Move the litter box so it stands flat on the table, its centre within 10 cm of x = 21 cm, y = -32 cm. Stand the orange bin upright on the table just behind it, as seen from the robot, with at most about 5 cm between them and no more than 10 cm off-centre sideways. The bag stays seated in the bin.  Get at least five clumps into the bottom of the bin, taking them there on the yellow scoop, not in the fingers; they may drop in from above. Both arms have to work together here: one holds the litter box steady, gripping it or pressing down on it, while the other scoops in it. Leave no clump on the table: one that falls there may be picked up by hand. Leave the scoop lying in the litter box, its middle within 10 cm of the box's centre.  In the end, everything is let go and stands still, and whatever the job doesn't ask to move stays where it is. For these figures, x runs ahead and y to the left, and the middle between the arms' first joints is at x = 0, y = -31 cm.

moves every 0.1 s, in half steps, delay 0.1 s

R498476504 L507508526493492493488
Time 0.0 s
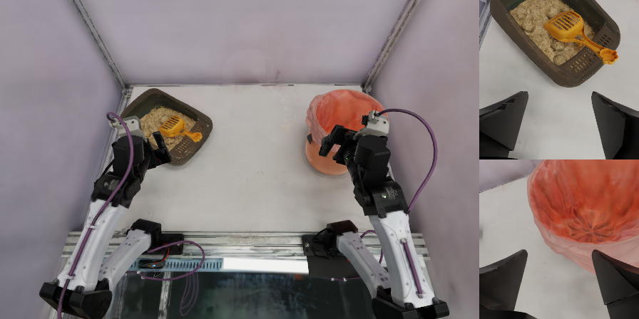C560 R573666361507535593596523484087 L427679364490549586597488519088

R497452508 L514516549485484486488
R494446514497488494500 L527528594473472476470
R492438518499476490500 L534520628469460466478
R489456515498462486500 L540510650471452459463
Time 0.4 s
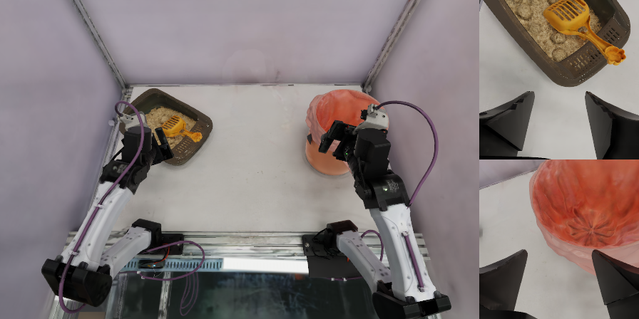C560 R572663363505539592597522485087 L430686371487562577595486527063

R486474515494454481500 L540508650471446456477
R478480514494444478500 L540512644470444454462
R471482515494440478500 L538510638470442454477
R472478514496438477500 L539522634472450460473
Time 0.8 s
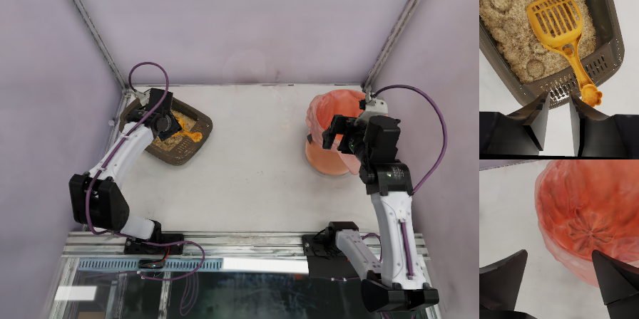C560 R573662366494545589599514500087 L437692396484579559583479551020

R471478513497438476500 L540538623472458466488
R472476511498438477495 L534546601480472475494
R474476510498438477495 L528542588488480484500
R475478511498438477495 L516528560495488491500
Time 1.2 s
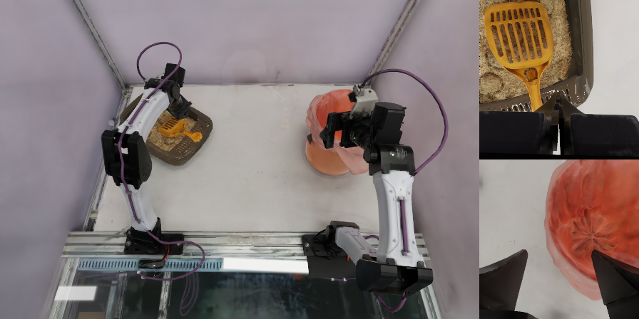C560 R571663370476553582597506524084 L444701417486588546569476568000

R477482510496440477500 L510512550499492496500
R478484506497444479500 L504496529502494496500
R481486503497450481500 L502486517
R485486498501460486500 L498484507
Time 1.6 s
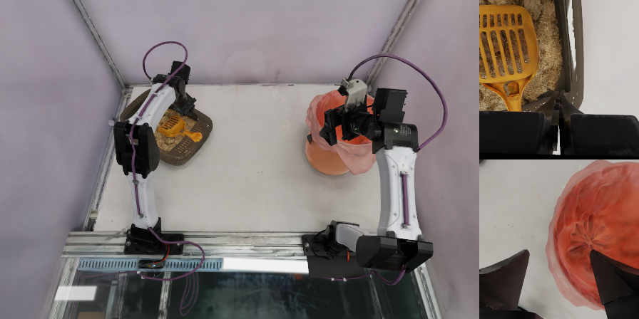C560 R569663374462560571588499548082 L446706424486589543566476571000

R488484495502468490500 L497484505
R491482492503478495500 L497484505
R491478492506484497500 L497484505
R492478494506490500500 L497486505
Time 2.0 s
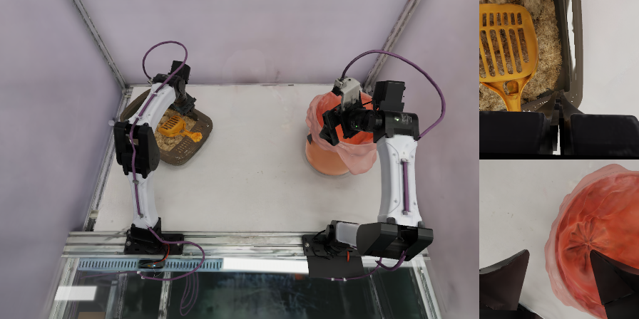C560 R568664374457564564581496559082 L446705424487589543566475571000

R493478495506492500500 L497492503
R493478495506494500500
R495480497506496500500 L496504498
R496488498 L497504500
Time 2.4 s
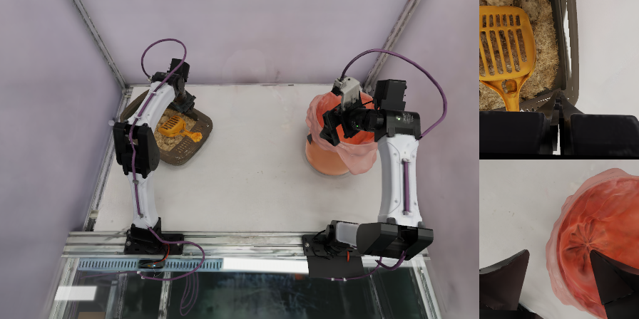C560 R567662374455563563579495561082 L446703425487589544565474571000

R499494499
R499496499
hold
hold
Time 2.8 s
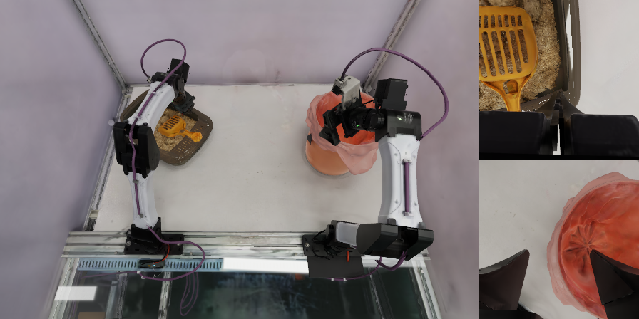C560 R567661374454562563578494562082 L445704425487589544565475572000

hold
R498516504500500500494 L505514503
R495532507500500500494 L507530505
R491562514500500500488 L512556508
R486586518500502500491 L518584511
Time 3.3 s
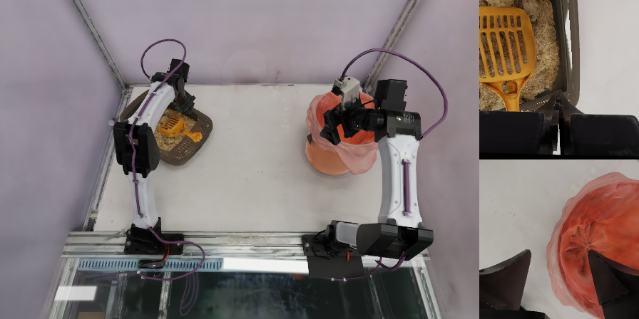C560 R567663374454563563578495562075 L445704425487589544565474572000

R485588522503502500488 L521594508
R484576527504502499493 L522588513
R493552531509504498493 L519564512
R496536528509504498500 L521544511
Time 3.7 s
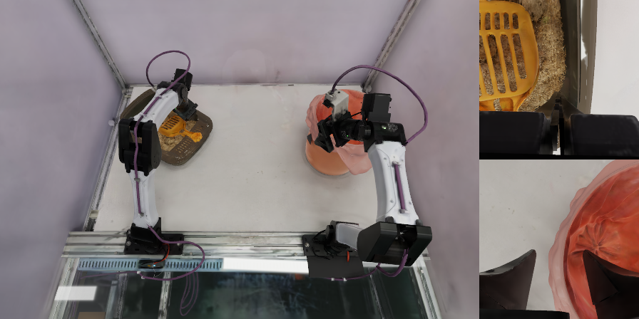C560 R565676374453564561577497563063 L446717426486590541564476573000

R499522520509504498486 L519526507
R499514514506504497486 L517518501
R500510508503504497486 L514516498
R500510506501504499486 L513516494
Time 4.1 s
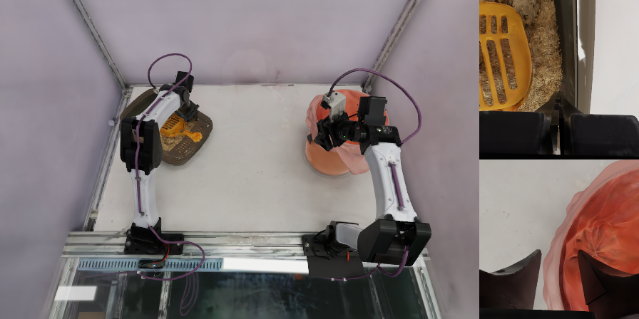C560 R564679377453562563577495563048 L447719428487589544563473573000

R500512503500504497486 L512518492
R500512503500504497486 L513518491
R500512500500504497486 L510514491
R500508500500502500486 L507508496
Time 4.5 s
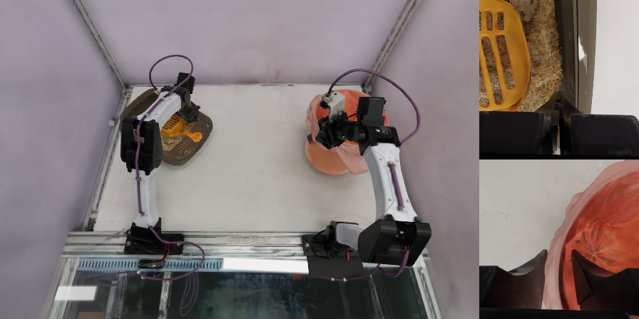C560 R564679377454562563578495563029 L448721427487589544564474572000

R501502501500502500486
R501502501500500500487 L494500503
R500502500500500500489 L496500501
R500502500500500500490 L496500501
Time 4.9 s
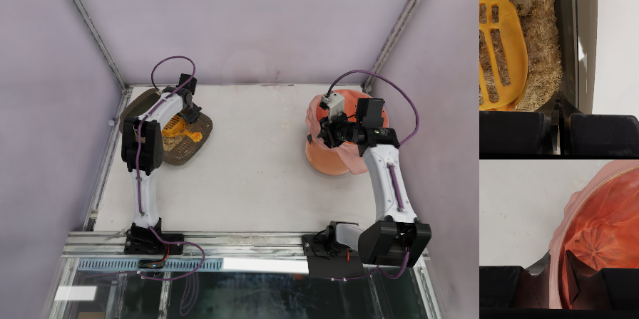C560 R564680377455562564579494562016 L449721427487589544565474572000

R500502500499500501494
R500502500499500501494
R499502499499500501494
hold
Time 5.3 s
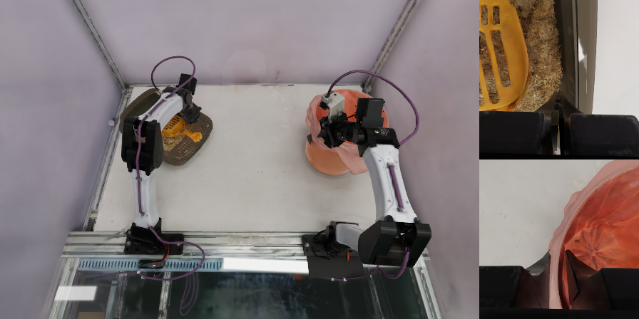C560 R564680378455562564579494561015 L448721427487589544565474572000

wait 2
R491498514 L510500502
R481496527499498501490 L522500504
R469494546500494500490 L536500492500508500500
R461492562500492500490 L551496479500516500500
R456492571500488500490 L575490457500530497500
R455492573500488500490 L597490435500542494500
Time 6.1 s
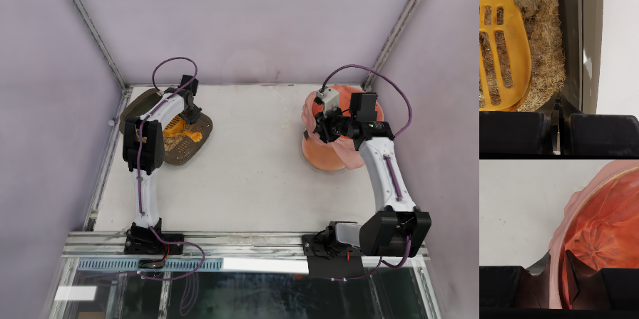C560 R561680383454562563577494563015 L448723427483588544565476573000

R455490573500488500490 L624490408496556493500
R454490571501486501490 L639490389493566493500
R452490570501486501490 L643490380492568491500
R451490568501484501490 L637492377491566490500
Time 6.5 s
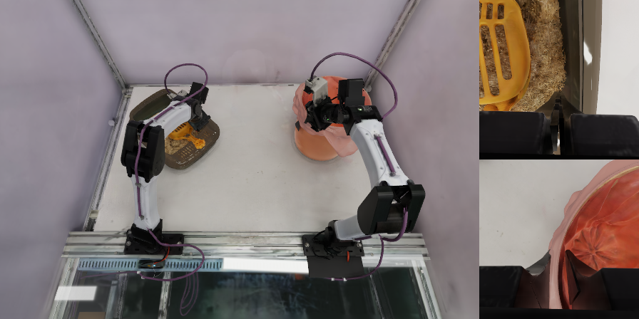C560 R555680394451563560574494567015 L459722418489587549577477559000

R448490568501484501490 L630492376491562490500
R448488568501482501490 L627494375491560490500
R447488566500482503490 L625494372491556490500
R447488564500482503490 L624494368489554488500
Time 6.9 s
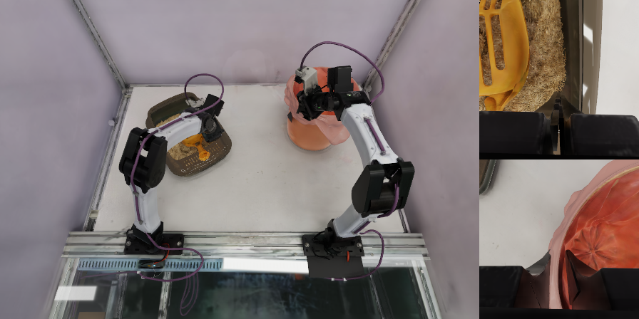C560 R549680405448563557570494571015 L475722404500587550589478539000

R443490556500480503490 L621496365488552489500
R439490549500478503490 L615498362486550491500
R429492537500476503490 L611500360486548491500
R419492529500474503490 L606500357485544492500
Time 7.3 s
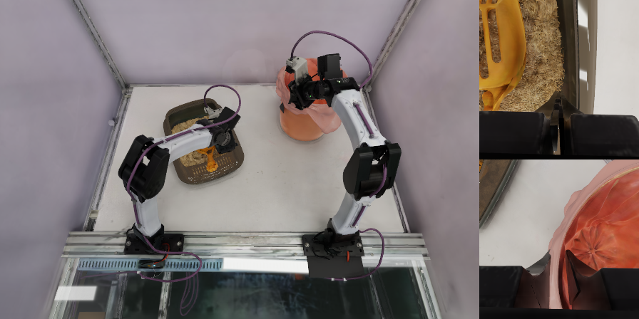C560 R543680415445563555567494574015 L490721389510586549595477521000

R407492513500470503490 L602502353486542494500
R398492503500468503490 L598502351485538495500
R387492488500464503490 L593504349485536495500
R381494478499464501490 L588504349483534496500
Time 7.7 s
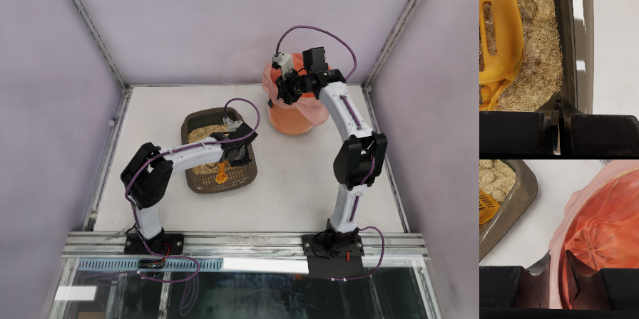C560 R531680420440563549559494580015 L504720373519586547597477503000

R372494467499462501490 L581504347483530496500
R368494460497460503490 L578504347482528498500
R366496456497460503490 L569506358483524499500
R369496453497460503490 L561506367483522499500
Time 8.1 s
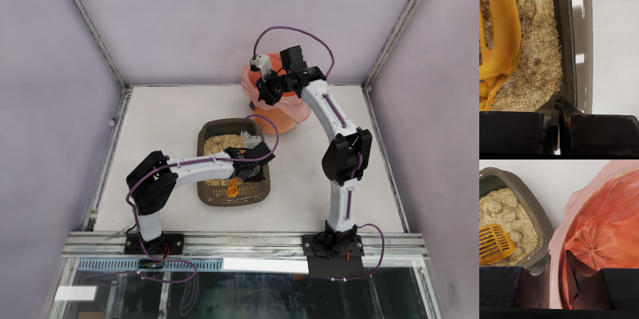C560 R513679417433563540546493588015 L517720356526586545597476491000

R382498455497464503490 L549506392482518500500
R395498457499466501490 L540504410484514501500
R419498463499472501490 L523504439484510501500
R438498470497478500490 L511500455484508501500
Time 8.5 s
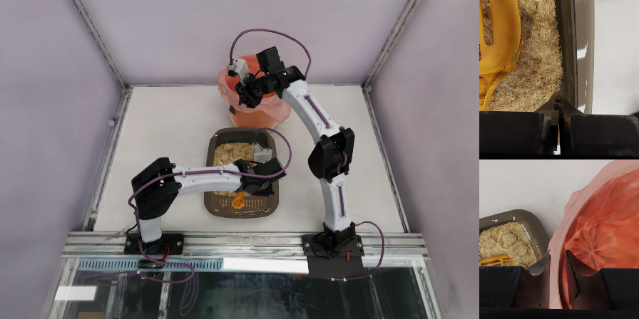C560 R496679413428563530533493594015 L523720345529586542596476485000

R471500480496484501490 L499494472484508501500
R496500487496488501490 L488488481484508501500
R519506494499490501490 L490488480484508501500
R533508498497490503490 L491490478484508501500
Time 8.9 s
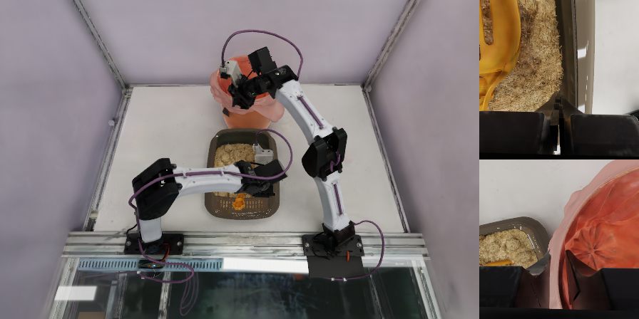C560 R492680412427563527529493595015 L523720344529586542596475485000

R529506496497490503490 L493488474487510501500
R522504494497492503490 L491488475487510501500
R519506497496496501490 L491488475489510502500
R516506494 L491488475489510502500
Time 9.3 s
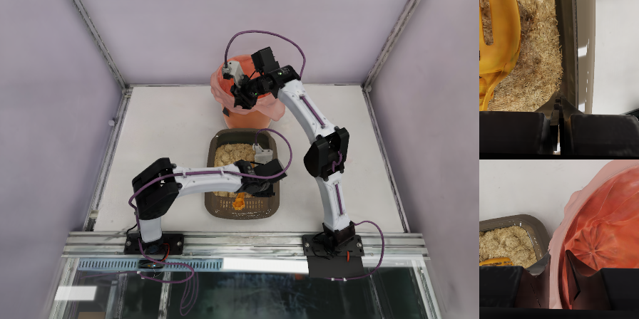C560 R493680412425562524526493596015 L523720344529586541596475485000

R514506495 L491488475489508502500
R514506495 L494490481491506502500
R514506495 L498490489494504500500
R513506496 L502492496
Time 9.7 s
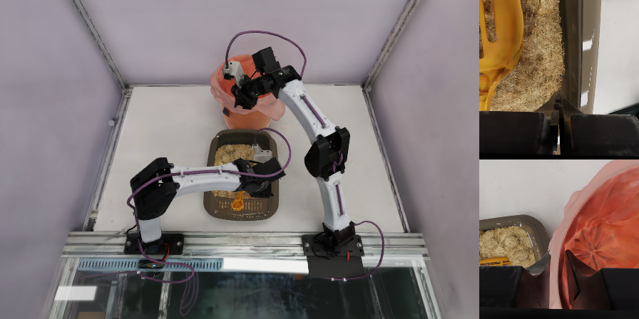C560 R493680411424561524524493597015 L522720342529589536596475484000

R510508496 L504492499
R509508498 L507494502
R507508499 L508496503
R506508497 L507496505
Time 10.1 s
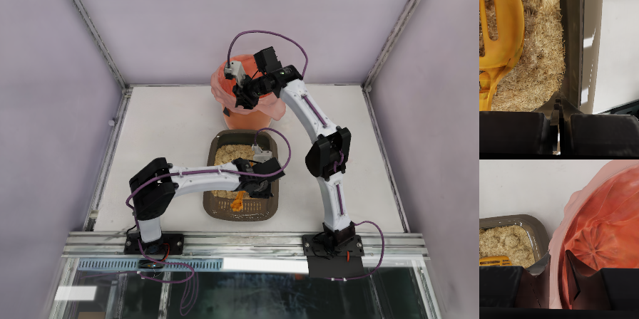C560 R494680411424561523524493597015 L521719341529589534596476483000

R504506499 L507496505
R504506499 L507496505
R504506502 L507496505
R504504502 L507496505
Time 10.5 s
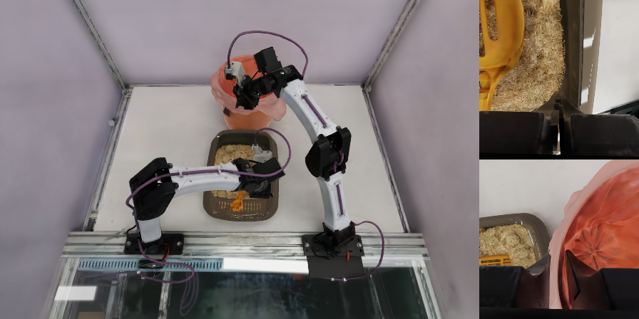C560 R494680411424561522523494597015 L521719341529589534596476483000

R504504502 L507496505
R503504500 L507496505
R501504501 L507496505
R503504503 L507496505
R501504501 L505498503
R501504501 L504498504
R501504501 L504498504
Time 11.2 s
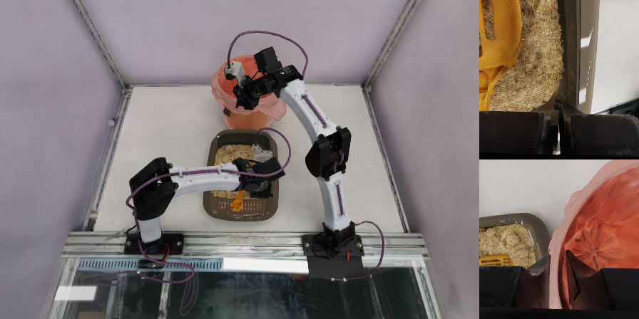C560 R494680411424561522523494597015 L522719341530589534595475483000

R501504501 L501498504
hold
hold
R501502501499500499540 L497486503
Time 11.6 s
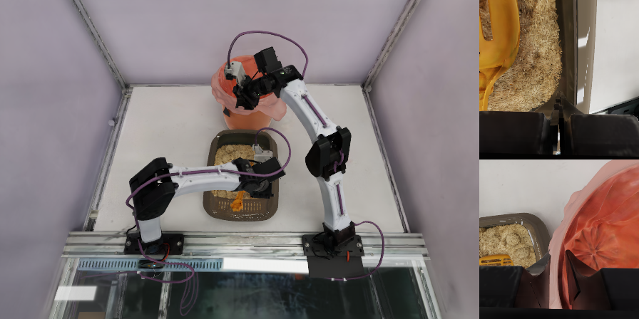C560 R495680411424561522524494597015 L522719341530589534595474483000

R501502501499500499540 L494474503
R500500503501500499539 L490450504
R493498507506496500509 L481432503
R488498505508496500505 L472426501502502509514
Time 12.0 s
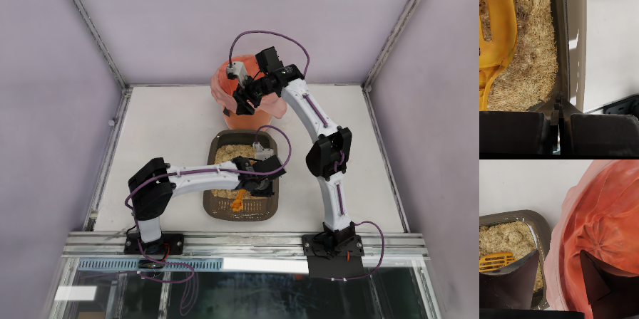C560 R496681410425563522526498596056 L523715341532588534595473483000

R488498505508494500500 L466428498505506514505
R498478504507496505500 L459438493510512523508
R507458502507498510500 L447452491514518533500
R523424498505502517500 L434466492519522545513
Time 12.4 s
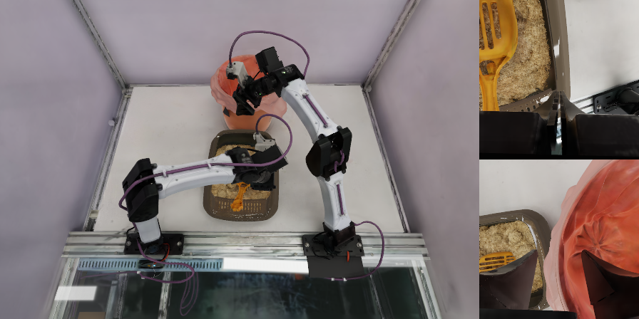C560 R497681410426563522526498596059 L523702342533587536594473479005

R536390495506504524500 L430470488524526551510
R543358485507504532500 L427472487528530555514
R538326477509502537500 L427474490529534560508
R542338436505504533500 L427480493529540563513
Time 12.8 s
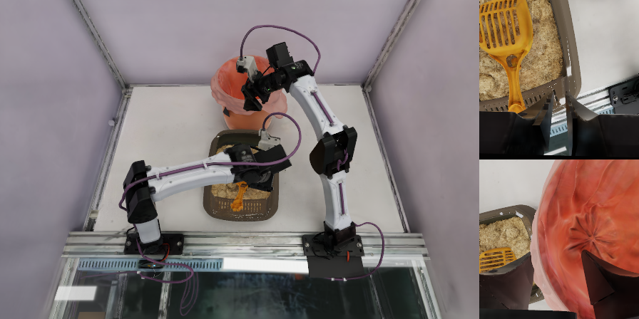C560 R505677414425562525533502594059 L518694339525588541593489466020

R551354401501506528500 L431486498530546564509
R567396368490510519500 L435498496530558570512
R571416361488512516500 L439506495530566572507
R573440365484514512500 L449508494528578574510
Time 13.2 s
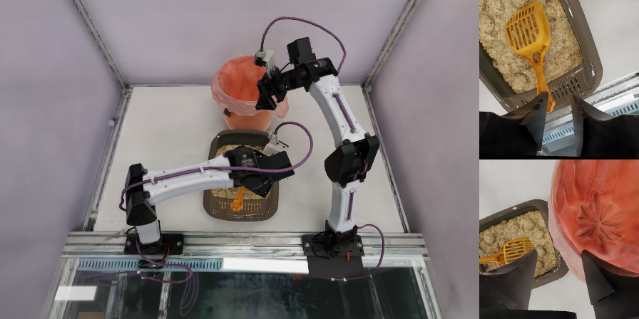C560 R516666402424559527541511591059 L512688336518586548583513445034

R573464368478516509500 L456508496528586574506
R562488377470520508500 L459510496527592575510
R556504386465524509500 L459510496527596575506
R539522403461532511506 L456514496527596578510
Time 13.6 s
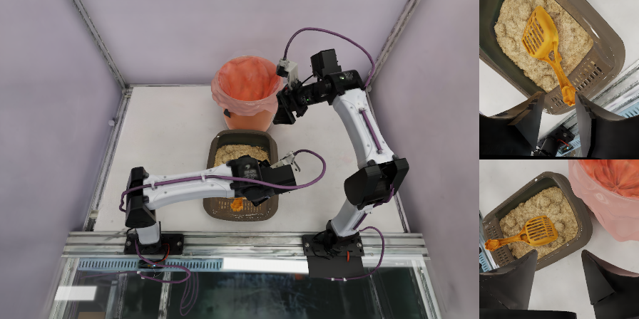C560 R530666385428564527552524582059 L509687333516585551548538421045

R530538417457538512506 L455512495527598578506
R513556437451546511510 L456506493527598575507
R505568458450552513506 L456504493527598572500
R499574474450556513510 L459506493526598571500
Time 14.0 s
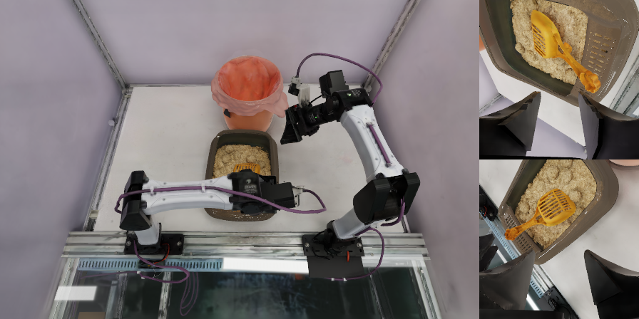C560 R536678371433571521566545560068 L505689330514585552495553415054

R497576484453560513506 L462508494526596571500
R495574488454562514510 L465512494527596572500
R493572493455562513506 L465514491526596574500
R492560497461558513508 L465516491526598574505
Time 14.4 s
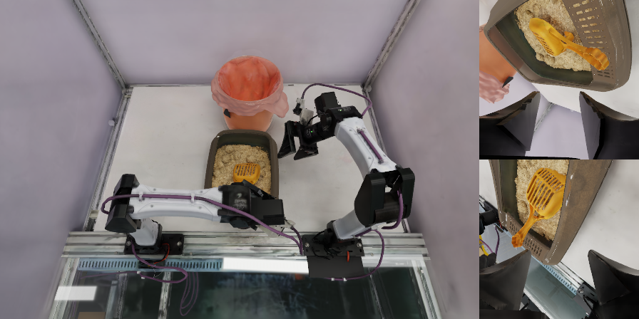C560 R538696365438577514578560519078 L501689327515584552444551434055

R491552502468552512505 L467516490526596574505
R490536509478542512505 L467522490526598574506
R489526512485532511500 L469528490527598575500
R488506516497520508500 L475540493526590571508
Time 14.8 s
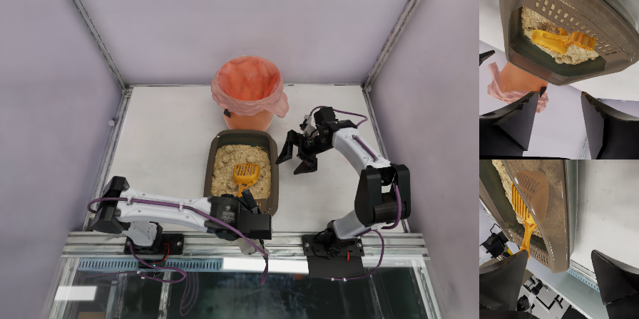C560 R539707362440579511578561485085 L496690323516584552410534473060

R488496516504510507500 L483546496525582567507
R489488515508504506500 L490544501521564554507
R489486512508502506500 L491540502519552545500
R490486509508500506500 L490528504515534532500
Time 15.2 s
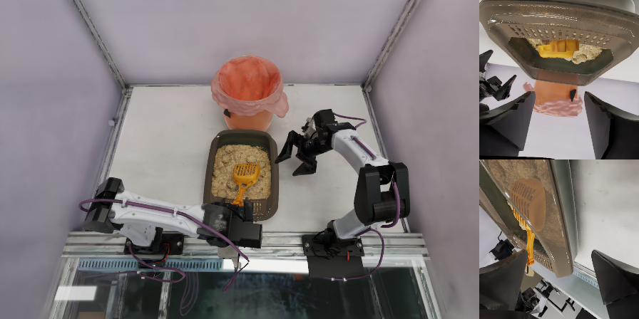C560 R539709363440579512576561477086 L495695322515584553401511510068

R490486509510500505500 L488520505513522523500
R491488508510498505500 L486516505510512518500
R491488505508498506500 L481516506509506516500
R496490501507498505500 L480518507509504516500
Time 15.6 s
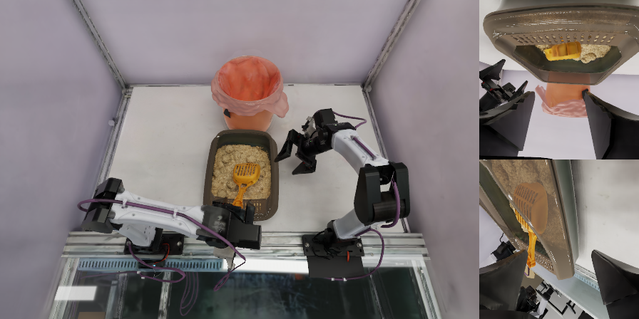C560 R538709364440579514576561478086 L496695322516583553402506520069

R495490497504498504500 L477518507509504516500
R495488497 L480516507508504515500
R496490498 L486510505505502512500
R499496499 L491504502504500507500
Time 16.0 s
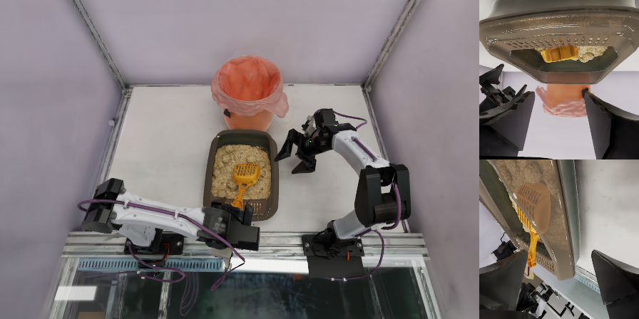C560 R538708364439577516575563479086 L494697323513582555402501522069

L493502501
L496502501
L499504501
hold
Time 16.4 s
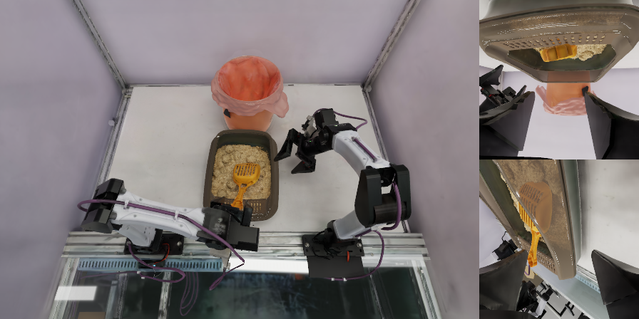C560 R538708364438577516574564480086 L493697323513582556403500522069

hold
hold
hold
hold
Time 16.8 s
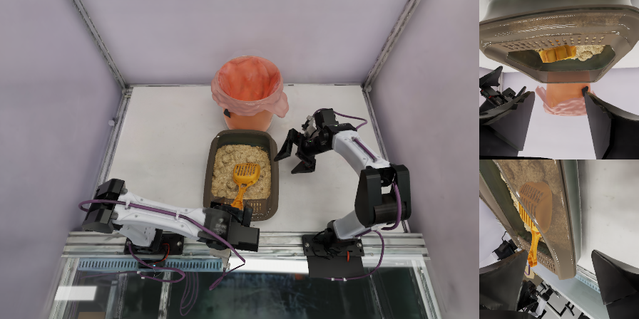C560 R538707364438577516574564480086 L493698323512582556403499522069

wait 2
R484518503 L507526510498496491500
R470534505 L509546519496494487500
R464542508 L512558522495494486500
R461552508499502499494 L517552525497494484500
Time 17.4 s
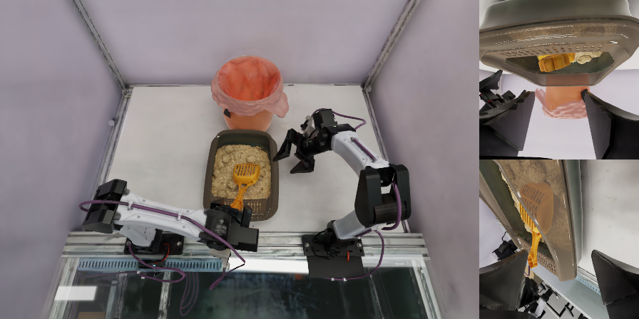C560 R536708364438577516574564481086 L492702324511582556402499521069

R468550515499504499494 L526538520495498483500
R473546518500506497495 L526534514495500486500
R479540519502504496500 L522528513496502490500
R486530515502504496500 L519526510496502493495
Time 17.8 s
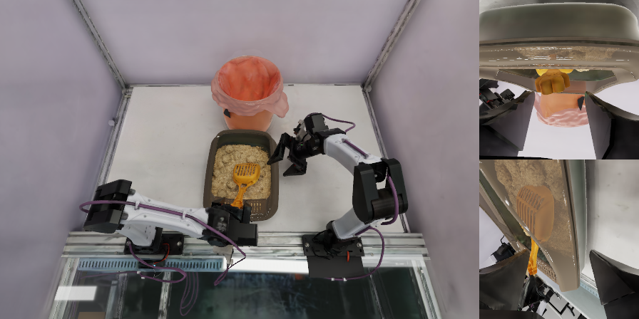C560 R531714365437576514573565480081 L493708327513582556402504518069

R494524511502504496500 L515524508496502496495
R497520508500504494500 L512524508496502496500
R498520504500502494500 L509524508496502496500
R500520503497502494500 L509524508496502496500
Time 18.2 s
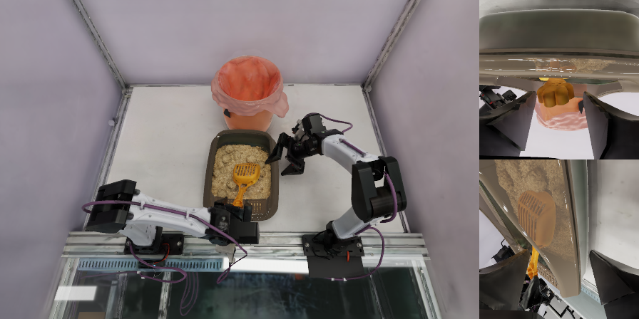C560 R530715366437576516573565480081 L495711328515581556402505518065

R499520501 L511520506
R499518501499502496466 L511514503496504498460
R500514500499502496466 L510510502496504498460
R501506501500502497476 L506508500496502498460
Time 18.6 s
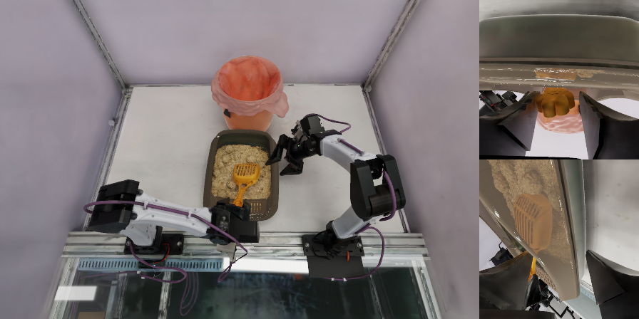C560 R529716366437576516573565480064 L495713329515581557402506518047

R507510499499502496492 L506508500496502498461
R507508499499502496492 L504508499496502498461
R507508499499502496491 L504508499496502498461
R507508499 L503506497
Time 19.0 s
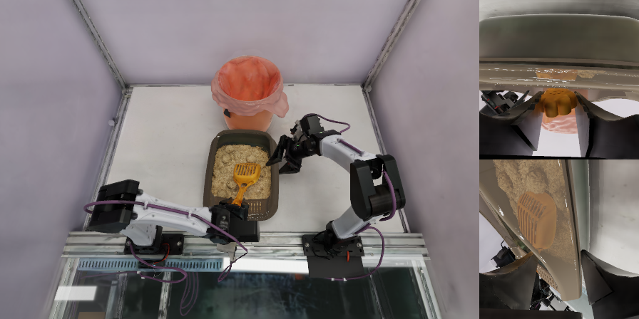C560 R529716366436576516573565480056 L495713329516581557402506518040

R507508499 L501504499
R507508499 L500504497
R507508499 L500504497
R507508499 L499502496
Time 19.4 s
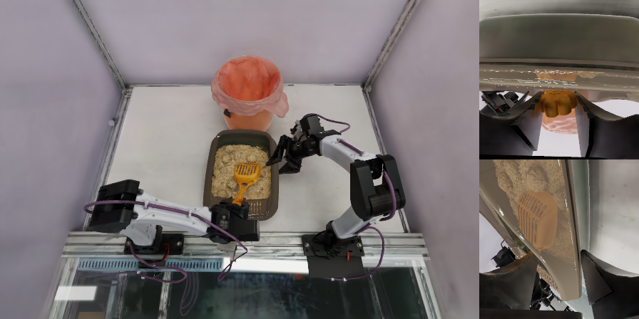C560 R529716366436576516573565480056 L496713330516581557402506519040

R507508499 L499502496
R507508499 L499502496
R507508499 L499502496
R507508499 L499502496
R507508499 L499502496
R507508499 L499502496
R507508499 L500502497
R507508499 L499502496
R507508499 L498476491
R507508499 L495448488
R507508499 L489400488500496494490
R507508499 L489356494508490485490
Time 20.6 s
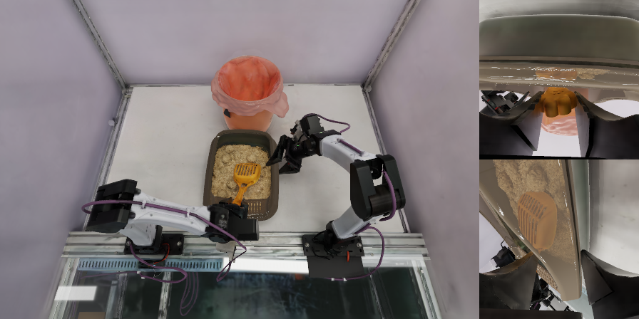C560 R529716366436576516573566480056 L495712329516583554402506519040

R507508499 L487324512522478467490
R507508499 L476314530531468454490
R507508499 L468330545534452445490
R507508499 L467340553533442438490
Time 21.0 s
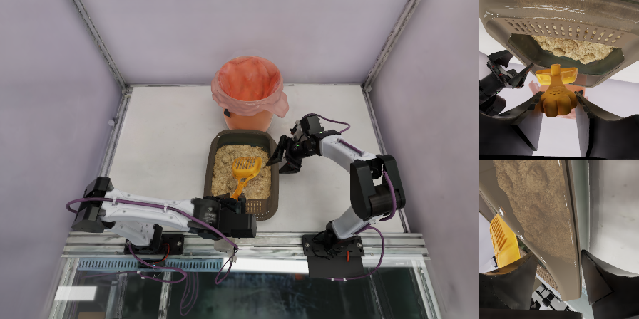C560 R529716366436576516573566480056 L493691328525580555403523510040

R507508499 L476362548521432428490
R507508499 L482380543510426418490
R507508499 L484396539501420411490
R507508499 L484404536495418405490
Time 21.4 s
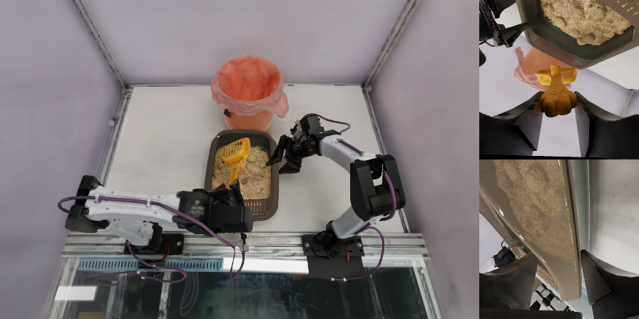C560 R529716366436576516573566480056 L492680330530573562412546488040

R507508499 L482410537491414400490
R507508499 L482414537490412399490
R507508499 L485418535489410395490
R507508499 L488418532489410395490
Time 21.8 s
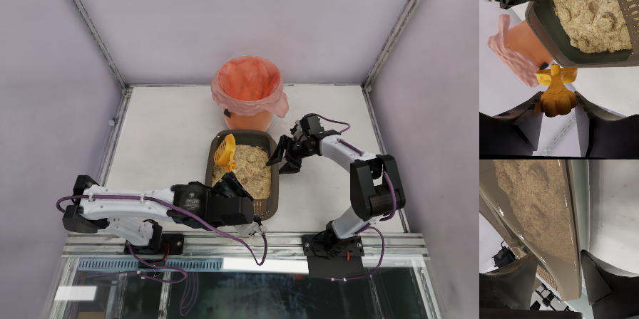C560 R529716366436576516573566480056 L492674332533569565444570455040

R507508499 L490424528488410393490
R507508499 L491428526488408393490
R507508499 L493436522488408393490
R507508499 L492440521489406395490
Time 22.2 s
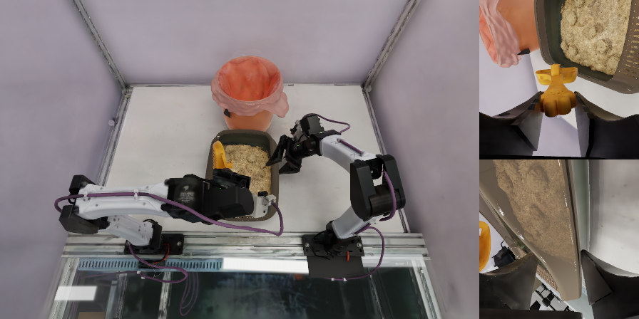C560 R529716366436576516573566480056 L492669333536564568496574433040

R507508499 L493446519487406396490
R507508499 L495450518487406396490
R507508499 L498454518487406396490
R507508499 L498456518489404397490
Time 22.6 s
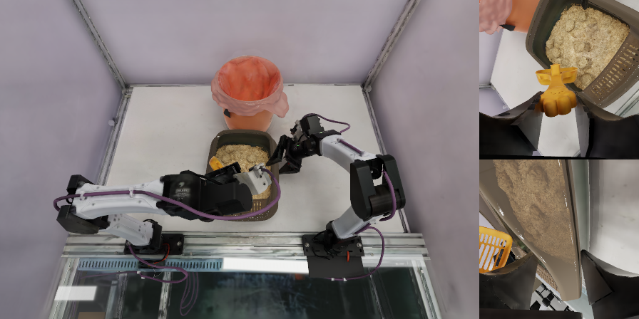C560 R529716366436576516573566480056 L491667332534560572549554432040

R507508499 L499456520493410405490
R507508499 L497454521496416412490
R507508499 L497454524503432428490
R507508499 L497454524506444441490
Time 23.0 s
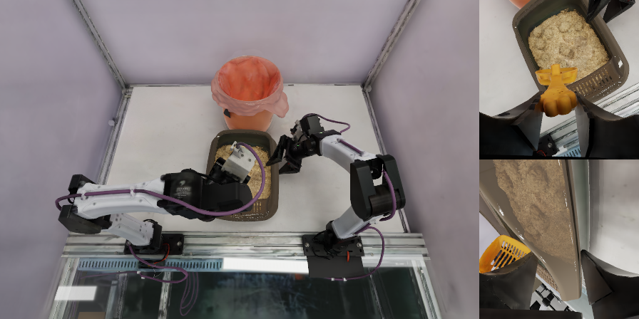C560 R529716366436576516573566480056 L491667331528559576585521452040

R507508499 L499454525512460460490
R507508499 L500452527517470471490
R507508499 L500452530521478481490
R507508499 L500452530522482486490
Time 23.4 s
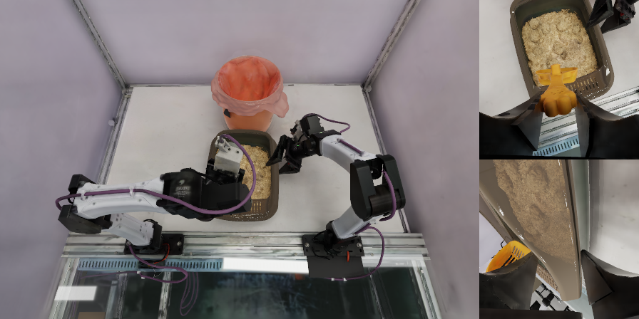C560 R529716366436576516573566480056 L491667330525559576594505465040

R507508499 L500452530523484487490
R507508499 L500452530525486489490
R507508499 L498458528523486490490
R507508499 L496466525520490495490
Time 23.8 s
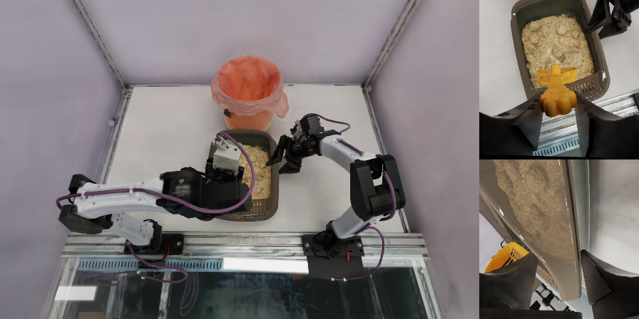C560 R529716366436576516573566480056 L492665331525557578595502468040

R507508499 L495476521517492498490
R507508499 L493484517513494499490
R507508499 L497490511510496499490
R507508499 L497494508506498500490
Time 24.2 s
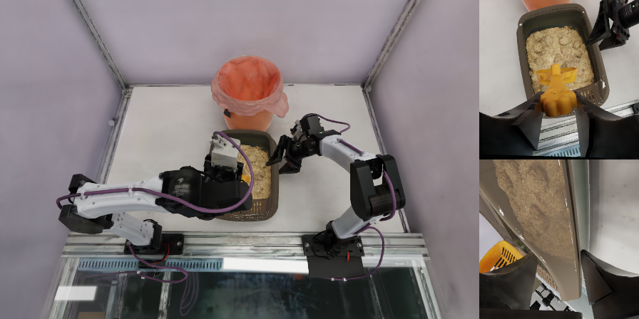C560 R529716366436576516573566480056 L491661333523551583596502472040

R507508499
R507508499
R507508499
R507508499
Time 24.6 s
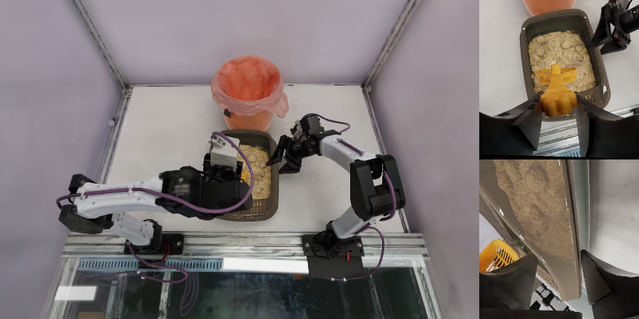C560 R529716366436576516573566480056 L491661334522549584596502473040

R507508499
R507508499
R507508499 L499504499
R507508499 L499504499
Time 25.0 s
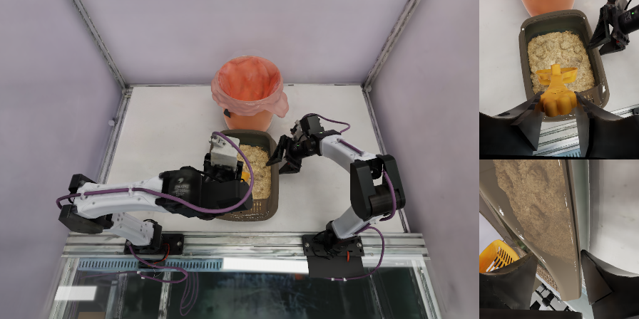C560 R529716366436576516573566480056 L491660334523549584596502473040

R507508499 L499504499
R507508499 L497504497
R507508499 L495518507499496501490
R507508499 L493534517497494500490
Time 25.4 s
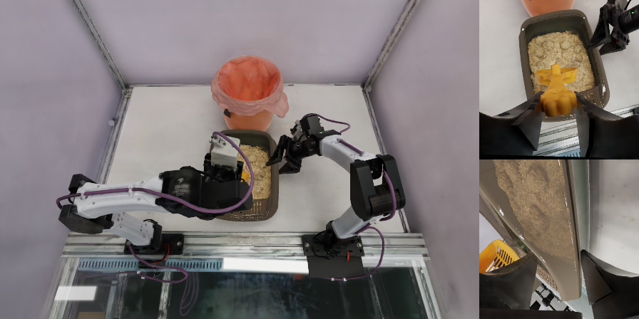C560 R529716366436576516573566480056 L491661334523549584596502472040

R507508499 L490558531496488498490
R507508499 L489572542495484497490
R507508499 L490574533495486494490
R507508499 L493572522493492493490
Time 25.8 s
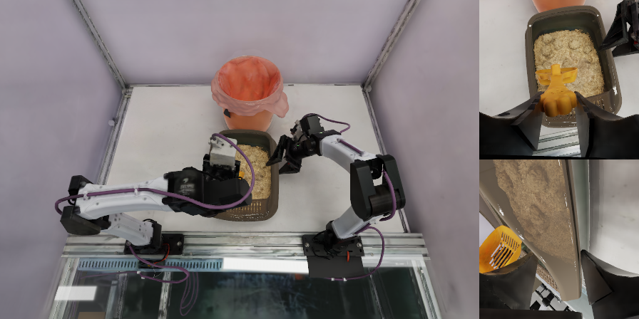C560 R529716366436576516573566480056 L488669339516550585598505479040

R507508499 L491568505495498491490
R507508499 L487564498495500491490
R507508499 L488566489489500494490
R507508499 L490572482482502500490
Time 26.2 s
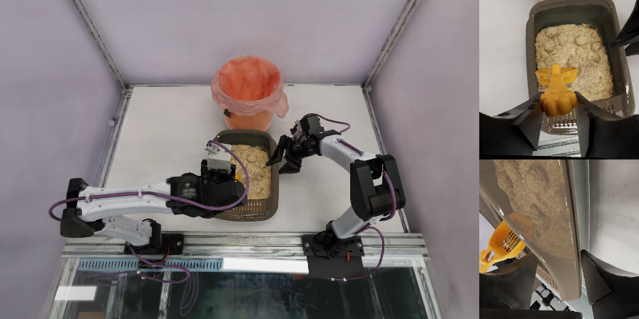C560 R529716366436576516573566480056 L485680341515550585598502482040

R507508499 L497582479473500503490
R507508499 L502598472464498508490
R507508499 L511610477460494509490
R507508499 L520622480457492509490
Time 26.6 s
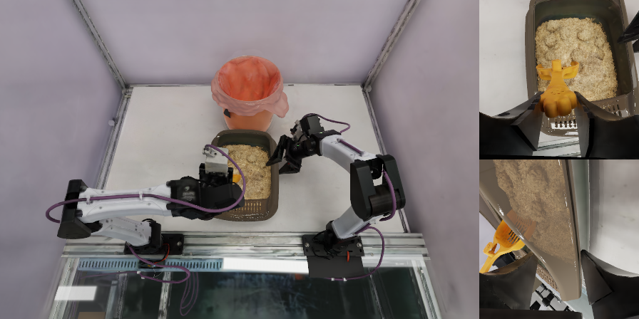C560 R529716366436576516573566480056 L484685341514552584599500483040

R507508499 L522622494461488508490
R507508499 L524616506466486507490
R507508499 L526592520474488501490
R507508499 L528562534485488495490
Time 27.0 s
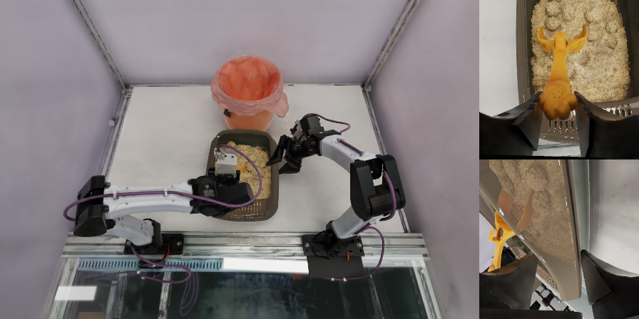C560 R529716366436576516573566480056 L487700344505562578599505490040

R507508499 L530548546492490494490
R507508499 L530544551495492497490
R507508499 L532542557499494499490
R507508499 L532536560501494499490
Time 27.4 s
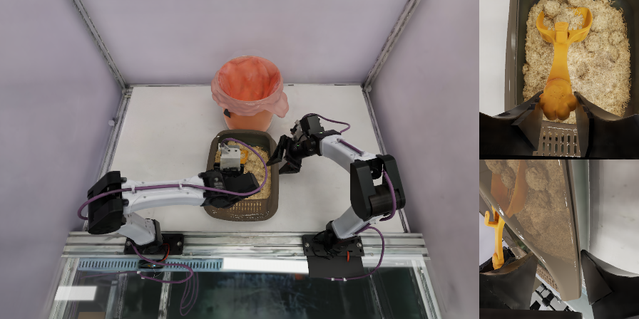C560 R529716366436576516573566480056 L490704351501562578600503496040

R507508499 L529530541510498496490
R507508499 L524524521519502497490
R506508497 L517522504529506496490
R507508496 L513522496536506498490
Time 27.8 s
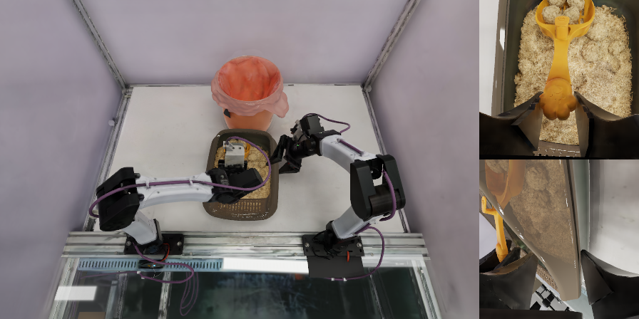C560 R529716367437576516573566480056 L492709355500559581600504497040

R506508495 L505510490540510494490
R506508495 L499494484543514491490
R506508495 L491470475545524487490
R506508495 L486444469546530483490
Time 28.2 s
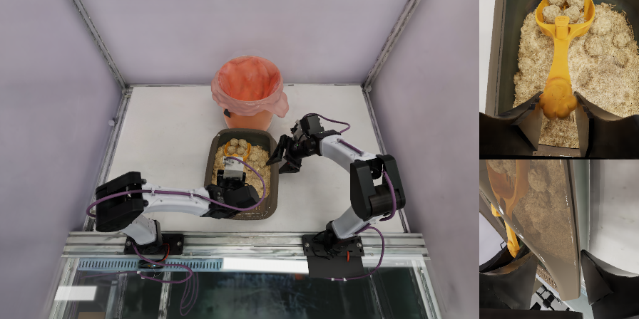C560 R529716367437576517573566480056 L490715352506546588599508490040

R506508495 L484420474548532479490
R506508495 L487406479548532479490
R506508495 L492390488544526480490
R506508495 L496378496539524484490
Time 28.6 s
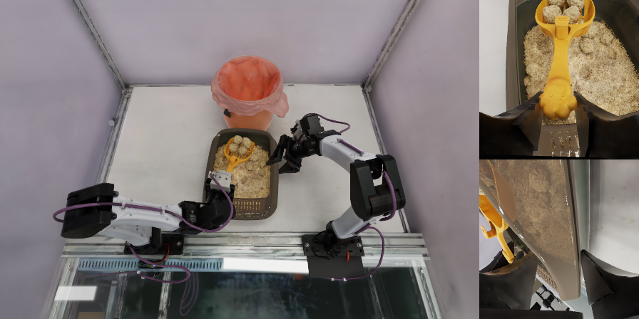C560 R529716367437576517573566480056 L485708347525528593596506472040

R506508495 L501380499532518485490
R506508495 L499398499528516489490
R506508495 L503440497517512495490
R506508495 L507474496510510502490
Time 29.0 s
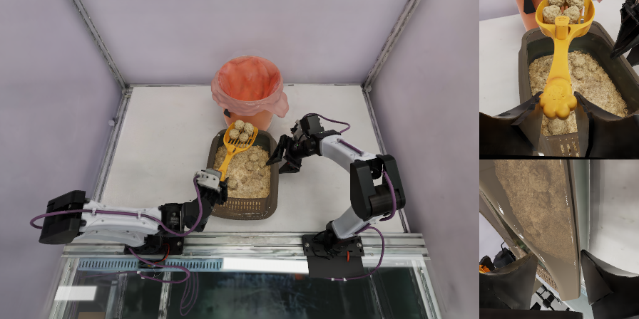C560 R529716367437576517573566480056 L483691347534510593594503466040

R506508495 L513492494504508502490
R506508495 L516498494503508500490
R506508495 L516498494500508497490
R506508495 L516498494500508497490
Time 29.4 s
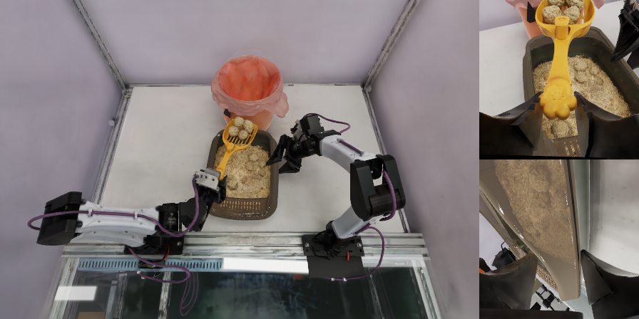C560 R529716367437576517573566480056 L482690347534508594594506465040

R506508495 L515498492499508496490
R506508495 L513500494500506497490
R506508495 L509500495
R506508495 L506502497
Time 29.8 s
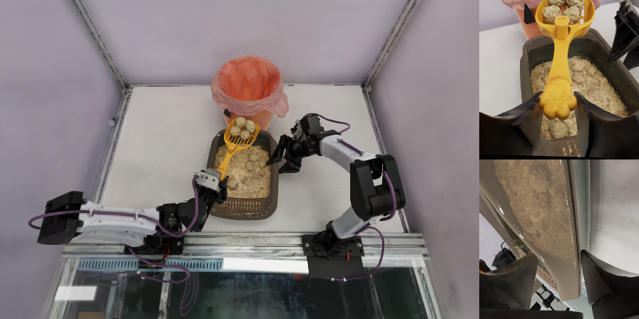C560 R529716367437576517573566480056 L484689346536508593593505463040

R506508495
R506508495
R506508495
R506508495
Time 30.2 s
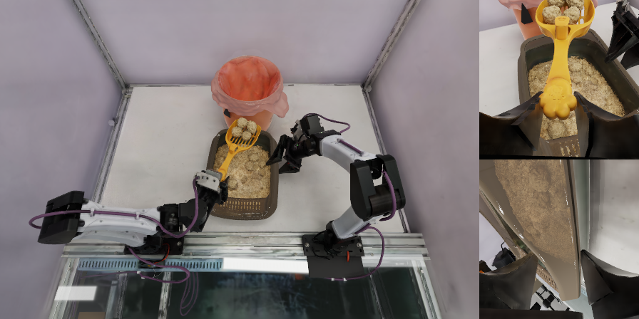C560 R529716367437576517573566480056 L484689346537507593593505462040

R506506495
R506508495 L497476505501500499490
R506508495 L497452511504500496490
R506508495 L496408522509500495490
R506508495 L498370531512500492490
R506508495 L503354551510498491490
R506508495 L504362564506500492490
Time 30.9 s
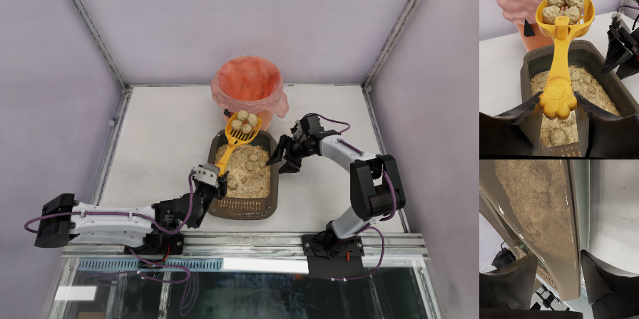C560 R529716367437576517573566480056 L484675349538501593593501462040

R506508495 L509400586496504498490
R506508495 L516430601489508502490
R506508495 L527454618481512503490
R506508495 L538476624474516501490
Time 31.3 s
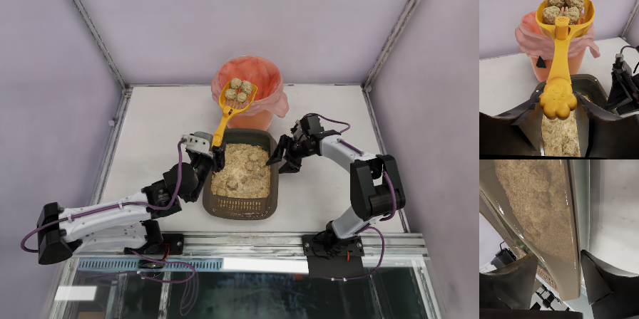C560 R529716367437576517573566480056 L482661363533500594594499467040

R506508495 L544480624470520497490
R506508495 L541474624469520493490
R506508495 L536458610470518478490
R506508495 L534450601468514467490
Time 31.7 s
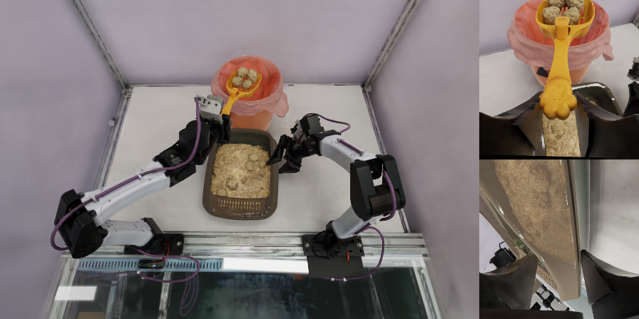C560 R529716367437576517573566480056 L487663385535517592594498465040

R506508495 L530458564459508442490
R506508495 L526464535450502424490
R506508495 L522468513442496405490
R506508495 L521462505438490395490
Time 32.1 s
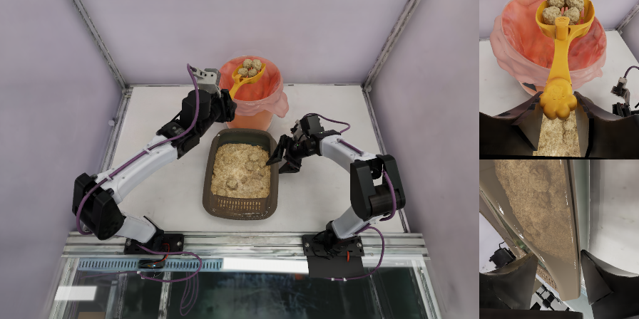C560 R529716367437576517573566480056 L490661397541527587590471467040

R506508495 L521456508434486387490
R506508495 L521454508433484386490
R506508495 L522450510433484383490
R506508495 L521446511434484384490
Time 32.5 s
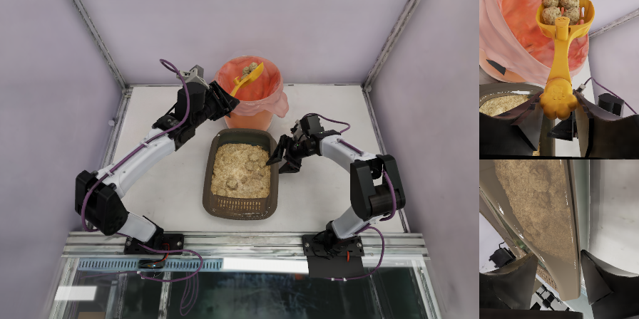C560 R529716367437576517573566480056 L492661398548533581567426490040

R506508495 L519442512434484384490
R506508495 L518442514436482383490
R506508495 L516446515441484392490
R506508495 L512456513445486399490
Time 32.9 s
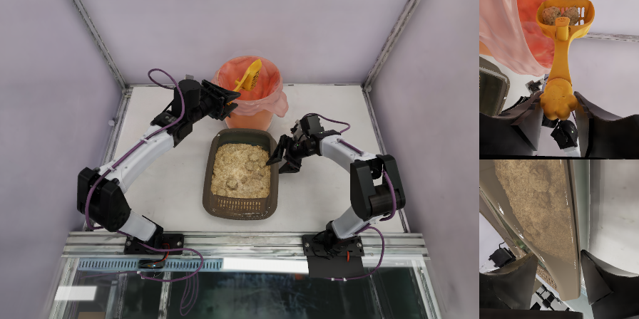C560 R529716367437576517573566480056 L495657399558531575517405527040

R506508495 L506466513455488420490
R506508495 L502472514465490437490
R506508495 L498474513478492458490
R506508495 L494478511489496472490
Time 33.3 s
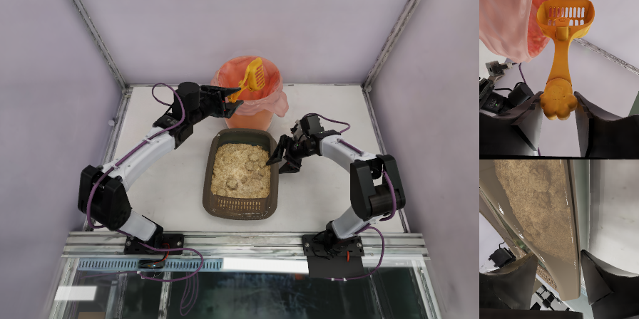C560 R529716367437576517573566480056 L497656400563527573488411544040

R506508495 L492484509494496484490
R506508495 L492490509496498490490
R506508495 L490494509496498493490
R506508495 L490494509497498494490
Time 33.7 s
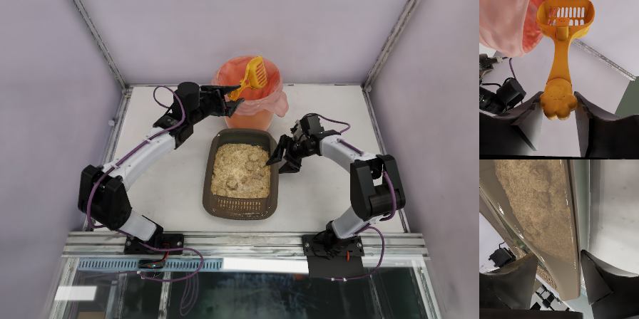C560 R529716367437576517573566480056 L497654400564525573482413546040

R506508495 L491494508
R506508495 L494496505
R506508495
R506508495
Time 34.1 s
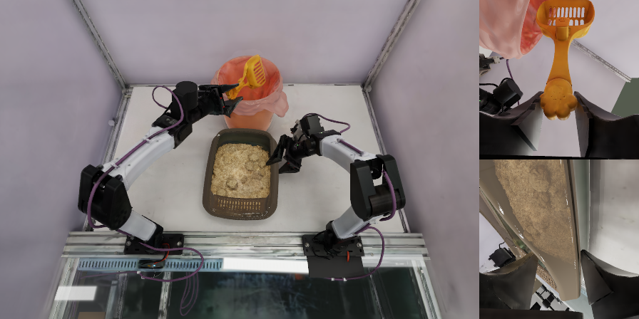C560 R529716367437576517573566480056 L496654401563525573479414547040

R506508495
R506508495
R506508495
R506508495 L489496488513502512490
R506508495 L477494475524504521490
R506508495 L455492452544508541490
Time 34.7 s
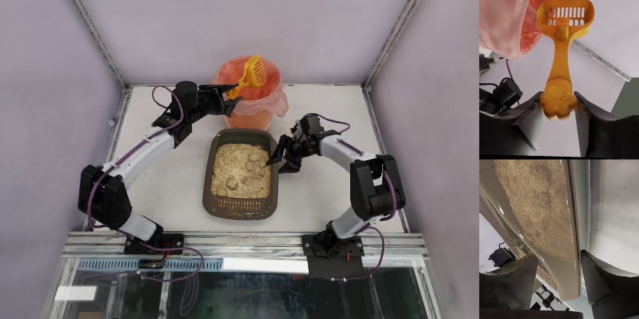C560 R529716367437575517573566480056 L496654401563525573480414546040

R506508495 L437482430563512556490
R506508495 L431466411574516565490
R506508495 L433464401577516571490
R506508495 L450482387562514576490
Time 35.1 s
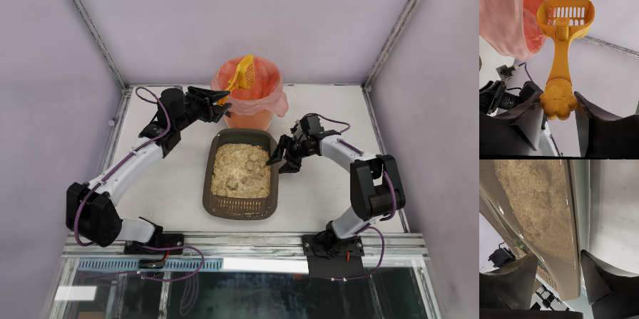C560 R529716367437575517573566480056 L487651393562519576502403523040

R506508495 L460506377548510578490
R506508495 L469526369531504580490
R506508495 L475540361521500580490
R506508495 L472550361515494580490
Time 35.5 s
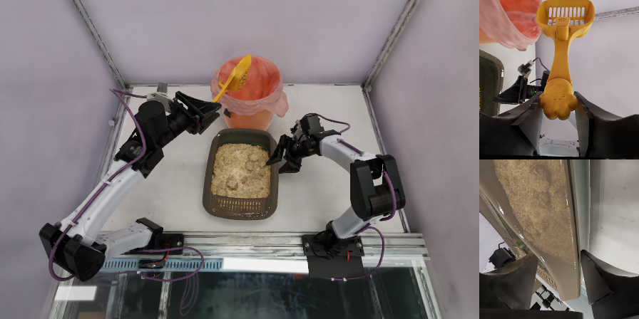C560 R529716367437575517573566480056 L482644373562515577530405494040

R506508495 L462548368514488582490
R506508495 L452538387516484577490
R506508495 L446524406517480570490
R506508495 L441520440517476558490
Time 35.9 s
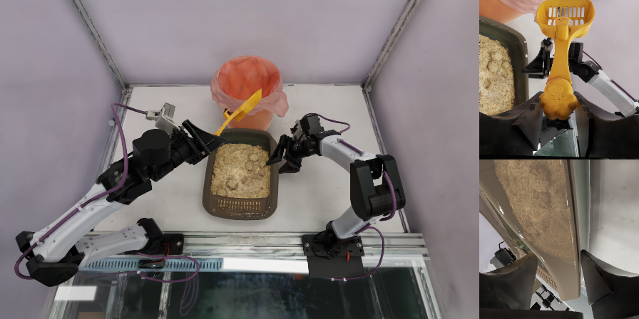C560 R529716367437575517573566480056 L484647349561527575557419483040

R506508495 L438516464514474549490
R506508495 L444518494512474538490
R506508495 L451510509508476527490
R506508495 L461506513508482517490
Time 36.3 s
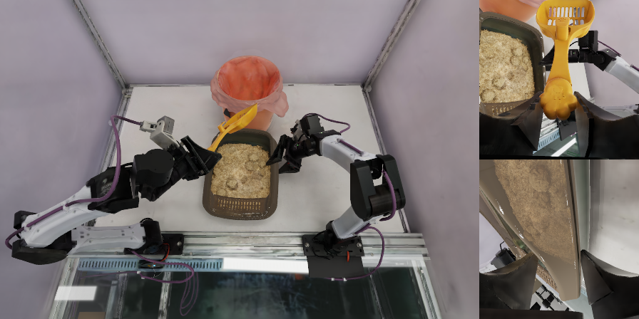C560 R529716367437575517573566480056 L480648341552532579570432481040

R506508495 L471500510505488512490
R506508495 L479498503504492507490
R506508495 L480498502504494507490
R506508495 L483496502504494507490
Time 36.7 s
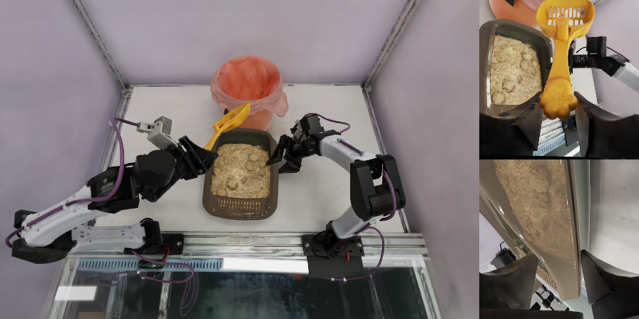C560 R529716367437575517573566480056 L478649342547533582574435484040

R506508495 L489494499
R506508495 L493496501
R506508495
R506508495
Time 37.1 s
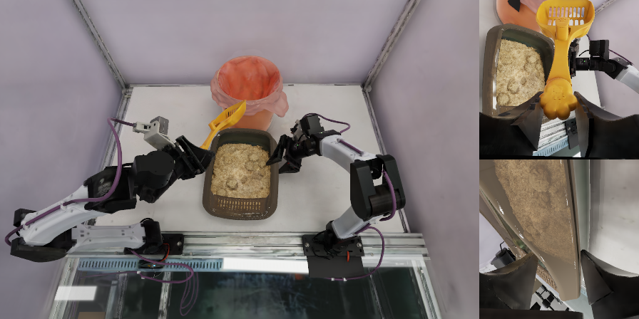C560 R529716367437575517573566480055 L476648342544533583576436485040

R506508495
R506508495
R506508495 L502518493499504517490
R506508495 L501532486498508534490
R506508495 L504554475498512561490
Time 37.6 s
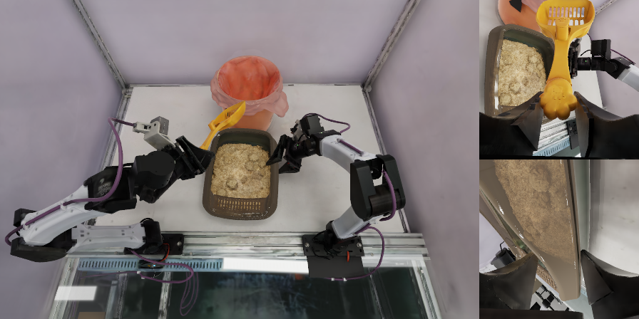C560 R529716367437575517573566480055 L476649342544534583577439484040

R506508495 L506572468500514581490
R506508495 L512586465499514592490
R506508495 L510594467497512596490
R506508495 L516588470490508584490
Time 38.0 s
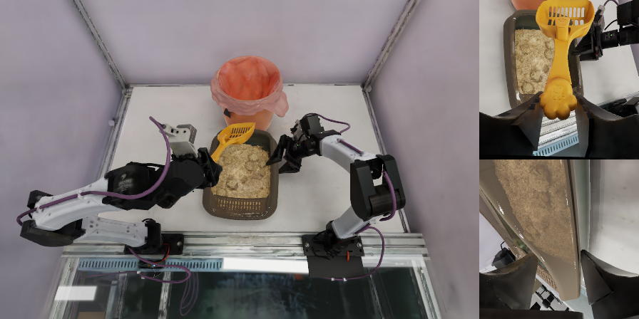C560 R529716367437575517573566480055 L481658336537550578592469476040

R506508495 L524576470485504570490
R506508495 L535568474476496551490
R506508495 L544562468470492538490
R506508495 L549564467469486522490
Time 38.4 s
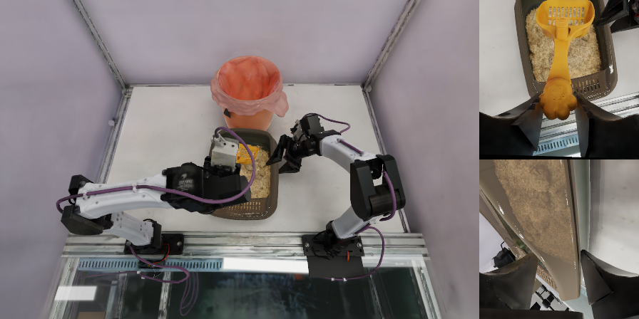C560 R529716367437575517573566480055 L490671333518565574596504473040

R506508495 L547568466469482514490
R506508495 L541572468473478508490
R506508495 L543568467474476504490
R506508495 L537568469480480502490
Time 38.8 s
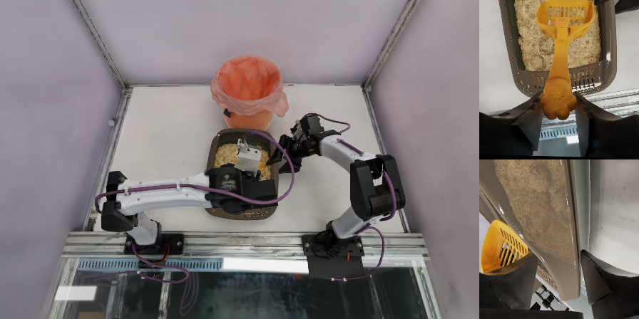C560 R529716367437575517573566480055 L500681330506575566597510479040

R506508495 L528570472484484501490
R506508495 L518572476489488499490
R506508495 L514576480492490497490
R506508495 L507576502499492499490
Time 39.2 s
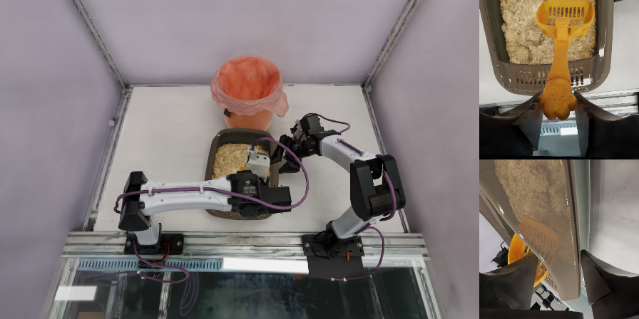C560 R529716367437575517573566480055 L505690328503578562598509484040

R506508495 L505568520506494500490
R506508495 L505556541511496498490
R506508495 L502548557519496497490
R506508495 L496542573523498498490
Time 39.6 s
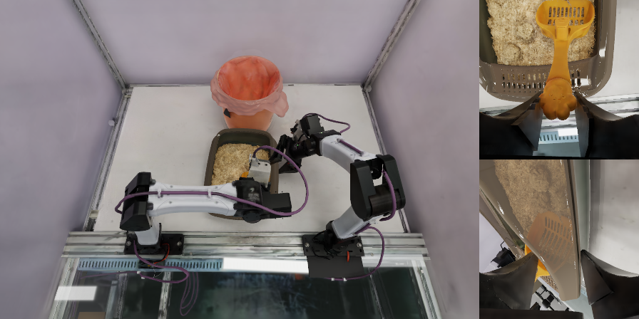C560 R529716367437575517573566480055 L507699328504577563598508484040

R506508495 L491536583523498498490
R506508495 L488530583520498498490
R506508495 L488522583519500497490
R506508495 L487516579519500497490
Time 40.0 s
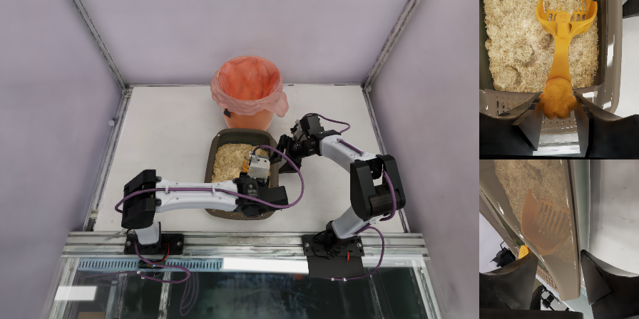C560 R529716367437575517573566480055 L507705339504571570599509486040

R506508495 L487512579517500498490
R506508495 L487512579517500498490
R506508495 L486512580517500495490
R506508495 L478512560524502494490
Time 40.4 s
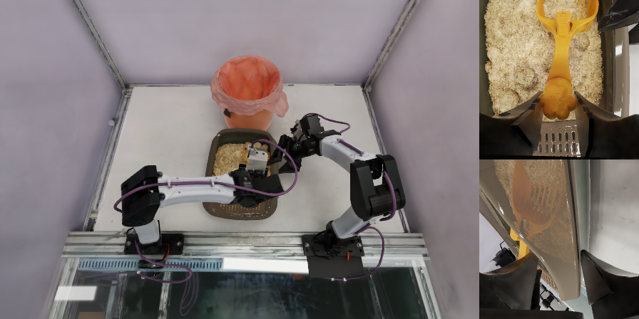C560 R529716367437575517573566480055 L507709349505567574599509485040

R506508495 L472512538529504493490
R506508495 L469508517536506489490
R506508495 L470506511542504487490
R506508495 L466494504546504486490
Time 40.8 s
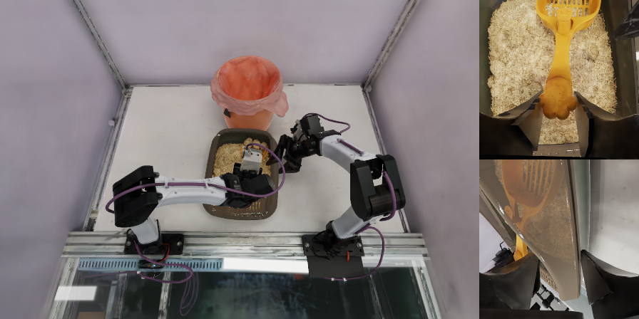C560 R529716367437575517573566480055 L503714353509560579598509481040

R506508495 L460478501549504483490
R506508495 L455456495552508477490
R506508495 L451438487554512473490
R506508495 L450422489551514473490
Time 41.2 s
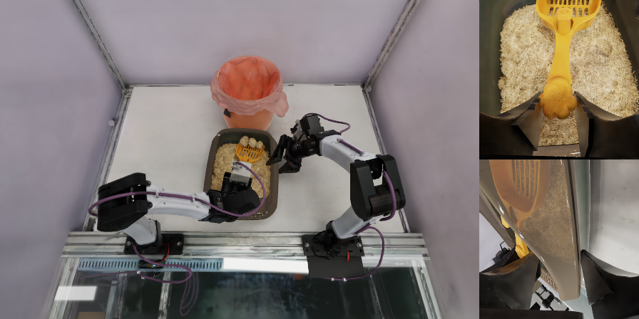C560 R529716367437575517573566480055 L495716350517544588596511476040

R506508495 L449416492548514473490
R506508495 L457394500543514473490
R506508495 L457380503537516475490
R506508495 L466384507530514479490
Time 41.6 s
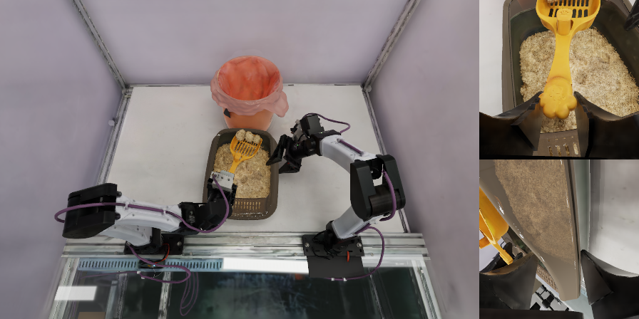C560 R529716367437575517573566480055 L487706348530523593594508468040

R506508495 L471394507525514480490
R506508495 L484444503516512491490
R506508495 L491490502508508503490
R506508495 L499514501504506507490
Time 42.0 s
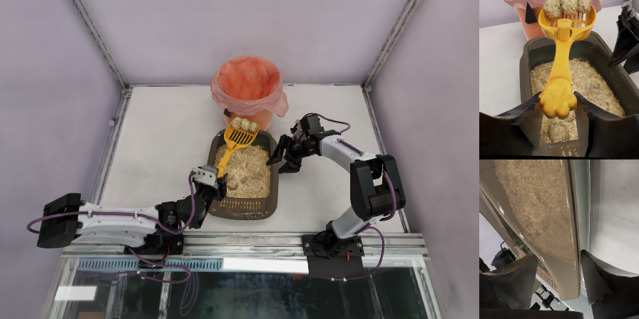C560 R529716367437575517573566480055 L482688349535507593593501465040

R506508495 L503516500500506506490
R506508495 L503514500499506501490
R506508495 L503514500499506499490
R506508495 L501510499
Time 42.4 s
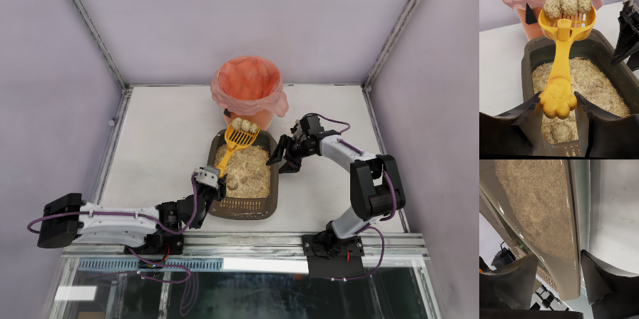C560 R529716367437575517573566480055 L483690349536508593593505463040

R506508495 L501506499
R506508495 L503498500
R506508495 L503492500
R506508495 L500494500
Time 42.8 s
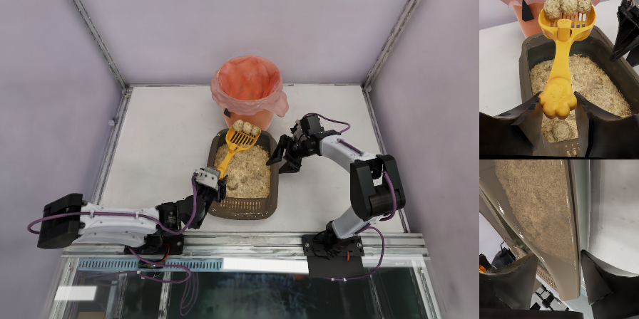C560 R529716367437575517573566480055 L483691349538508592592505462040

R506508495
R506508495
R506508495
R506508495
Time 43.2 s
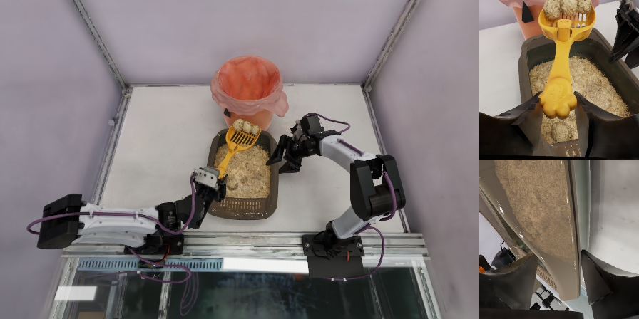C560 R529716367437575517573566480055 L483691349538508592592504461040

R506508495
R506508495 L500476503503500500490
R506508495 L501450507506500497490
R506508495 L502406511512500495490
R506508495 L505368517516500494490
R506508495 L510354532514502495490
R506508495 L512362543511502498490
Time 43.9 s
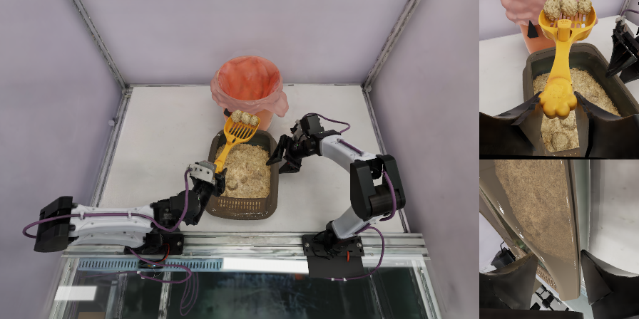C560 R529716367437575517573566480055 L483675351537500593593499463040

R506508495 L516400569503504503490
R506508495 L525430585494508508490
R506508495 L535460608485512508490
R506508495 L547482619477516507490
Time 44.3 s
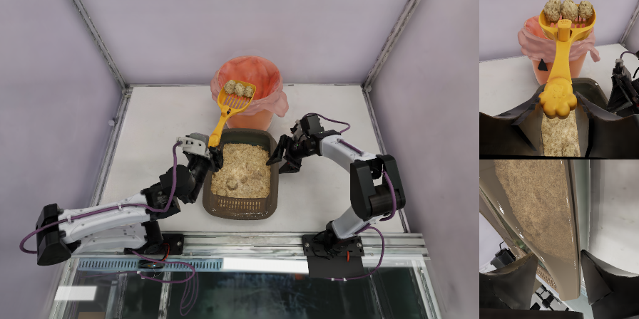C560 R529716367437575517573566480055 L481659365531497595595497469040

R506508495 L553490622473520503490
R506508495 L554486621472522498490
R506508495 L551474608470520487490
R506508495 L548464599467518476490
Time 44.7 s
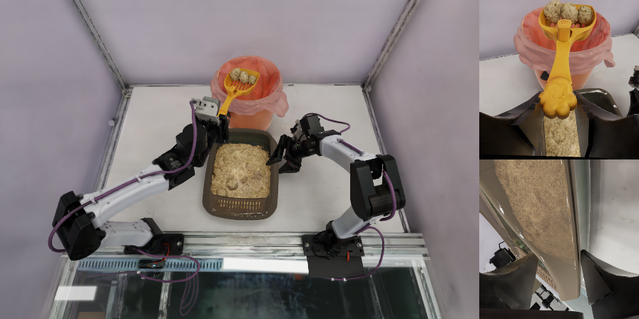C560 R529716367437575517573566480055 L485661385532511594595497468040

R506508495 L545470565459512451490
R506508495 L538480536450506429490
R506508495 L533486510440500412490
R506508495 L531484502433496399490
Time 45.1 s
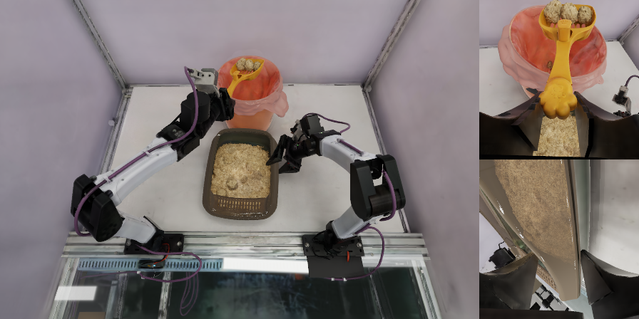C560 R529716367437575517573566480055 L489658398537521591591472470040

R506508495 L531478502432492391490
R506508495 L531476502430492388490
R506508495 L533474500431490387490
R506508495 L534468502431490387490
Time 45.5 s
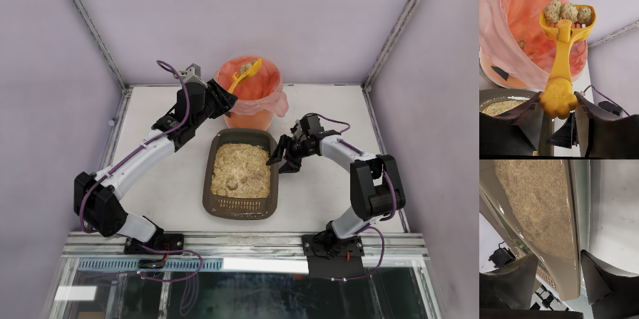C560 R529716367437575517573566480055 L491658399543530585568427492040

R506508495 L532462503433488386490
R506508495 L531460505433488386490
R506508495 L529460506438490395490
R506508495 L527462506445490402490
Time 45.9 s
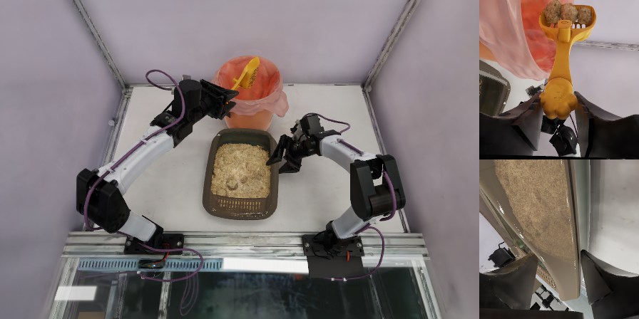C560 R529716367437575517573566480055 L493658400551534579523406525040

R506508495 L524468506456494421490
R506508495 L518476505467496439490
R506508495 L511484506480498459490
R506508495 L505492506489500475490
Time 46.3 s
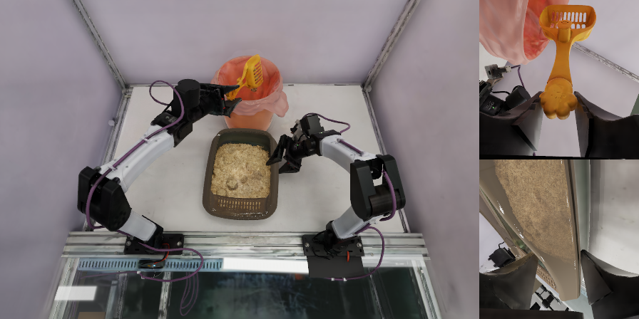C560 R529716367437575517573566480055 L495654401558530575488411545040

R506508495 L504500504492500485490
R506508495 L504502502496502493490
R506508495 L504504502
R506508495 L504506502
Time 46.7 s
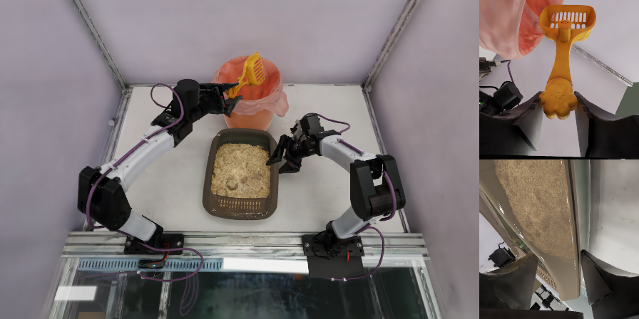C560 R529716367437575517573566480055 L496653401560528575481414547040

R506508495 L504508502
R506508495 L503508503
R506508495 L501506501
R506508495
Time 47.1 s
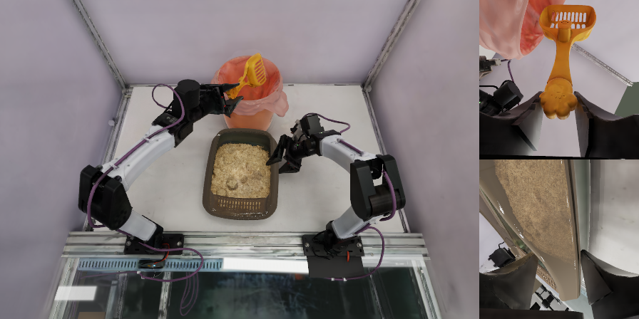C560 R529716367437575517573566480055 L496654401561528574481414548040

R506508495
R506508495
R506508495
R506508495
R506508495 L485496486512502513490
R506508495 L472494472524504524490
R506508495 L449488446547508544490
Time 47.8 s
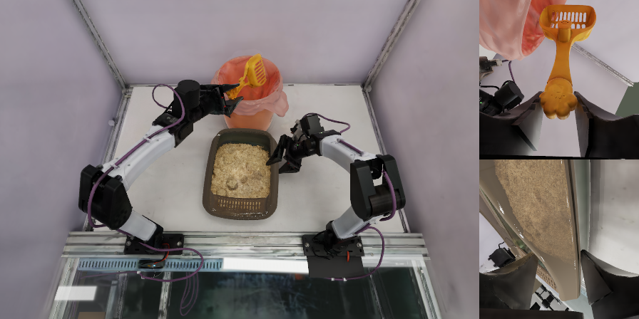C560 R529716367437575517573566480055 L496655401561529574482414548040

R506508495 L431472425568512558490
R506508495 L427458407578516570490
R506508495 L431454398579516574490
R506508495 L450470381565514579490
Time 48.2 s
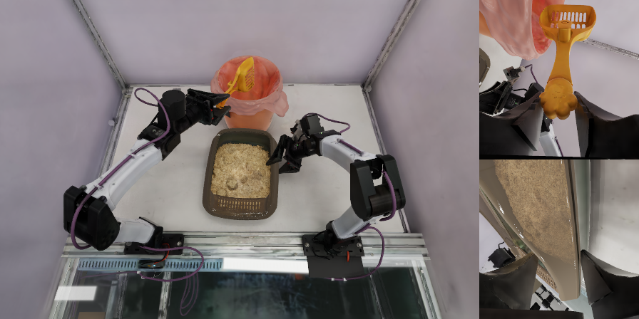C560 R529716367437575517573566480055 L486653391559523578506403524040

R506508495 L459496370549508582490
R506508495 L467520361533500585490
R506508495 L473536353524496586490
R506508495 L465546359518490589490
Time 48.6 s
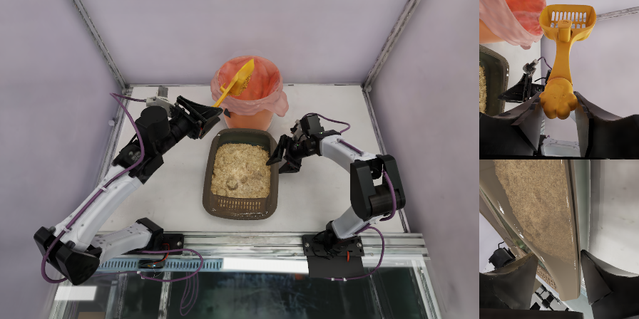C560 R529716367437575517573566480055 L482644369559517579536407494040

R506508495 L454546367518484589490
R506508495 L447544392519482593490
R506506495 L440542414522482596490
R506508495 L440564451520484606490
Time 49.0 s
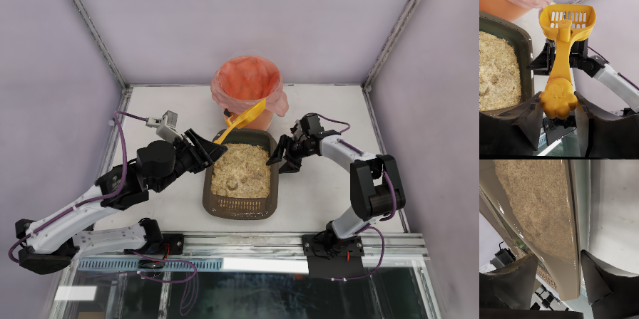C560 R529716367437575517573566480055 L484648341556531577567428480040

R506508495 L448588474519488614490
R506508495 L460606488516494614490
R506508495 L468608488515498607490
R506508495 L484602488515500586490
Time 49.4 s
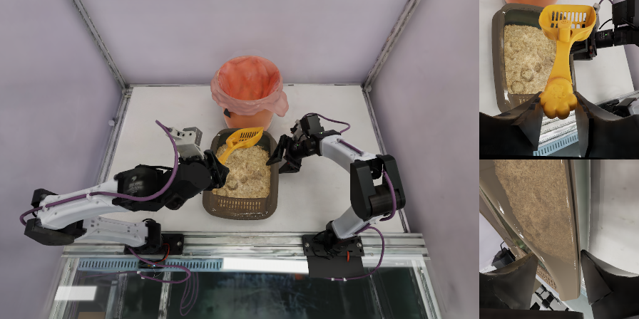C560 R529716367437575517573566480055 L485662336538549578591464478040

R506506495 L498596489515500567490
R506508495 L513598496519496545490
R506508495 L523610501519492534490
R506508495 L535618503519490524490
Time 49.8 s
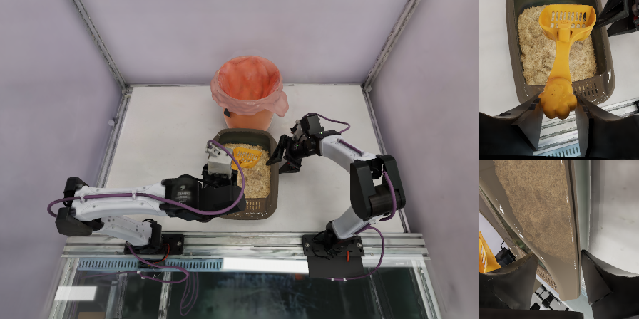C560 R529716367437575517573566480055 L489681333522559578597497475040

R506508495 L549610504520488514490
R506508495 L541594507520490504490
R506508495 L528582507520492501490
R506508495 L511560509517494498490
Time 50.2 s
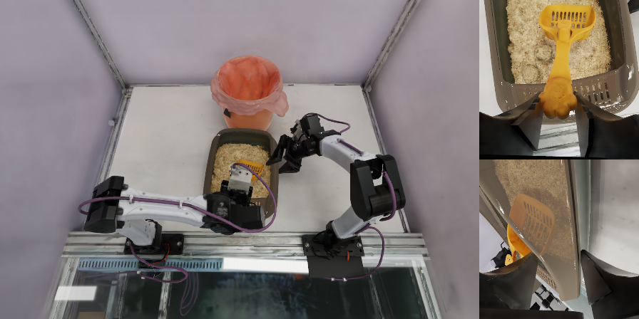C560 R529716367437575517573566480055 L496703332514559579597507478040

R506508495 L504544510517496498490
R506506495 L500528508516498499490
R506508495 L493526504513500502490
R506508495 L490518501510500505490
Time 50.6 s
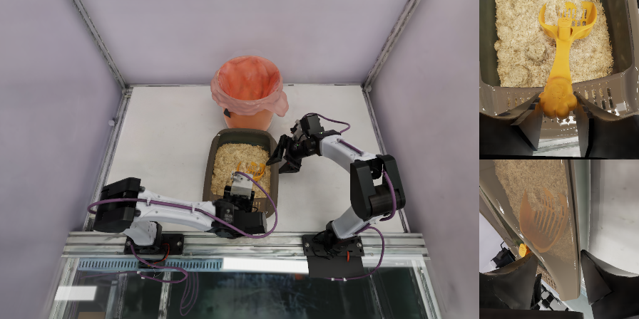C560 R529716367437575517573566480055 L498710334514555582598505480040

R506508495 L487512498507500507490
R506508495 L483510496505500512490
R506508495 L480510496505502514490
R506508495 L479510495505502514490
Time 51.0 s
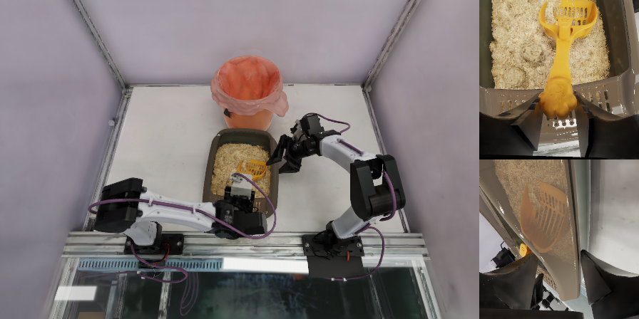C560 R529716367437575517573566480055 L499711334515554583598502481040

R506508495 L479510495505502514490
R506508495 L480510496505502514490
R506508495 L480510496504502513490
R506508495 L480510496501502513490
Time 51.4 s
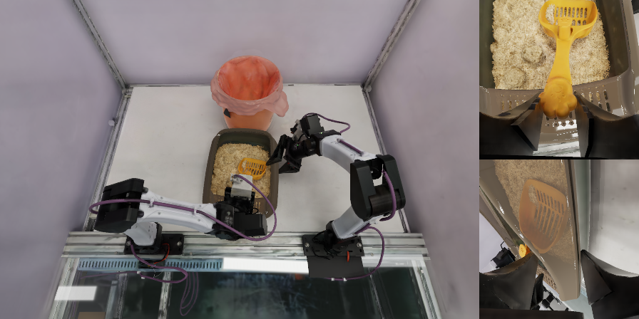C560 R529716367437575517573566480055 L499711334515552584598502481040

R506508495 L483510496499502511490
R506508495 L485510498498500510490
R506508495 L485510498497500511490
R506508495 L485510498497500508490
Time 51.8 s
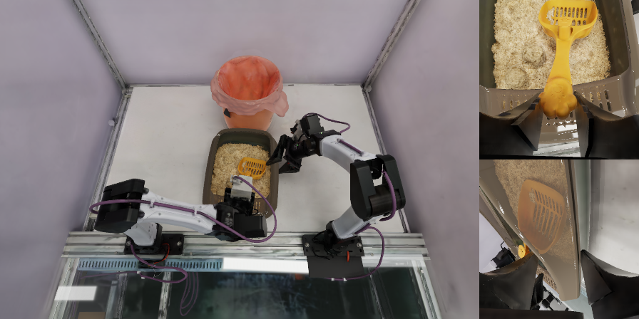C560 R529716367437575517573566480055 L499711334515551585598503481040

R506508495 L487510498497502508490
R506508495 L487510498498502510490
R506506495 L487510498497502508490
R506508495 L487508498498502510490
R506508495 L489508499497502508490
R506508495 L489508499497502508490
R506506495 L489508499497502508490
R506508495 L489508499497502508490
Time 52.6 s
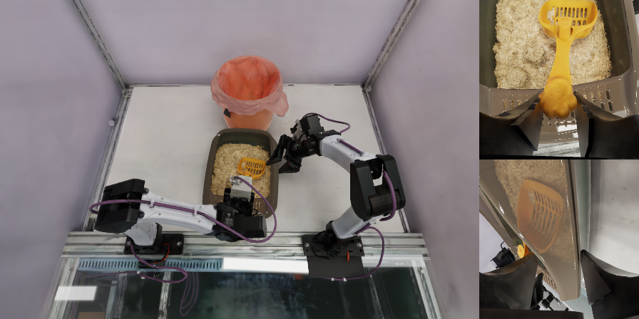C560 R529716367437575517573566480055 L499711334515550585598503481040

R506508495 L489508499497502508490
R506508495 L489508499497502508490
R506508495 L490508498497502508490
R506508495 L490508498497502508490
R506508495 L489508499497502508490
R506508495496500496532 L489508499497502508531
R506508495496500496532 L489508499497502508531
R503504495497500497526 L490508498497502508530
R490484501501496507500 L506512495493502498505
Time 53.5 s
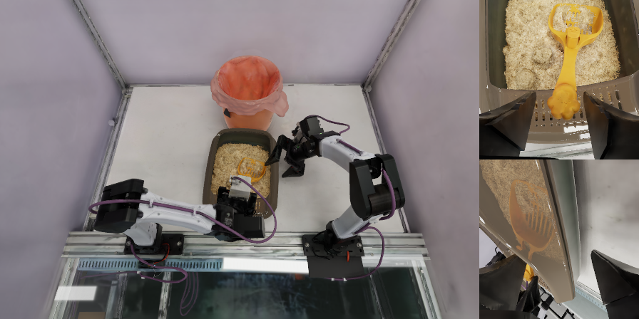C560 R531719366441579516576561478086 L496710334512549586598509482067

R490482501502496509500 L513512494493502495500
R490482501502498509500 L513512494493502495500
R491484502501498507500 L513512494493502495500
R496474501503498506500 L512492484493502495500
R500464500503498506500 L509472474493502495500
R508442500503498506500 L502436463493502495500
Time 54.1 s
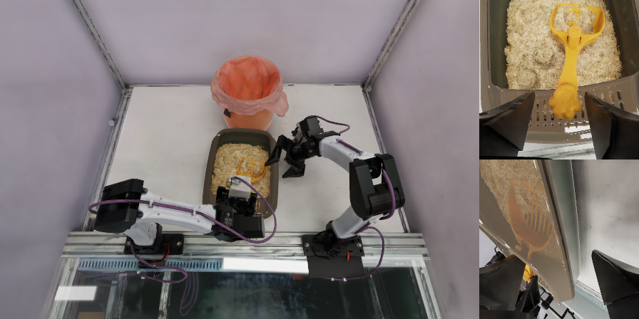C560 R531719365441579515576561477086 L495710334511549586598510482069

R514418501505498506500 L498402459492502494500
R530388503509498508500 L493372480494500487510
R541368501511498509500 L490346509500496476510
R549370491509498510500 L487344528505494469512
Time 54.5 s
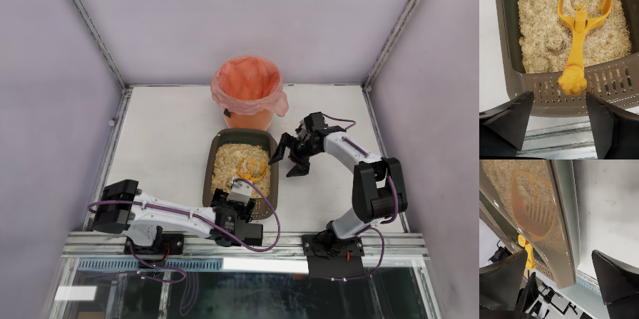C560 R535711364442580513577560476087 L491703328508556583595520477075

R551382482505496509500 L488352535505494469506
R540410475502494509500 L495380537506494473507
R527426476501494507500 L502402533507496475500
R511448482504494507500 L516424524509496474500
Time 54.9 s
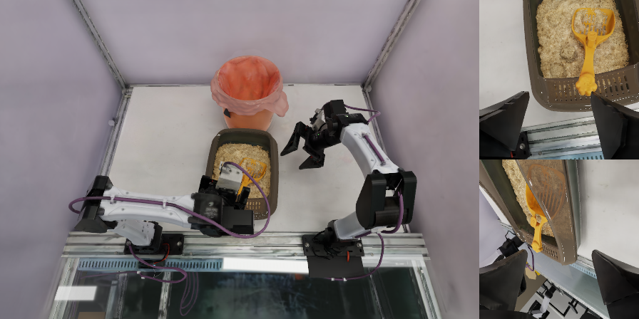C560 R543698364442580515576560476087 L485688330508557582596519478085

R499458490505496509500 L524436518509498471500
R494466500508496509500 L532440517508496466500
R493466507511498509500 L534442518506496465500
R492466512514498509500 L534442518508494464500
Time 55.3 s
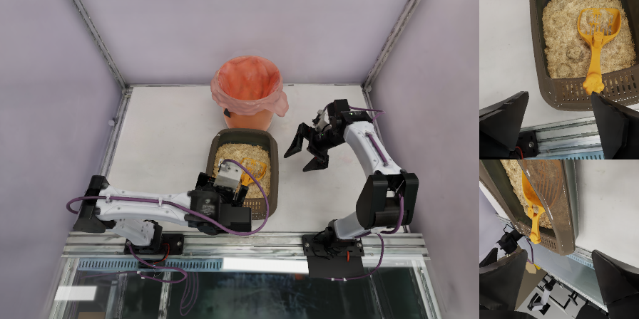C560 R545696361442580511577559476087 L483687331506557582595523477086

R492468512514500509500 L536442519508494464500
R492470512512500508500 L534448518508494464500
R495478510510500505500 L529462514507496472500
R497488508505500503500 L522478510508498482500
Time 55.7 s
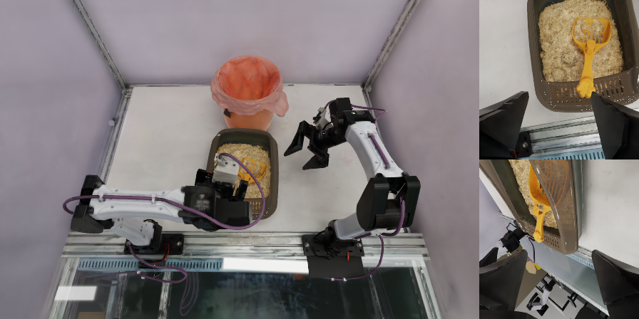C560 R544692361439578514575562478087 L485682332511556582597513478086

R498498507 L518490508506498489500
R500504503 L512496505504500496500
R500506503 L507500502
R500506503
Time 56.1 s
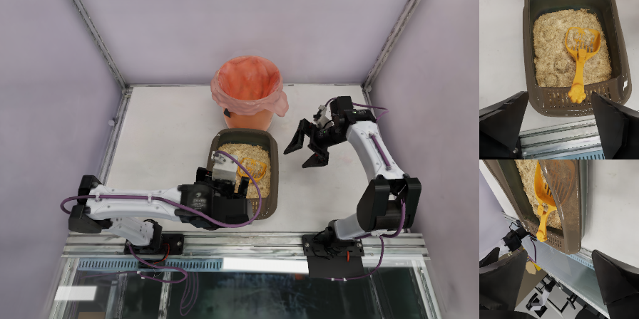C560 R544691362438577515574564480087 L488679333514553584598507480086

R501506501
R501506501 L499504499
R501506499 L499504499
R501506499 L499504499
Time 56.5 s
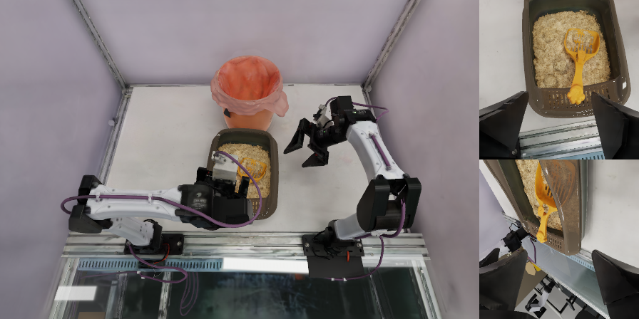C560 R544691362438577516574564480087 L488679333514553584598507480086

R501506499
R501506499
R501506499
R501506499
R501504499
R501504499
R500504497
R500504497
R500504497
R500504497
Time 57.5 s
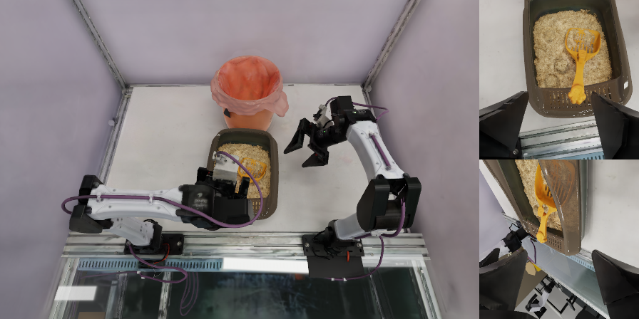C560 R544691362438577516574564480087 L488679333513553584598508479086

hold
hold
hold
hold
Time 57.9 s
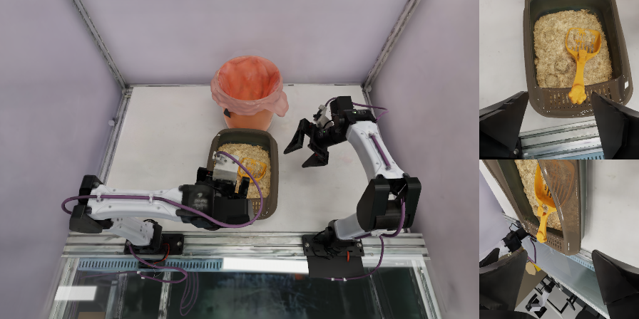C560 R544691362438577516574564480087 L488680333513553584598508479086

done
